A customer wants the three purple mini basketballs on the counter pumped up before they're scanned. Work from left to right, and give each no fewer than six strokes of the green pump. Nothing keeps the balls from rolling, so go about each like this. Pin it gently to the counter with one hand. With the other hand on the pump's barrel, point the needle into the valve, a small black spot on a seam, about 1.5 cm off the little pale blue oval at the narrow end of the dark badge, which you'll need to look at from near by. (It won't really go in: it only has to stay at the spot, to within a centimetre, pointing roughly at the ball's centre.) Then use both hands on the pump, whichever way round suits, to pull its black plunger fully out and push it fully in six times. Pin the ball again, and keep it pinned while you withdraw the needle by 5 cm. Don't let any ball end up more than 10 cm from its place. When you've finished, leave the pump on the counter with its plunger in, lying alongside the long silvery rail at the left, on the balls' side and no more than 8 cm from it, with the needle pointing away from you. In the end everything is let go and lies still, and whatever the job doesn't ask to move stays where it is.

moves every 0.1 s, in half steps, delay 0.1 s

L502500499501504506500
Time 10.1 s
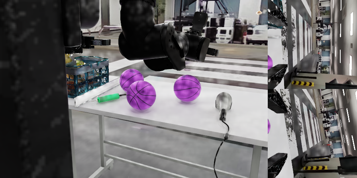C516 R575537538544517588587517454097e504516407 L464531582553506584585500447097e374513463

L505500497504508510500
L507500493507516519500e448486542
L509504492509522525500e436482552
L513500490511526529494
L514502489511528529494
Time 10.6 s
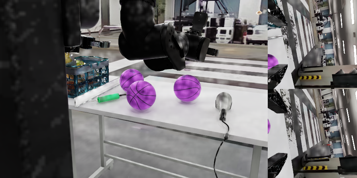C516 R575537538544517588587517454097e504516407 L466533580565513575572519433095e364509471

L513504490510528527493
L509506492510528527495
L511508491510528527495
L509508492510528527500
L510510489510530527495
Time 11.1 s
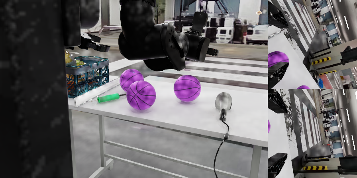C516 R575537538544517588587517454097e504516407 L468536577576524560549538422088e356504482

L510512489509530525500
L510514489510530524495
L510518489510530524500
L509520487510532524495
L507520489509532522500
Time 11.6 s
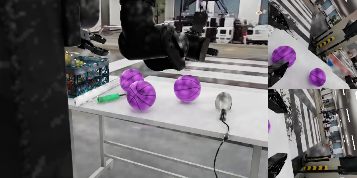C516 R575537538544517588587517454097e504516407 L471540573583538540516552416083e350498495

L506522491509532522495
L508522490511532521500
L508522490513532520495
L507524489513532520500
L505526490513532520495
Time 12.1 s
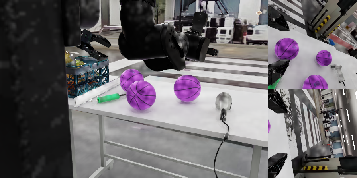C516 R575537538544517588587517454097e504516407 L472547569583553518478560423076e351494508

L505524490512532519500
L504526491513534518494
L504526491513534518500
L503528493513532518495
L505526492513532518500
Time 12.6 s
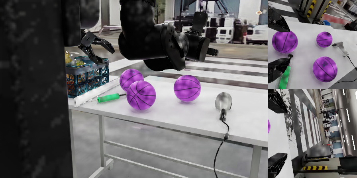C516 R575537538544517588587517454097e504516407 L473554566576565501448562441070e356493517

L505524490513532518495
L506524491513532518500
L505524492513534518495
L505524492513534518500
L503522493513532518495
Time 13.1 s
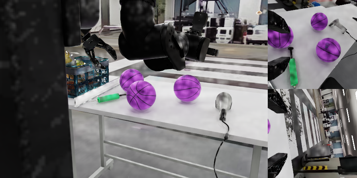C516 R575537538544517588587517454097e504516407 L473561563564576489426557465064e363494524

L504522491513532518500
L504524491512534519500
L504522491512534519500
L503520493512534519500
L501520494511534517500
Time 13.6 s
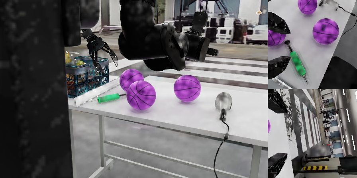C516 R575537538544517588587517454097e504516407 L473568559544588480410544498061e376494533

L501520494511532517500
L500522496512532519500
L502520492510534520500
L500518493510534520500
L500516496510534520500
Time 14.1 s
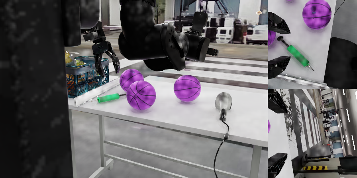C516 R575537538544517588587517454097e504516407 L472573557522595479408528529061e389492539

L499516494510534520500
L500516496509534518500
L497516495509536518500
L495514496510534520500
L498512497508534521500
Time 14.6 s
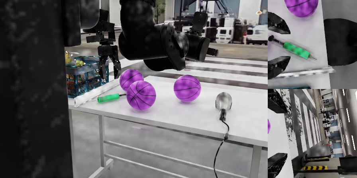C516 R575537538544517588587517454097e504516407 L471577555502598482417512555061e403490542

L499506498505520511500
L498506501505522511500
L490510499508530516500
L500508493508534516500
L496508498508534516500
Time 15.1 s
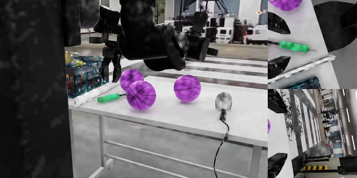C516 R575537538544517588587517454097e504516407 L470579554486598489433498574061e416487543

L496506500506526513500
L499504498505518508500e532476506
L498502501503508505500e513480509
L496498505504504502500
hold
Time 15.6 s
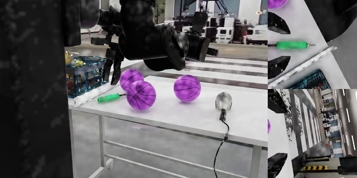C516 R575537538544517588587517454097e504516407 L469580554478597495444491582061e424484543

hold
hold
hold
L499514503
L499528503
L502548499
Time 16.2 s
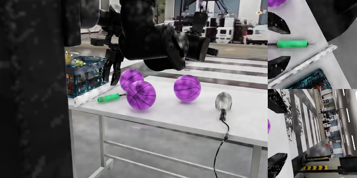C516 R575537538544517588587517454097e504516407 L469584555478598496444491582061e425484543

L502554499e541496486
L499540498e532492492
L495530510
L495530508
L498530501
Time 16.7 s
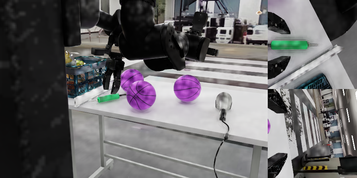C516 R575537538544517588587517454097e504516407 L469593555478598495444491582061e430484540

L497520499
L497514499
L498514501
L499516498e520498490
L499516498
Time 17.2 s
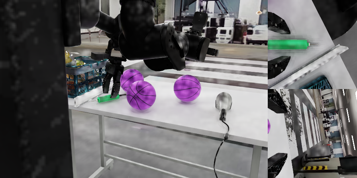C516 R575537538544517588587517454097e504516407 L469598555478598495443492582061e434484538

L498512504
L499510503
L500510500
L500506500500500500460
L502502499498500501460e510500494
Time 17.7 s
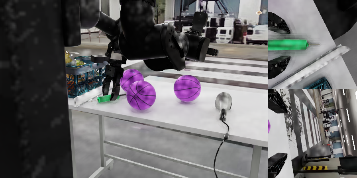C516 R575537538544517588587517454097e504516407 L468600555478597495444491582053e435485537

L502500499500500500460
L502500496500500500466
L501502497500500500471
L502500499500500500471
L502500499500500500471
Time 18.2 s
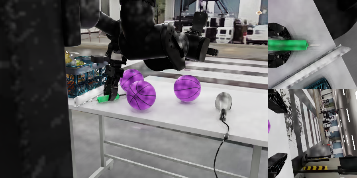C516 R575537538544517588587517454097e505516407 L468601555478597495443491582030e435485537

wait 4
R489504509496496500500 L500494496
R477508517491492501500 L497488492
R461510532485484498491e562494490 L495480484
R449512543480480498491e581492497 L493474478500502500490
R457508536485482498493 L497480480
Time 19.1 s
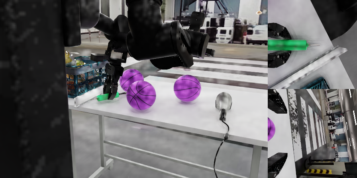C516 R567540543535528590591512461090e512515408 L467596552477597496444490582030e429486540

R453504539486484500488 L499482484502504496490
R448512542481484500491 L496480486507506496490
R448506544484482501494e548500531 L495480484507506496490
R448506544486484500489e547500537 L501482483507510493490
R446510546485484498491 L503480486509512492490
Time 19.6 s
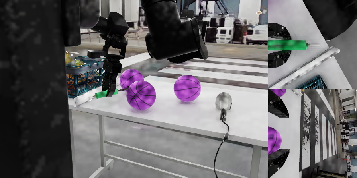C516 R557544552524541588595508471079e522515414 L467592549480598503448487584030e419487542

R437512551484484501493 L500480486510512494490
R444512549487486501488 L511476488512514493490
R442510550488488500490 L521472492514514492490
R438512548488490500492 L526468496515516490490
R459504533494494501500 L515482498510510494490
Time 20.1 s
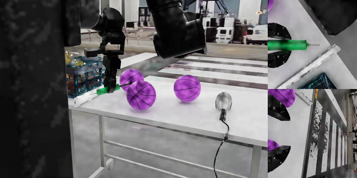C516 R542548563514552584598505481064e526516426 L470586548488598516457480588030e412488544

R462506533494494501490e513498539 L521480499509510492490
R455514537491492501491e514496548 L528472504515512490490e494488509
R440512547490490499493 L539464502516516488490
R462506531494494499500 L523476502510510494490
R458506531496492500490 L522476505510508494490
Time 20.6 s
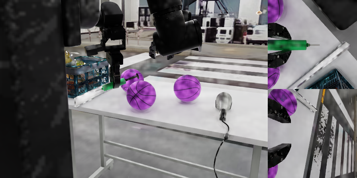C516 R531550571508557582599505487055e527516438 L477580548497596527464474590030e411486545

R454514536493492500490 L532470506514512489490
R437514546491490501492e505488561 L541464505518514487490
R461508532496494500500e515488540 L523478502512508493490
R466508528494492499493 L525476503513508490490
R457516534491488496494 L536468506517510485490
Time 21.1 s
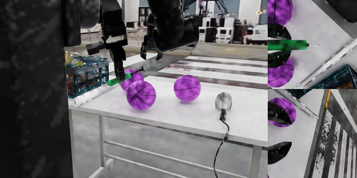C516 R520554579503563578600504493044e527514451 L486573549510591540470465589030e410486545

R443514540492486498495 L539466502517510485490
R441514542491484496500 L543466504520510483490
R443518540486480497500e516466570 L548462505522510479490
R460508530492486498500e523470552 L529476498515508486490
R475506528494486494500 L526480500517506485490
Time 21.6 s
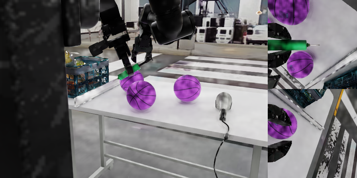C516 R507557588494568573600503506041e527509463 L496565550526582551471456585030e410486545

R468518525490482495500 L533474508522508479490
R460514527488480496500 L535474499526512477490
R462510526490480495500 L531478500526512477490
R471510521491482494500e511458552 L526484496524512478490
R476510518492484495500e511458547 L521486499524514478490
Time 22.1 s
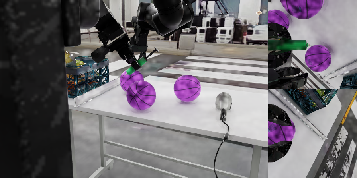C516 R497561593484575564598502522041e529501475 L506557553546560565467443575030e407489543

R490510514491484494500 L518490498525514480490
R492514510490484495500 L515492498525514480490
R493516507491484494500 L514494496525516480490
R498520504491484494500 L510496501526514481490
R501522502492488495500 L508498502526514481490
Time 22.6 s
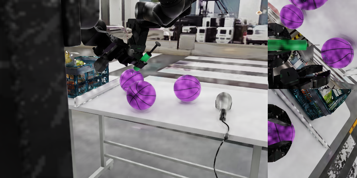C516 R495566594479581555593500536041e529493484 L512552553567528569463432564030e403491542

R502520503496494498500e504478518 L510498501526516481490
R501512502e508484509 L504504500515510490490
R509510499 L503504501514508492490
R507508500 L512492500517512485490
R503508501 L504502502514508489490e495514489
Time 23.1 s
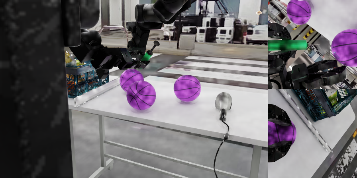C516 R495568595478582554593500538040e530490486 L515550554576507565459428556030e403493540

R502510496 L501506502508504495490e496512490
R504514491 L502502499505504497490
R504516488 L504498500507504496490
R506516487e512496497 L503500501505502497490
R507516489e512494500
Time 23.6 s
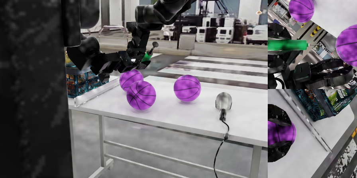C516 R494568595477580555593501538041e530490486 L516550554578502563458426553030e403495539

R513516490
R511514491
R511514491
R510514489
R510516489
R510516489
R510514489
R510514489 L495502503
R510516489 L490504506500502500490
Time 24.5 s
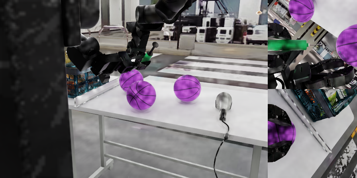C516 R494568595477580555592501538041e531490486 L516550553578501562458427553030e402495539

R510516489 L482510513500504500490
R510514489 L479516520498504501490
R510514489 L479518523
R510516489 L482516521497504499490
R510516489 L487518520
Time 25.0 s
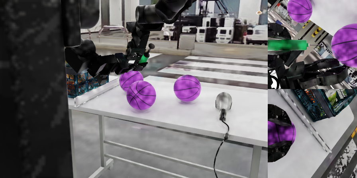C516 R494568595477580555592501538041e531490486 L512553556580501560459428556030e400494539

R510514489 L489518521
R510514489 L493514516
R510516489 L493512511
R510516489 L495512510
R510514489 L495514510
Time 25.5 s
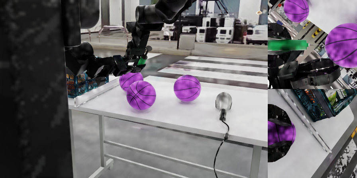C516 R494568595477580555592501538041e531490486 L510556560580501560459428556030e399494539

R510514489 L495510508
R510516489 L499506506
R510516489 L500506504
R510514489 L499506503
R510514489
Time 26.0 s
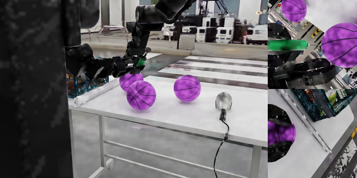C516 R494568595477580555592501538041e531489486 L510557562580501560460428556030e399495539

R510516489
R510516489
R510514489
R510514489
R510516489
R510516489
R505504497499500498500
R499494506500500500500
R499492506
R497490507
R498480501499502503500
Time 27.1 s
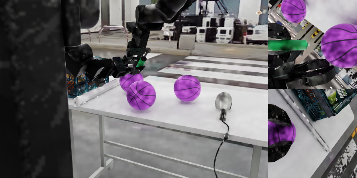C516 R494567595477581554593501538041e533489486 L510558562580502560460428556030e399495539

R501472494
R519454474495510508500
R531444452491516515500e557500467
R544436437491520520506e567506449
R554438428492520517506
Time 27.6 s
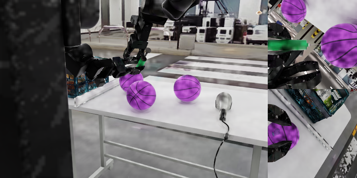C516 R499557587475582552595512528041e540490480 L510558562580502560460428556030e399495539

R555440421493520519509
R552440421496520519506
R547452428498516515508
R539462438499514513506
R534466441497512511500
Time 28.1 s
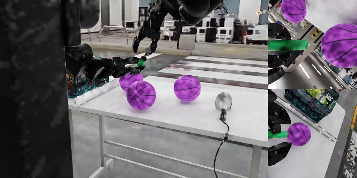C516 R510542567470580552595528512053e552494462 L510558562580502560460428556030e399495539

R531468440500512512505e537500435
R533470439500514512500e539496426
R530480442498512508500
R521480440497512511500
R518478435497516514500
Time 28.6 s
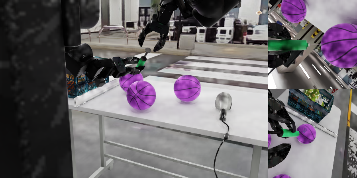C516 R516536553467578554593537503057e558495448 L510558562580502560460428556030e399495539

R516490457498512508500
R509494461497510507500
R504490453495512510500
R506492449495512510500
R502496454496512509500
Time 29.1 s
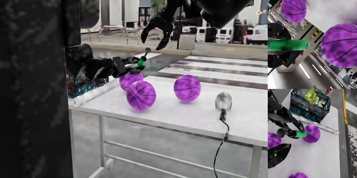C516 R518532541466576555588546490057e560495434 L510558562580502560460428556030e399495539

R499502468495510508500
R495506477495510508500
R494510494497510507500
R492516503496508505500
R491518508496506505500
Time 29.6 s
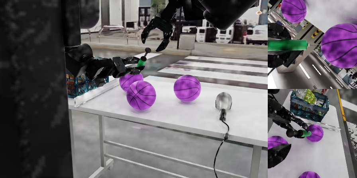C516 R517534538467576556585550482057e559496428 L510558562580502560460428556030e399495539

R491518508
R494512509
R494510509
R494510509
R494512509
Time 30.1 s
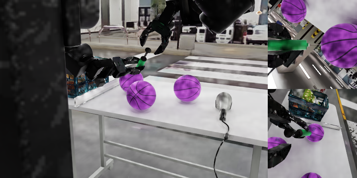C516 R515537540466576555584551480057e557498430 L510558562580502560460428556030e399495539

R494510509
R495508508
R496504505
hold
hold
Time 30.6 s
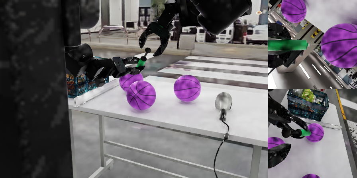C516 R515539541466576555584551480057e556499431 L510558562580502560460428556030e399495539

hold
hold
R499500498500500500492
R499500498500500500492
R500500500500500500493
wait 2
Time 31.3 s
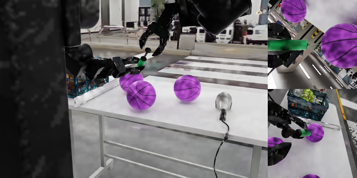C516 R515539541466576555584551480049e556499431 L510558562580502560460428556030e399495539

hold
hold
R500500500500500500460
R500500500500500500460
R500500500500500500460
R502500499500500500473
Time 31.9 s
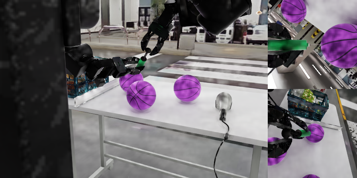C516 R514539541466576555584551481028e556499431 L510558562580502560460428556030e399495539

R502500499500500500473
R500500500500500500473
R496510509
R494518518
R493520519
R496512512
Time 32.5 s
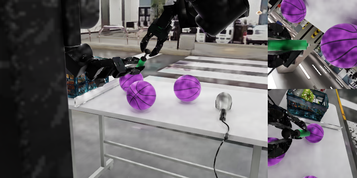C516 R513541544466576555584551481028e555500432 L510558562580502560460428556030e399495539

R496510509
R496510509
R495512510
R495512510
R496512512
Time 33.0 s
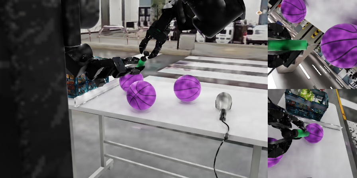C516 R512544546466576555584551481028e554501435 L510558562580502560460428556030e399495539

R496510509
R497506507
R499504503
hold
hold
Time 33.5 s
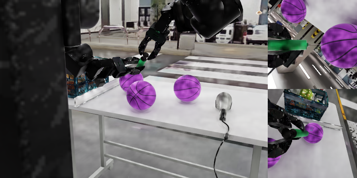C516 R512545547466576555584551481028e553502436 L510558562580502560460428556030e399495539

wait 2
R498502501
R499504503
R498504504
R499504503
R499502503
R498502501
R499502503
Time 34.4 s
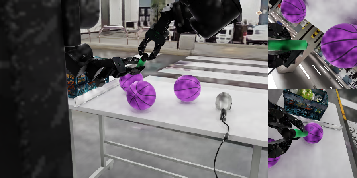C516 R512545548466576555584551481028e553502437 L510558562580502560460428556030e399495539

R499504503
R500500500
R500500500
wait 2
R511472472
R522444441
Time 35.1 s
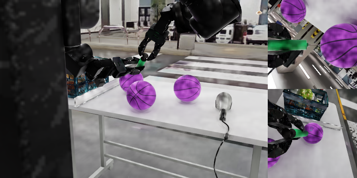C516 R513542545466576555584551480028e555500433 L510557561581502559460428557030e399495539

R530428427 L498502504
R530428427 L498502504
R517456456 L498502504
R508484486 L498502504
R493518519
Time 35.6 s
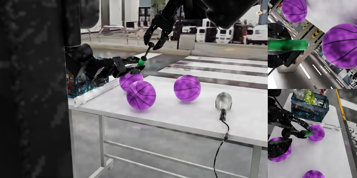C516 R517532535466576555584551481028e558496426 L510558562580502559460428556030e399495539

R485540540
R482548547
R482548547
R480548548
R480546548
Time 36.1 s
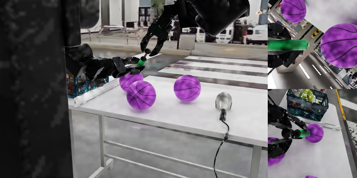C516 R513542545466576556584551481028e555500432 L510558562580502560460428556030e399495539

R488528526
R495508508
R513472471
R522444441
R530428427
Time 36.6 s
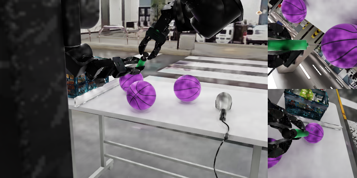C516 R514541543466576555583552480028e554500433 L510558561581502559460428556030e399495539

R532428426
R520456457
R508486486
R493520519
R485540540
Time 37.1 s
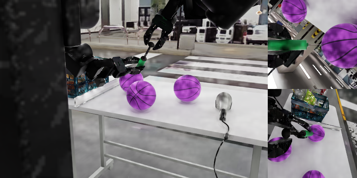C516 R517533535466576556584551481028e558496426 L510558562580502560460428556030e399495539

R482548547
R482548547
R480548548
R481546545
R488528526
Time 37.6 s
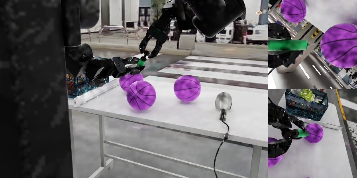C516 R512545547466576556584551481028e554501434 L510558562580502560460428556030e399495539

R495510508
R513472471
R522444441
R530428427
R530428427
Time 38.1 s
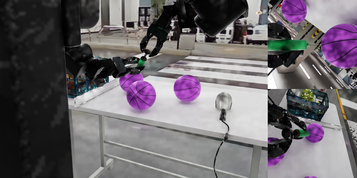C516 R515537539466576555583552480028e556499431 L510558561581502559460428556030e399495539

R520456457
R508484486
R493518519
R485540540
R482548547
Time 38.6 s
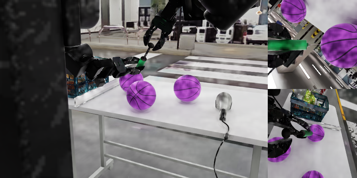C516 R516535538466576556584551481028e558497427 L510558562580502560460428556030e399495539

R479548546
R480548548
R480546548
R488526526
R495508508
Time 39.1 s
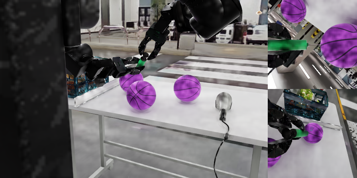C516 R512546548466576555584551481028e553502435 L509558562580502560460428556030e399495539

R513472471
R522444441
R530428427
R530428427
R520456457
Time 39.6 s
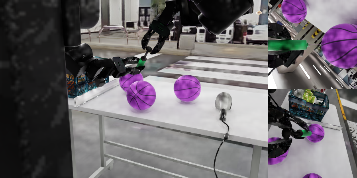C516 R517533535466576555583552481028e557498429 L510558561581502559460428556030e399495539

R508484486
R493518519
R485540540
R482548547
R481548545
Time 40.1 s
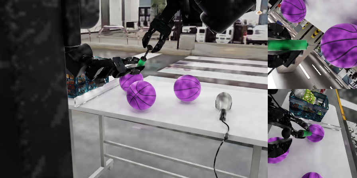C516 R515538540466576556584551481028e556499429 L510558562580502560460428556030e399495539

R480548548
R480548548
R488528526
R495508508
R513472471
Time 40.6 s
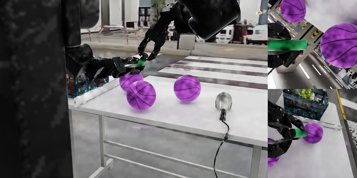C516 R512546548466576555584551481028e553502435 L509558562580502560460428556030e399495539

R522444441
R530428427
R530428427
R520456457
R508484486
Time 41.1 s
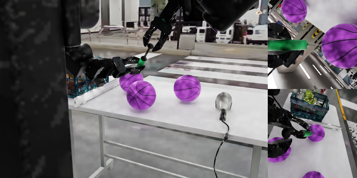C516 R517532534466576555583552481028e558497427 L510558562580502559460428556030e399495539

R493518519
R485540540
R481548545
R481548545
R480548548
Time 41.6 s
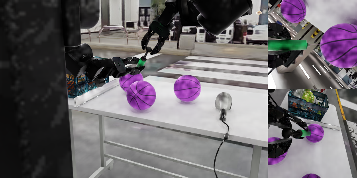C516 R514540542466576556584551481028e555500431 L510558562580502560460428556030e399495539

R480546548
R488528526
R495508508
R511472472
R522444441
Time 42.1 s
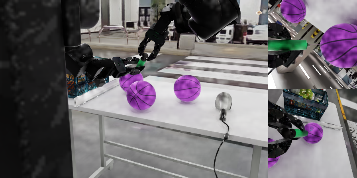C516 R512544547466576555584551480028e553501434 L510558561581502559460428556030e399495539

R530428427
R530428427
R519456455
R508484486
R493518519
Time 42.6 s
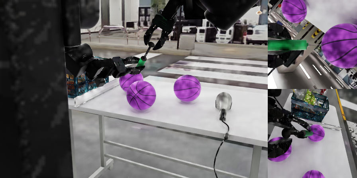C516 R517532534466576555583552481028e558496426 L510558562581502559460428556030e399495539

R487538539
R483544544
R488528526
R489522521
R490522522
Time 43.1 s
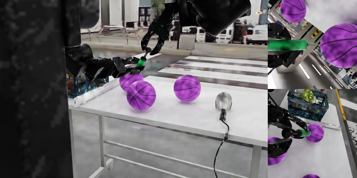C516 R514539542466576555584551481028e555500431 L509558562580502560460428556030e399495539

R490522522
R493518519
R494514513
R496512512
R495512510
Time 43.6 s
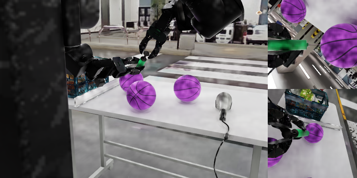C516 R513544546466576555584551481028e553502435 L510558562580502560460428556030e399495539

R495510510
R495510510
R496508509
R498504504
hold
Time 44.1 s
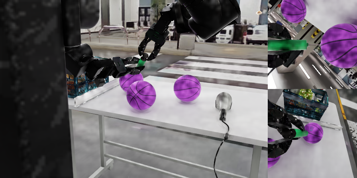C516 R512546548466576555584551481028e552503437 L510558562580502560460428556030e399495539

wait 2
R498500501500500500531
R500500500500500500531
R500500500500500500528
R501498502501500502513
hold
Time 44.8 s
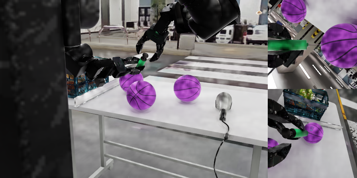C516 R511546548466576555583552481057e552503437 L510558562580502559460428556030e399495539

hold
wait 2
R505490492
R508480486
R516474499500494493500
R521472515503490489500
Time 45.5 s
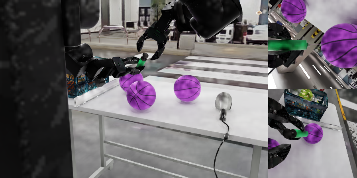C516 R513542547466577555585550483058e553501440 L510558562580502559460428556030e399495539

R515484547506488487494
R505502565506486487494
R494506570504486488495
R487510570504488488493
R481516571503488489494
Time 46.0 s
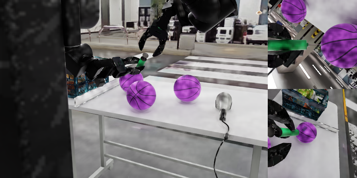C516 R514544563469578554591540494051e553498453 L510558562580502559460428556030e399495539

R474520568504486491500
R484510543503490493500
R478516537500492493495
R472526550501490490495
R461526558504486491500
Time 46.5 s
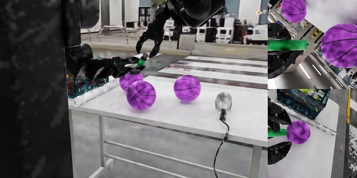C516 R510549574470579553594534502045e549495465 L510558562580502559460428556030e399495539

R461526555504486488495
R462532552503486486500
R466522536501488490500
R472522531503488489500
R472524539505486485500
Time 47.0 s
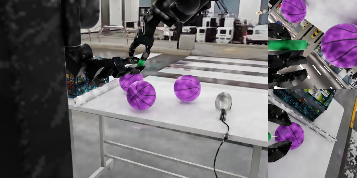C516 R503555585473581553596524513041e542491478 L510558562580502559460428556030e399495539

R466526536505484485500
R468522532505482485500
R478520525505484485500
R482516523503486486500
R486516518504486488500
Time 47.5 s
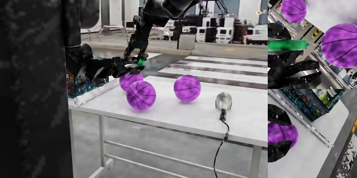C516 R496561593476582552595510529041e536487486 L510558562580502559460428556030e399495539

R491516515506486487500
R494520506504488488500
R495522503503488489500e499488510
R497522502503492493500e500490507
R503520501503494493500
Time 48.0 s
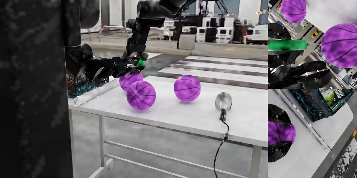C516 R494566595478582553593501537041e534485488 L510558562580502559460428556030e399495539

R501516497
R502512499
R500510500
R497512495
R496514490
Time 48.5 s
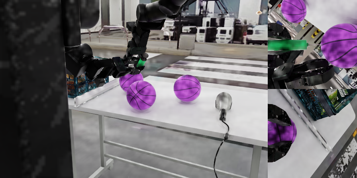C516 R495568595478581554593500538041e533485488 L510558562580502559460428556030e399495539

R499514491
R503512493
R505510492
R505510492
R505510492
R506510494
R506510494
R506510494
R506510494
R505510492 L504490488
R505510492 L508478479
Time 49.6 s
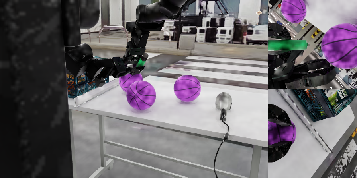C516 R494568595477581554592500538041e533486488 L510557561580502560460427556030e399494539

R505510492 L514462463
R506510494 L516452454
R506510494 L515460460
R505510492 L503468463490500495490
R505510492 L492472460482498490490
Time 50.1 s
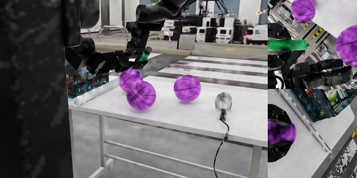C516 R494568595477581554592500538041e533486488 L513547551580502560458431559030e397493540

R502502499 L470486467474496485490
R499494506500500500500 L455506476469494484490
R500492507 L443520488466492483490
R498488508 L446518489465492482490
R497482499501496502500e515484505 L449518494467492481490
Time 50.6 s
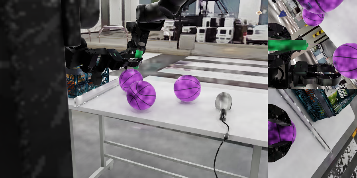C516 R494568595477581554592501538041e536485487 L502548546578507563445457572030e389495537

R497474492499494503500e528482499 L454516494468492480490
R517478466501486502500 L458516498472492482490
R519480443501480506500 L462516500473492484490
R518490446500484504500 L472512501480494487490
R511492446502486503500 L477510500484496489490
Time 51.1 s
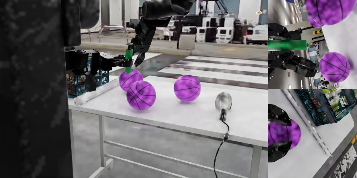C516 R498564586470581551588503547041e545483482 L495550545575509565437482575030e382497533

R507492436503484505500 L478508502483496487490
R517496426503484505500 L473510503482496486490
R510498451502490503500 L482508502489498490490
R505494452505492504500 L482510502487496491490
R505490440508490505500 L482506502484496486490
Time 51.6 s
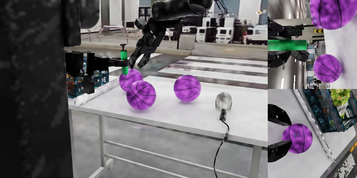C516 R500562573461578550582505557041e557482470 L490551546574509567433499574030e379499530

R513496423507490503500 L478508502482496486490
R503496448504494502500 L482508502489496493490
R502494450504494502500 L485506502489496490490e486510481
R504490439506494501500 L483504503483496485490e485512476
R511496423506494501500 L474510504481494484490
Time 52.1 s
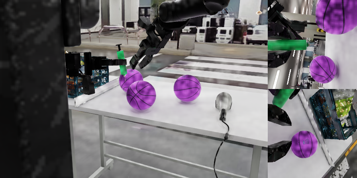C516 R504561556457575551579503562041e566481456 L486552546573510568432520571030e377501526

R501498452504496502500 L483506503490496492490
R501498452503496501500 L485506502488498489490
R502492442506494501500 L482504504481496481490
R506498442e515494441 L479506501483496485490
R502500442501496502500e511496446 L481506500482496483490
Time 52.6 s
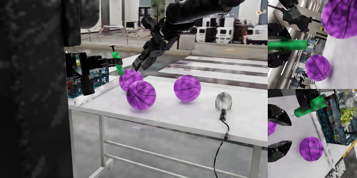C516 R506561544456573552577501564041e570478443 L482553547572510569433535565030e376503522

R501494441 L479506504476494477490
R504496443503498501500 L475508501474492476490
R502496450503498501500 L476506499474492476490
R499500456503496501500 L477504500474492474490
R498500463 L478504499474492474490e484510470
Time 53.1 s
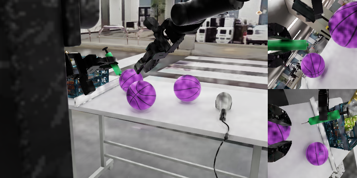C516 R507560530454572553575500566041e573476432 L476554550568510572441565547030e375506518

R497506473501498502500 L482504497474492476490e478510464
R497510483502498503500 L478502499474488476490
R497518492 L484496501481490481490
R500524496 L492496495488492489490
R497524499 L498496497494496494490e480504472
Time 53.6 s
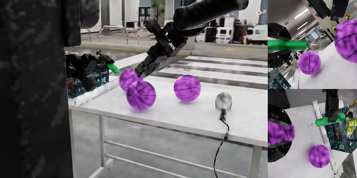C516 R507564528453571553575500566041e573476429 L473554550565512575449580531030e372507513

R494520499 Le476504470
R496514500 L494502501
R496510500 L496500500
R496508500
R498510497 Le485500483
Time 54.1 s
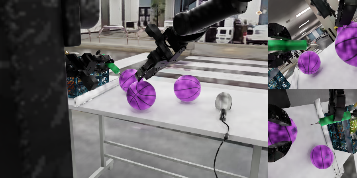C516 R507567528453571553575500566041e572477429 L473554549564512576449580530030e370508509

R499510494 Le483500480
R502514492 L494502501
R502514492 L498498501
R502512492
R502512492
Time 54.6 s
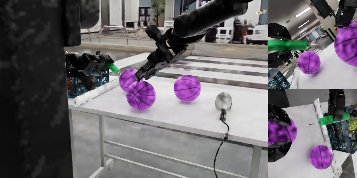C516 R507567528452569554574500567041e572478429 L473554550564512576449581530030e369508507

R504512491
R504512491
R502512492
R502512492
R504512491
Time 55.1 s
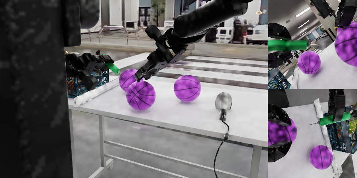C516 R507567528452569554574500567041e572478429 L473554549564512576449580530030e369508507

R504512491 L503504501
R502512492 L504510500499502498490
R502512492 L509518499496504498490
R502512492 L512520497496506498490
R504512491 L516520495498506497490e504508483
R504512491 L517518494498504497490e505510478
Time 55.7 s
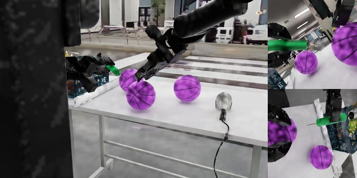C516 R507567528452569554574500567041e572478429 L476558549568512572452582531030e370509506

R502512492 L514518492
R502512492 L514514492499500498490
R504512491 L514512492
R504512491 L510512494
R502512492 L510510494
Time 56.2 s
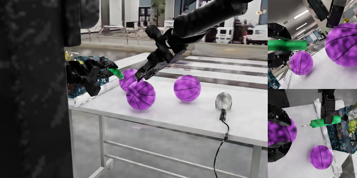C516 R507567528452569554574500567041e572478429 L479561547568512572453583531030e372511503

R502512492 L510510494
R504512491 L508506495
R504512491 L505506497
R502512492 L502504499
R502512492
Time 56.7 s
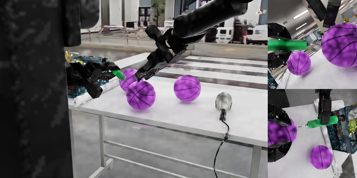C516 R507567528452569554574500567041e572478429 L480562546568512572453583531030e374512502

R504512491
R504512491
R502512492
R502512492
R504512491
R504512491
R499502498
R498494504500500500500
R497490507
R496488509
R491478513500498500500
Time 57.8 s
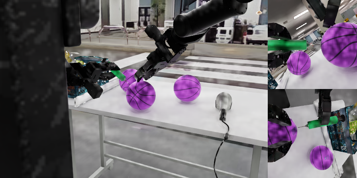C516 R506567528453570553574500567041e572477432 L480562546568512572453583531030e374512502

R488470515498496501500
R468452532492486503505
R452440549488478503505
R437424572489472502511
R433428575487472501509
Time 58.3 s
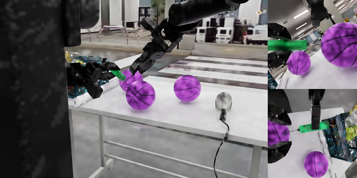C516 R498558534445574538565509576046e571477442 L480562546568512572453583531030e374512502

R434440567488476500511
R443452559491480501507
R452464544493484500505e467500575
R449472539493486497500e462502571
R438474536493486500500
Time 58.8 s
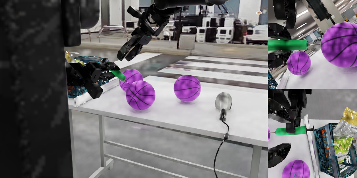C516 R484548545440578520551517584056e564477465 L480562546568512572453583531030e374512502

R456480528497490499500
R467490523499492498500
R459498518496492498500
R449496520496492498500
R457498518496494498500
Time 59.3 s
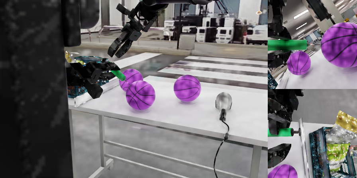C516 R472546551440579512544520587056e555476477 L480562546568512572453583531030e374512502

R466502514
R470506509499496498500
R478512507
R480514503499496498500
R483516503
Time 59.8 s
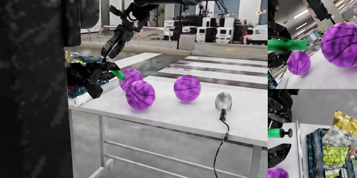C516 R466549553441580509542521588056e549477483 L480562546568512572453583531030e374512502

R482514502
R488510500
R488508500
R488510503
R487512501
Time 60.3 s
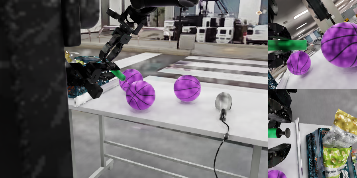C516 R464552553441580509542521588056e547478484 L480562546568512572453583531030e374512502

R488510500
R491508501
R491502501
R496500500
R496498500
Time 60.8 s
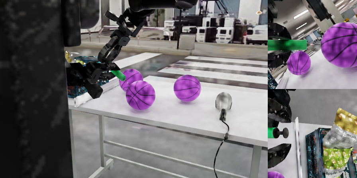C516 R463553553441580509542521588056e546479485 L480562546568512572453583531030e374512502

R496498500
R496498500
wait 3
R497500499500498500492 L499500498
R496502498500498500492 L496502498
R496502498500500500460 L496502498
R500500500500500500460
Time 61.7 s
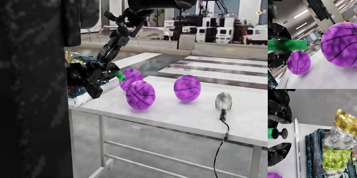C516 R462554553441580509541521589043e545479485 L480563545568512572453583530030e374512502

R500500500500500500460
R500498500500500500474
R499498498500500500474
R500500500500500500474
R478482514
R459466528
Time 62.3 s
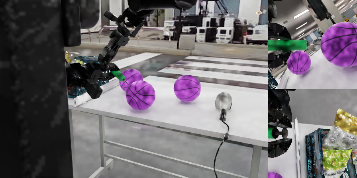C516 R461553553442581508542521588027e544479486 L479563546568512572453583530030e374512501

R448456535
R448456535
R447454536
R447456536
R469472522
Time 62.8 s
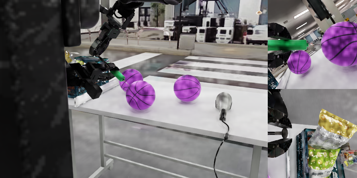C516 R449543562441581509542521588027e536476493 L479563546568512572453583530030e374512501

R489488509
R520514487
R541530475
R553542467
R556546465 L498500504
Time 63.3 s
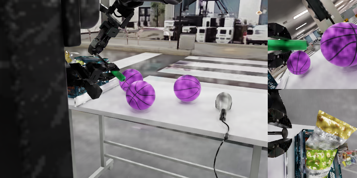C516 R454547558440580509541521589027e539477491 L480563545569512572453583531030e373512501

R558548464
R555546463 Le495500492
R534528479 Le495500492
R514512492
R481486512
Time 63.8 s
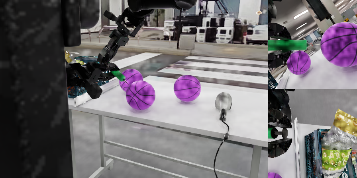C516 R461553553441580509541521589027e544479486 L480563545568512572453583531030e373512501

R462470526
R448458535
R447454536
R447454536 L502502496
R448456535
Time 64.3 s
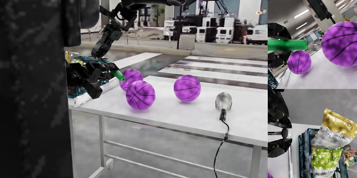C516 R451546560441581509542521588027e537476492 L479563546568512572453583530030e373512500

R469472522
R489488509
R519514488
R541530475
R552542465
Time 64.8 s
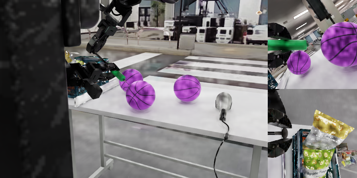C516 R451545560440580509541521589027e537476492 L480563545569512572453583531030e373512500

R555546463 L497500502
R555546463 L498500504
R553546464 L498500504
R534528479
R515514490
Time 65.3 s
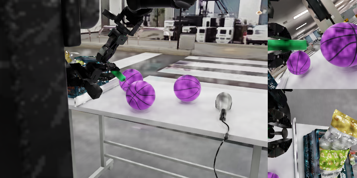C516 R461553553441580509541521589027e544479486 L480563545569512572453583531030e373512500

R484486512
R462470526
R448458535
R448454537
R448454537
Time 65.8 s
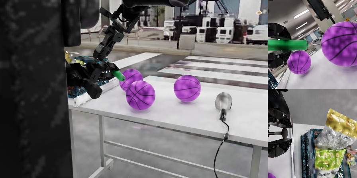C516 R453547559441581508542521588027e538477491 L479563546568512572453583530030e373512500

R450454536
R469472522
R487488510
R520514490
R541530475
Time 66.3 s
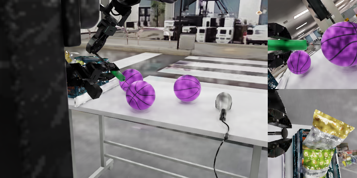C516 R449543561440580509541521589027e536476493 L480563545568512572453583531030e373512500

R553542467
R556546465
R556546465
R555546463
R534528479
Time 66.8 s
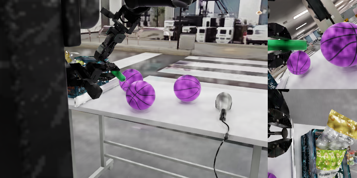C516 R461553554440580509541521589027e542478488 L480563545569512572453583531030e373512500

R515512490
R481486512
R462470526
R448458535
R447454536
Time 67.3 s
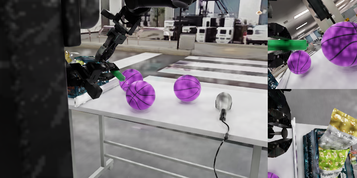C516 R456550557441581508542521588027e541478489 L479563546568512572453583530030e373512500

R446454538
R450454536
R469472522
R489488509
R521514489
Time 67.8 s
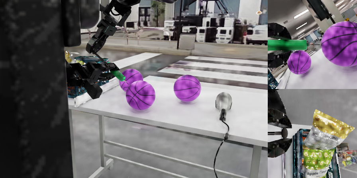C516 R448542562441580509541521589027e535475494 L480563546568512572453583531030e373512500

R541530475
R553542467
R554546466
R556546465
R556544465
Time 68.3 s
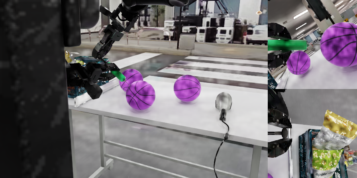C516 R459551555440580509541521589027e541478488 L480563545569512572453583531030e373512500

R536528478
R515514490
R481486512
R462470526
R450458533
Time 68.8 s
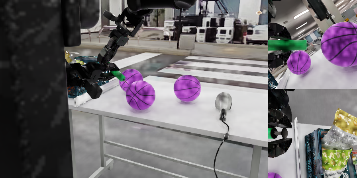C516 R459552555442581508542521588027e542478487 L479563546568512572453583530030e373512500

R447454536
R446452538
R448454537
R469472522
R489488509
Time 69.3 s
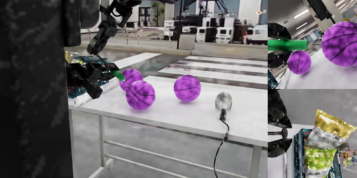C516 R447542562441580509541521589027e535475494 L479563546568512572453583530030e373512500

R521514489
R541530475
R553542467
R554546466
R556546465
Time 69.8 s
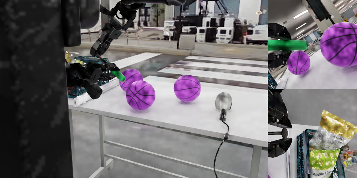C516 R456549556440580509541521589027e540477489 L480563545569512572453583531030e373512500

R556544465
R534528479
R515512490
R483486511
R462470526
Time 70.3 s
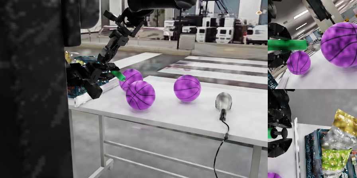C516 R461553553441580508542521588027e543479486 L480563546568512572453583531030e373512500

R448458535
R448454537
R448454537
R448454537
R469472522
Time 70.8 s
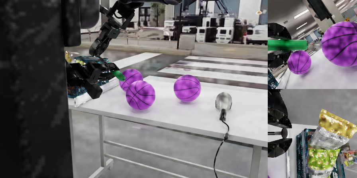C516 R448543562441580508541521589027e536476493 L479563546568512572453583530030e373512500

R489486509
R521514489
R542530476
R549540469
R534528479
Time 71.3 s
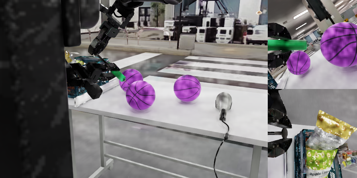C516 R453546558440580509541521589027e538476492 L480563545569512572453583531030e373512500

R527524483
R527522483
R529524482
R524520485
R521516489
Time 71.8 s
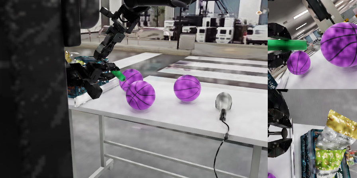C516 R458550555440580509541521589027e543478487 L480563545569512572453583531030e373512500

R518514491
R515514490
R515514490
R517514489
R515512490
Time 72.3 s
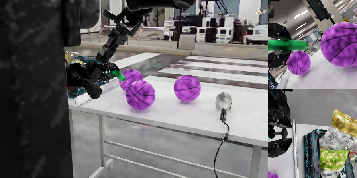C516 R460553554440580509541521589027e545479486 L480563545568512572453583531030e373512500

R510508494
R505504497
R504504500
R504504500
R503502498
R503502498
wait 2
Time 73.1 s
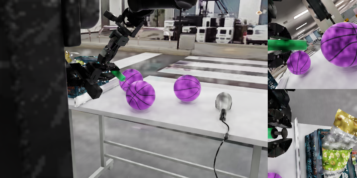C516 R462553553441580509541521589027e545479485 L480563545568512572453583531030e373512500

hold
R500500500500500500533
R500500500500500500533
R500500500500500500529
R498498501500500500513 L502498496
L502498496
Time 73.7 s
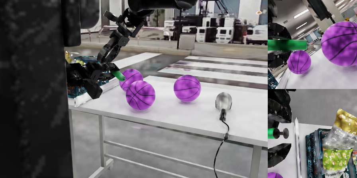C516 R462554553441580509542521589057e546479485 L479563546568512572453583530030e373512500

hold
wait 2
R507488500
R515478498
R539468495
R558464487
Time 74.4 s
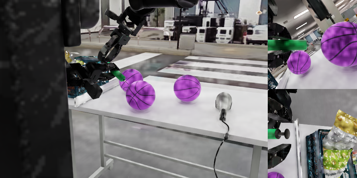C516 R465551552441580508541521589058e549478483 L480563546568512572453583531030e373512500

R550472490
R550486485503504501493
R558494476504506502493
R572500472503508501494
R542500481
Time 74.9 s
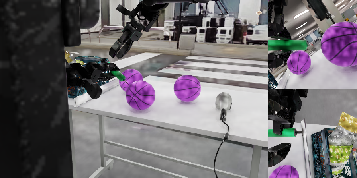C516 R481547547441580512545520587052e560475472 L480563546568512572453583531030e373512500

R537506477506508501493
R546510469509512504494
R564520460508516502495
R559522458510518501493
R555526456513522501494
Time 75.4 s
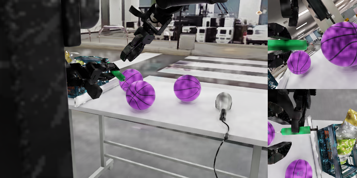C516 R492550540442578524554514583045e568476457 L480563546568512572453583531030e373512500

R538522462511518503500e518514416
R533522463510516501500e511512420
R533522465514520500500
R537528461512520500500
R529526460507514500500
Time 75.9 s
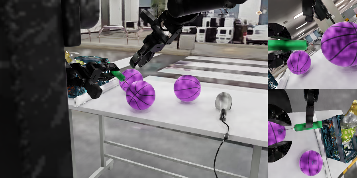C516 R502556532448574543567505574041e572477437 L480563546568512572453583531030e373512500

R524520471507512500500
R520520476507512500500
R510524482506508499500
R504528488504506500500
R501528494
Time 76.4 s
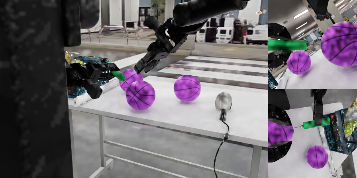C516 R506560528452570552573500568041e572476428 L480563546568512572453583531030e373512500

R503530493
R501526497
R499522498
R499518498
R498514497
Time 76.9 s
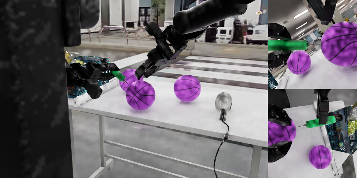C516 R507566528452570553574500567041e571479428 L480563546568512572453583531030e373512500

R498512497
R500514496
R501514494
R502512492
R502510492
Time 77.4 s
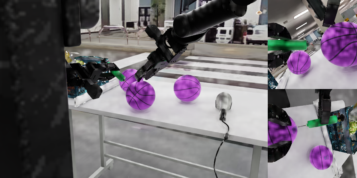C516 R507567528452570553574500567041e571479428 L480563546568512572453583531030e372512501

R502510492
R503510493
R503510493
R503508493
R503508493
R503508493
R503508493
R503508493 L488492507
R503508493 L478482514
R503508493 L460470527
R503508493 L453462534502502499490
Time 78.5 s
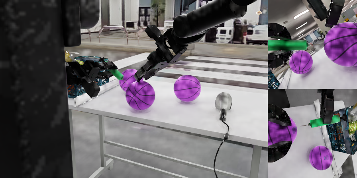C516 R506567528452569553574500568041e571479428 L476560547569512572453583531030e369509503

R503508493 L464470529
R503508493 L474474523509506504490
R503508493 L475474520518510506490
R500502500 L479478520527514509490
R498494504500500500500 L497484511531518511490
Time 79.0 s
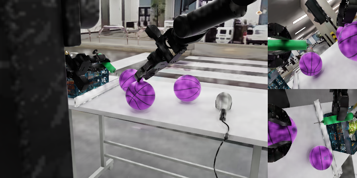C516 R506567528452570553574500567041e571479428 L468553553573506568454577544030e362503508

R497490507 L522488501531520511490
R495488508 L537490498532518513490
R503480512 L552488493532518513490
R508474514 L559486492531518511490
R535472523502498499491 L561486492528516511490
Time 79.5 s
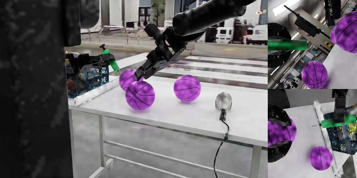C516 R506565529452570553574500568041e571479428 L478549550584497553457556571030e364503513

R558476530501498497491 L561486492526516512490
R555482532501500497493 L543490497519510507490
R555486532502500499491 L539488499516508507490e513504506
R561488533502500499493 L549490491518510510490e514504508
R574488539502500499495 L555484494520512509490
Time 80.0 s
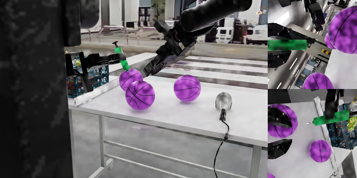C516 R519562534451571551572501569028e573476430 L491547546591497542462538584030e369503517

R572486540502500499492 L560482493519512507490
R573488542501500497493 L561480492520512506490
R572486540501498497494 L564482489521512508490
R572486540501498497493 L565484488521512508490
R572486540501500497495 L570484487521514508490
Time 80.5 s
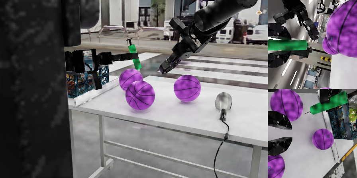C516 R536561541451572549571501570020e573475434 L506544542595497531471519594030e375504521

R564486538e495510522 L565484488519512507490
R561488537502498499500e493512523 L564486489521514508490
R559490534 L568486484525516506490
R547494527 L554486488519512504490e534504509
R546490528501500497500 L554490488521512503490e536504508
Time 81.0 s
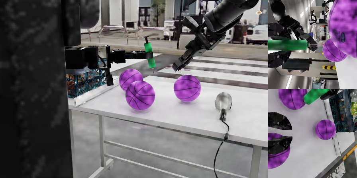C516 R551560548451573548570501571017e572477441 L522542538598499517483499598030e385503527

R546492528 L561492485528516504490
R547492530501498497500 L566490485531518504490
R542494526 L559492489529518505490
R533494522 L549496488526516505490
R528498518502498499500 L546496490524514501490
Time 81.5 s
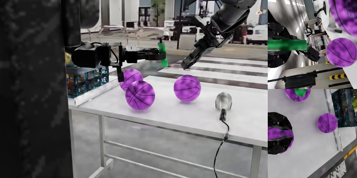C516 R561559554451574546569500572017e570478448 L537541532600501501500473596030e396503530

R517506513 L537498491522512501490
R511512510499498498500 L534498493520510502490
R505518504 L529498494517508501490
R501518506 L527498495517508501490
R499520503 L525500494514508500490
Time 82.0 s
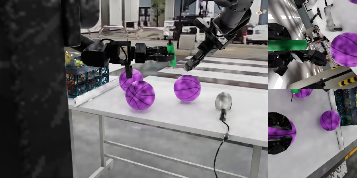C516 R564563555451574546568500573017e568479452 L544541530600503492508457590030e405501532

R497520499 L523498495514508500490
R497514499 L515498498510506501490
R498508501 L513496499509504499490e521484515
R497504502 L513498499509504499490e524482516
R497506502 L516498495510506501490
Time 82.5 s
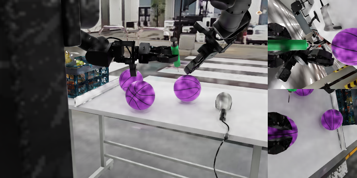C516 R564566555451574546568500573017e567481454 L548541528599505487513450585030e409500534

R499508498 L512498500507504500490
R499510494 L509498499
R500512493 L506498499504502500490
R501510494 L506496499e511486510
R501508494 L504496502e509488511
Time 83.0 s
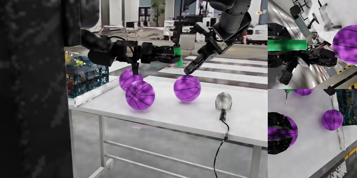C516 R564566555451574546568499573017e566481454 L550542528599506486515446583030e412498535

R499508494 L501496502
R497508492 L501496502
R497508492 L502496503
R499508494 L501496502
R501508494
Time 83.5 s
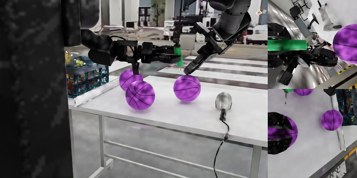C516 R563566555451574546568499574017e566481454 L550541528599505486515446583030e413497536

R503508493
R503508493
R503508493
R500508493
R500508493
R500508493 L499506503
R501508494 L500512504
R501508494 L500522504
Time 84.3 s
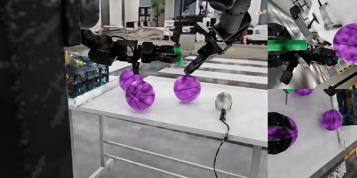C516 R563566555451574546568499573017e566481454 L550542529599505486514446583030e415497535

R501508494 L499528503502500499490
R500508493 L501532506
R500508493 L504530510502502499490e535504485
R500508493 L505526511e538502486
R501508494 L505524511
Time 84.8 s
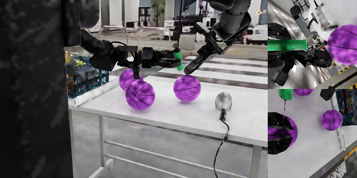C516 R563566555451574546568499573017e566481454 L551548530599504485515445582030e419499532

R501508494 L504520510
R501508494 L503516505
R503508493 L504514507
R503508493 L503514508
R503508493 L502512503
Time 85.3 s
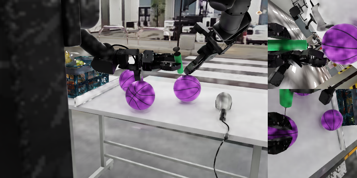C516 R563566555451574546568499573017e566481454 L552551533599504485515445582030e425500529

R501508494 L502510503
R501508494 L501506502
R501508494 L500504500
R501508494
R500508493
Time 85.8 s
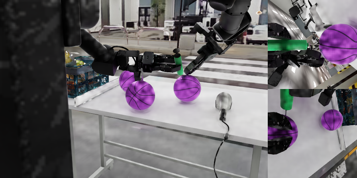C516 R563566555451574546568499573017e566481454 L552553533599504485515445582030e427501527

R500508493
R501508494
R503508493
R503508493
R501508494
R501508494
R500502500
R500494504500500500500
R497492507
R495488508
R498478501503498501500
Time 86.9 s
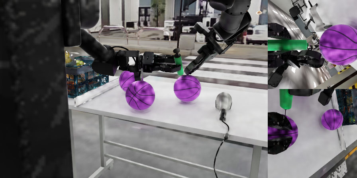C516 R563566555451574546568500573017e567481452 L552553533599504485515445582030e427501526

R501468494507498500500
R514452465515496502507
R516440443524492504507
R515450429523494502517
R503460432523494502514
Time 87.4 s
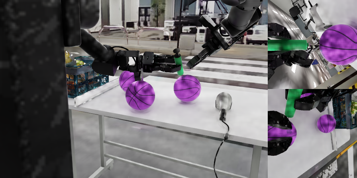C516 R566554545447565555565489576028e572477439 L552553533599504485515445582030e427501526

R494464433521492503509
R499480456513496501500
R491478459513498501513
R477468451520496502513
R481470439519496500510
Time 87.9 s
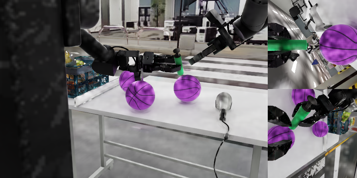C516 R563547532444555562562478575044e574472424 L552553533599504485515445582030e427501526

R468472442523498502513
R457468447526500505510
R464484457517500504508
R463486464519504504506
R459476472530508507500
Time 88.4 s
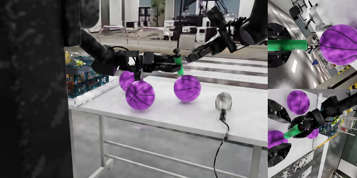C516 R555540523445538574565463567056e573468414 L552553533599504485515445582030e427501526

R454484468530508510500
R455486474528510511500
R467488488527510509500
R469492496527508509500
R479494508525510510500e476556503
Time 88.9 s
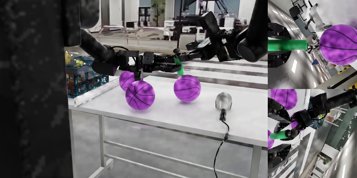C516 R546536519449514585573453551057e571474412 L552553533599504485515445582030e427501526

R485498517524510508500e472560508
R491498520518508506500
R494498520509506504500
R496494517507504503500
R494496513
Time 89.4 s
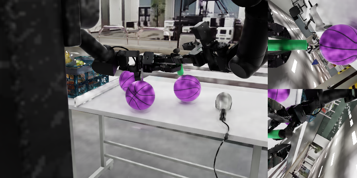C516 R544536522454502589577451542057e567482414 L552553533599504485515445582030e427501526

R494496513
R496496517
R496494512
R495492510
R496494512
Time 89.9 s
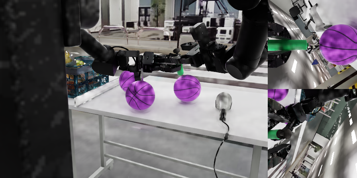C516 R543537525454502589577452541057e566483415 L552553533599504485515445582030e427501526

R497492511
R497494507
R499494503
R499494503
R500494504
R500494504
R499494503
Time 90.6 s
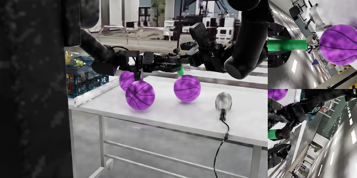C516 R542537525454502589577452541057e566484415 L552553533599504485515445582030e427501526

R498496501
hold
hold
hold
R503500501502500499491
R503500501502500499491
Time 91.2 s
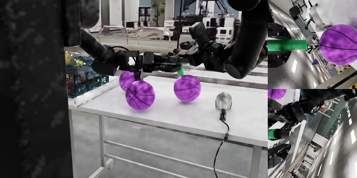C516 R542536526454501589577451541054e566484415 L552553533599504485515445582030e427501526

R501500502500500500460
R498500501500500500460
R500500500500500500460
R500500500500500500474
R500500500500500500474
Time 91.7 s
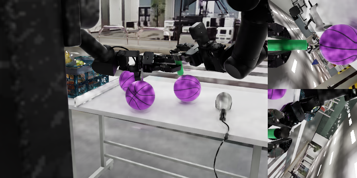C516 R542536526454501589577451541028e568480413 L552553533599504485515445582030e427501526

R500500500500500500474
R489466479
R478432457
R471412445
R468410445 L499504503
R479444466 L499504506
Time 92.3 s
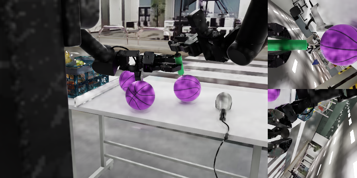C516 R538521517454501589577451541028e571471408 L552552533599504485515445582030e427501526

R491480489 L499502503
R507524515 L498502501
R514548529
R519558535
R521560537 L502496496
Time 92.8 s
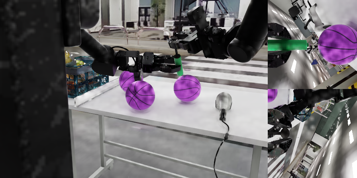C516 R539527520453501588577451541028e570474410 L552553534599505485515445582030e427501526

R522562538 L502496496
R522560536 L502496496
R514536522 L502496496
R507514507
R490466480
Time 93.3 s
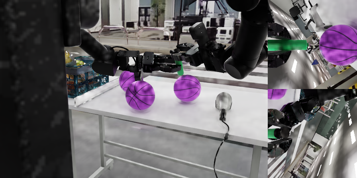C516 R542535525454501589577451541028e568479413 L552552533599504485515445582030e428501526

R479432459
R470410444 L498504504
R468408445 L499504506
R479444466 L499504506
R491480489 L498504504
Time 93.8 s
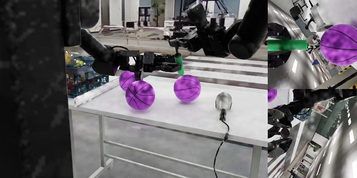C516 R537519515454501589577451541028e571468407 L552552533599504485515445582030e428501526

R507524515
R514550529
R519560535
R521560537 L502496496
R522562538e468578527 L501496497
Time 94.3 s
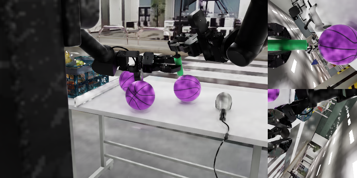C516 R540530522453501588577451541028e569476410 L552553533599505485515445582030e427501526

R521560537e467576530 L501496497
R515534521
R507512507
R492466479
R481432458
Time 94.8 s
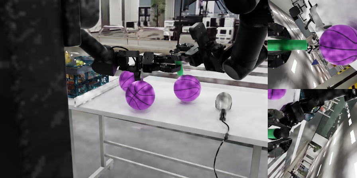C516 R541532523454502589577451541027e567479411 L552552532599504484515445582030e427501526

R471410445
R468408445 L499506506
R479444466 L499506506
R491482489 L498504504
R506526513
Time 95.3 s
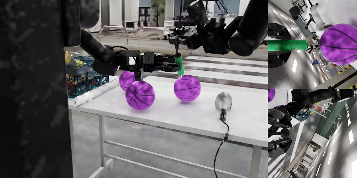C516 R537519515454501589577451541027e571467406 L552552533599504485515445582030e428501526

R514550529
R519560535
R522560536 L502496496
R523562537 L502496496
R523560537 L502496496
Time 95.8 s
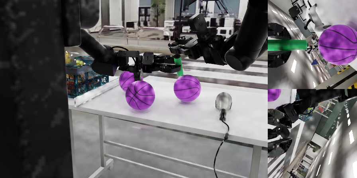C516 R541532523453501588577451541027e568478410 L552553534599505485515445582030e427501526

R514536522 L502496496
R508514509 L501498497
R492468479
R481432458
R471410445
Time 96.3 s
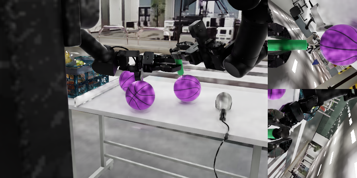C516 R541530522454502589577451541027e567479411 L552552532599503484515445582030e428501526

R468410445 L499504506
R479444466 L499504506
R490480487 L498504504
R504524514 L497504502
R514550529
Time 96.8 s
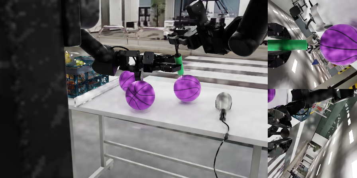C516 R538521517453501588577451541027e570470406 L552553533599505485515445582030e427501526

R519560535
R522560536e469580519 L502496496
R523562537e465582527 L502496496
R523560537 L502496496
R515536521 L502496496
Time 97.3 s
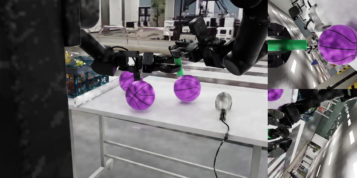C516 R541535525453501588577451541027e566482409 L551553533599505485515445582030e427501526

R508512509 L502496499
R492466479
R481432458
R471410445
R468410445 L497506507
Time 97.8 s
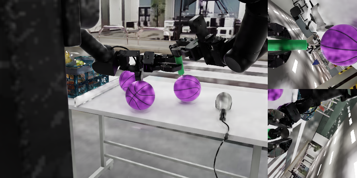C516 R540526519454502589577451540027e567477407 L552552532599503484515445582030e428501526

R479444466 L497506507
R490482487 L498506504
R506526513
R514550529
R518558536
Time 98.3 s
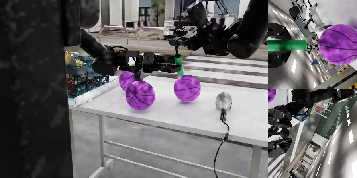C516 R538524519453501588577451541027e569473406 L552553534599505485515445582030e428501526

R521560537 L502494496
R523562537 L502496496
R522560536 L501496497
R514536522 L502496499
R508514509
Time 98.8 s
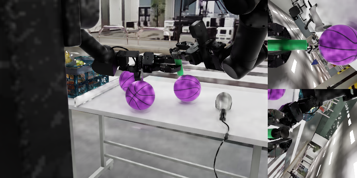C516 R542536526453501588577451541027e565482410 L552553533599504485515445582030e428501526

R490468480
R481432458
R470412444
R468410445 L498506504
R479446466 L498506504
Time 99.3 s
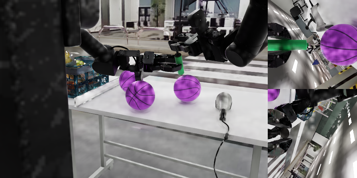C516 R538520516454501589577451540027e569473405 L552552533599504485515445582030e428501526

R490482487 L498504504
R506526513
R512548528
R518556533 L501498497
R514536522e478552507 L502496496
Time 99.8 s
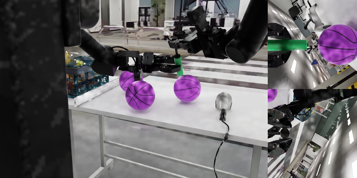C516 R539526520453501588577451541027e568475406 L551553534599505485515445582030e427501526

R513530518e480542505 L502496496
R512530516 L501496494
R512532516 L502496496
R510524515
R507520512
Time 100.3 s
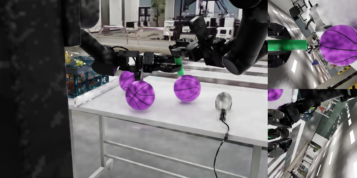C516 R541532524453501588577451541027e564484408 L552553533599504485515445582030e428501526

R506516510
R505516508
R505516508
R505516508
R505514508
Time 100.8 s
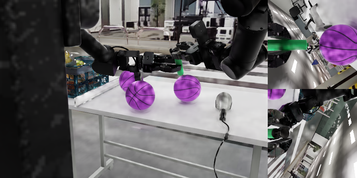C516 R542535525453501588577451541027e563487410 L552553533599504485515445582030e428501526

R503508505
R501504502
hold
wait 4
R500502500500500500532
R500502500500500500532
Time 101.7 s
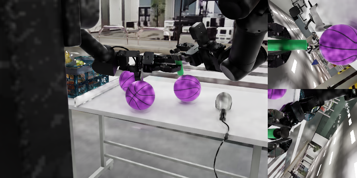C516 R542536526454501589577451541037e562488411 L552553533599504485515445582030e428501526

R500502500500500500528
R500498500500500500513
hold
hold
hold
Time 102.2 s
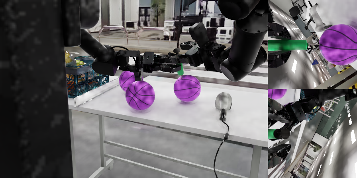C516 R542536526454501589577451541058e563487411 L552553533599504485515445582030e428501526

hold
R507500489
R512500478497500499500
R532512468488498496495
R545520463482496494495
R555532482476496492486
R559542503471496492488
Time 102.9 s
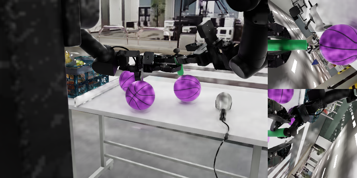C516 R552541520452515586574455550049e565483411 L552553533599504485515445582030e428501526

R549528514479496492491
R542526530481498493484
R542530545478498495486
R541524550481498496490
R530520559481498496485
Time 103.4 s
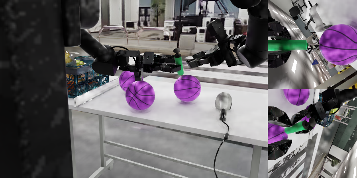C516 R562548527451533581571461559032e568482416 L552553533599504485515445582030e428501526

R522520566479500497488
R514510564483500499491
R507510564480498498492
R506516570473498498494
R500504549486498500495
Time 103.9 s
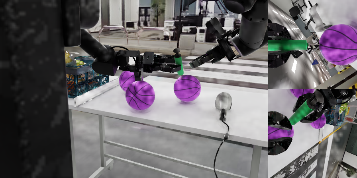C516 R566553543451550571570474567017e568484428 L552553533599504485515445582030e428501526

R496500543486498500500
R497518540471500499500
R490508551470498497500
R487502548473496498500
R489508535473496498500
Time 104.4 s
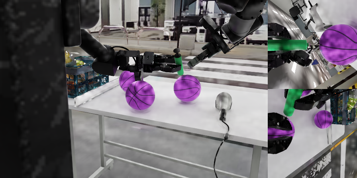C516 R565557551451565558569488572016e568483439 L552553533599504485515445582030e428501526

R493512526473498498500
R495516515478500499500
R496518509486500500500
R499524503493498500500
R499524503
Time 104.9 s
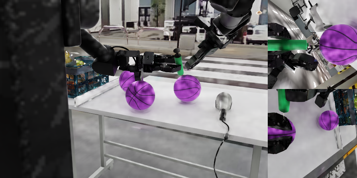C516 R564561555451574546568499573016e566483450 L552553533599504485515445582030e428501526

R500524500
R499520498
R499516498
R496514498
R496514498
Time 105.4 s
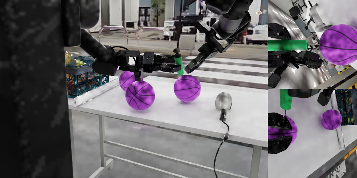C516 R564565555451574546568499573016e565485453 L552553533599504485515445582030e428501526

R497514495
R499516491
R499514491
R497510495
R497508495
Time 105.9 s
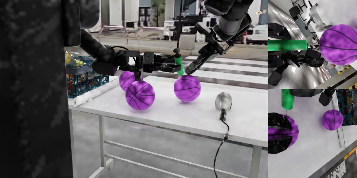C516 R564566555451573547568499574016e564485453 L552553533599504485515445582030e427501526

R497508495
R497508495
R497508495
R498508497
R498508497
R500508496
R500508496
R499508494
R499508494 L498496497
R499508494 L496490493
R501508494 L493480488
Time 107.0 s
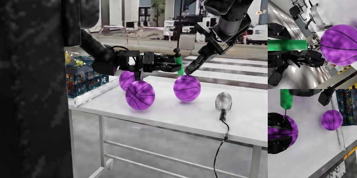C516 R564566555450573547568499574016e564485453 L552552533599504485515445582030e425500528

R501508494 L490470480
R501508494 L488458472
R499508494 L486450466
R499508494 L485446465493504493490
R499508494 L483446466488506489490e485486517
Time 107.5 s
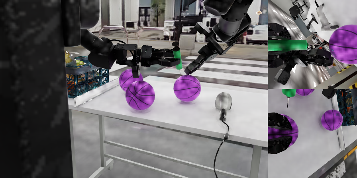C516 R564566555450573547568499574016e564485453 L549542527599503484515446583030e415497535

R500502500 L473450484479508485490e490498504
R499494503500500500500 L464450494474512481490
R499492506 L455456511471510480490
R497490507 L449460520471508483490
R499490506 L466476517482506490490
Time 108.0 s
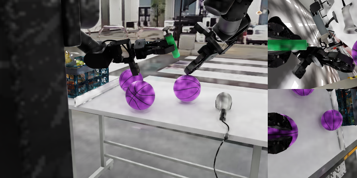C516 R564566555450573546568499574016e564485453 L540528525596481477515465592030e412499534

R500482504 L464480518479506489490
R502476503 L452468518470506486490
R505460497 L445472518467506485490
R506446494501500497500 L443478519467506485490
R513442487 L446486519464504484490
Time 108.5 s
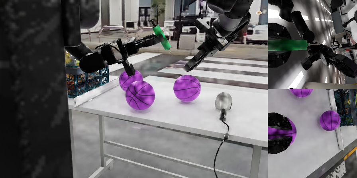C516 R564559554451574546568499573015e567482449 L527519531590462480517490598030e407503529

R515444486500498500500 L446492519463502486490
R522446482499498503500 L448498518464502487490
R524444485 L449498520464500487490
R519452488 L449502520464498487490
R510462494502502499500 L451506519462496488490e463524459
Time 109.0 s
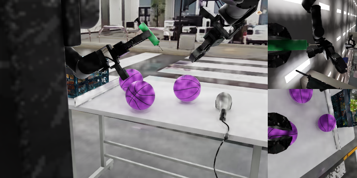C516 R568547550450574545568500574015e571477444 L514518537585447495518520596030e401509522

R503478498 L452512521462494488490e466524457
R503488501 L451514523461492487490
R501494502 L456518520464492487490
R501496502 L458520519464492487490
R501496502 L459524521464490487490
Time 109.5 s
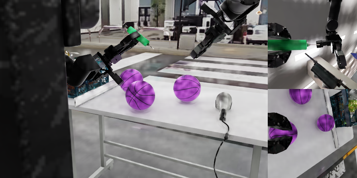C516 R569546549451574546568500574015e572476442 L503522544578441520515549586030e395514512

R501496502 L461526520464488487490
R501496502 L462526519464486487490
L465526515464486487490
L466528517464486487490
L467528516465486486490
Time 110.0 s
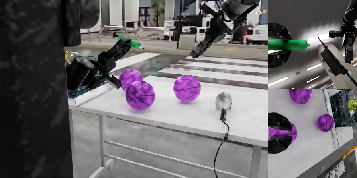C516 R569545549451574546568500573015e572476442 L494529550568443546511570570030e392517504

L470528516467486485490
L470530516465484486490
L470532516465484486490
L472532515467484485490
L473530514469482484490
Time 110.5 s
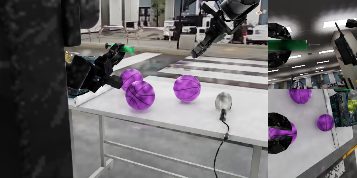C516 R569545549451574546568500573015e572476442 L486538555554454570512587548030e391519495

L475530516469482484490
L476532515469482484490
L475532516469480484490
L476532515468480482490
L476534515468482482490
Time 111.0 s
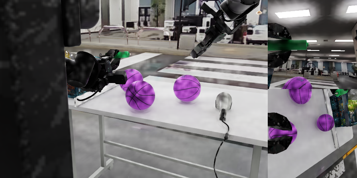C516 R569545549451574546568500573015e572476442 L479547560533473590519596522030e394520486

L477534517471482483490
L479534515471480483490
L481534514469480481490
L481532514469480481490e514502492
L479532515471480480490e512500497
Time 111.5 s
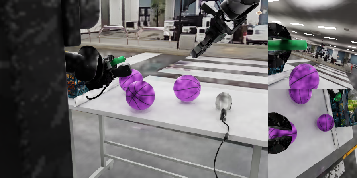C516 R569545549451574546568500573015e572476442 L473558563513496599532595499030e397521480

L485526517474480481490
L485528517473480479490
L483532515473480479490
L483532515473480479490
L485532514472480478490e514500510
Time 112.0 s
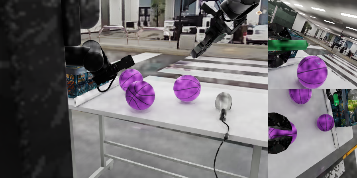C516 R569545549451574546568500573015e572476442 L470565567499517598547587485030e401521478

L483530515474478476490e511500517
L486522523478480480490
L488526519477480479490
L488530515474480476490
L488528515474478476490e509500518
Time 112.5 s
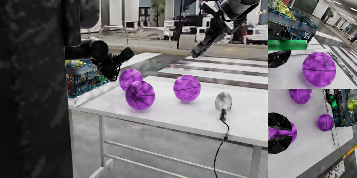C516 R569545549451574546568500573015e572476442 L466575570488542590567571476030e405521480

L488528515476478477490e507500526
L489520524479480478490
L489522521478480476490
L495522515477480474490
L495524515477480474490e503500527
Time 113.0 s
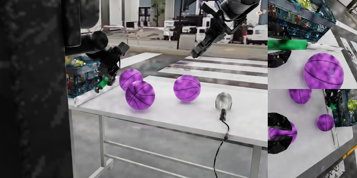C516 R569545549451574546568500573015e572476442 L465583572485565575584548475030e408520483

L497518518478480476490e501498532
L497514521478482476490
L502510518477484474490
L507510512475486475490
L506506513474494476490
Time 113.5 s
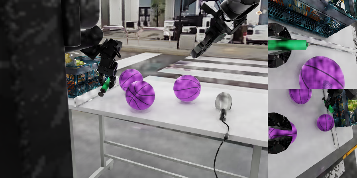C516 R569545549451574546568500573015e572476442 L466588574493583556595522479030e409520490

L501508509471500480490
L496510509471506487490e485490563
L496512509470510493490e483486579
L488512515475518506490
L493512511479522511490
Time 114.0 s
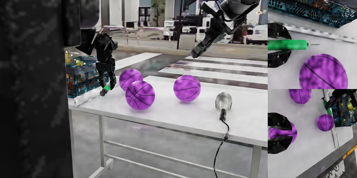C516 R569545549451574546568500573015e572476442 L467592573504596529594507466030e408517504

L498514508484518512490
L498516508489512509490e498476558
L501520502495506503490e482484542
L490522506
L497516499
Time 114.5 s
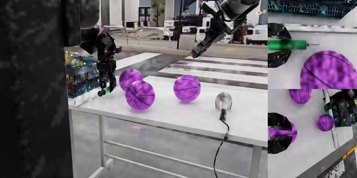C516 R569545549451574546568500573015e572476442 L467596574502597522591508459030e409513515

L498512501
L498514504e484492519
L498516504e483490522
L492510505
L498508504
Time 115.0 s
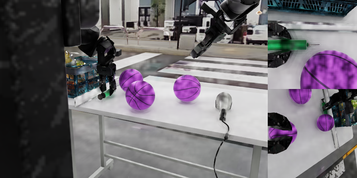C516 R569545549451574546568500573015e572476442 L467599574501597522591508458030e406512517

L499508503
L498506504
L498502504e494496509
L497502502e494496509
L495502503
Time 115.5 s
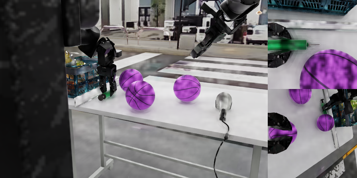C516 R569545549451574546568500573015e572476442 L467600574502597522591507458030e406511518

L495502503
L494502501
L496502500
L497502502
L497502502501500502515
L496500500501500502515
L497500499500500500513
L503500498499500498506
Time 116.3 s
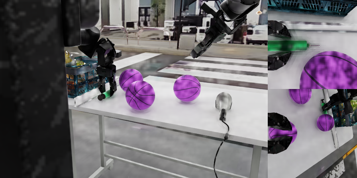C516 R569545549451574546568500573015e572476442 L466601574501597523591509459041e406511518

L504498500
hold
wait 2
L503488501
L503476498
L502452496
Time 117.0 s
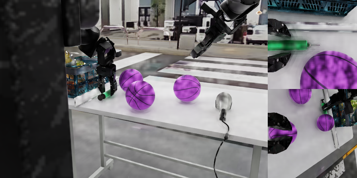C516 R569545549451574546568500573015e572476442 L466598574501597523591508459043e405511518

L505434492
L506422491
L505418490e485496507
L504422488e481492514
L497426495
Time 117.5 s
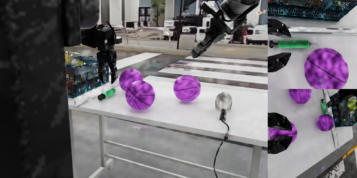C516 R569545549451574546568500573015e572476442 L467579571501598522591508459043e402510520

L503436493
L496444500505502504500e433428589
L496462498503504505500e458442564
L497474499503504505500
L501490497
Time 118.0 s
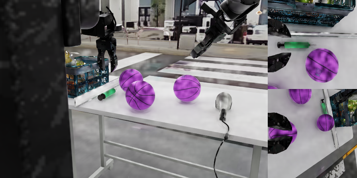C516 R569545549451574546568500573015e572476442 L468567570501598522591508459043e391500532

hold
hold
hold
hold
hold
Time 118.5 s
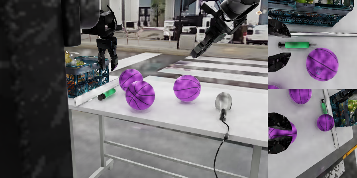C516 R569545549451574546568500573015e572476442 L468566570501597522591509459043e391499534

hold
hold
hold
hold
hold
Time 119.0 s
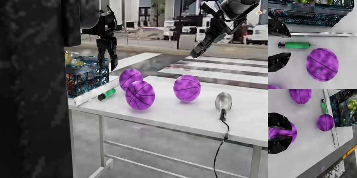C516 R569545549451574546568500573015e572476442 L468566570501597522591509459043e391499534

hold
hold
hold
hold
hold
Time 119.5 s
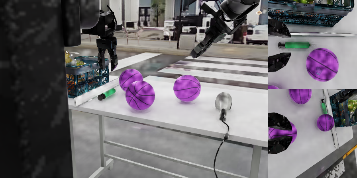C516 R569545549451574546568500573015e572476442 L468566570501597522591509459043e391499534

done
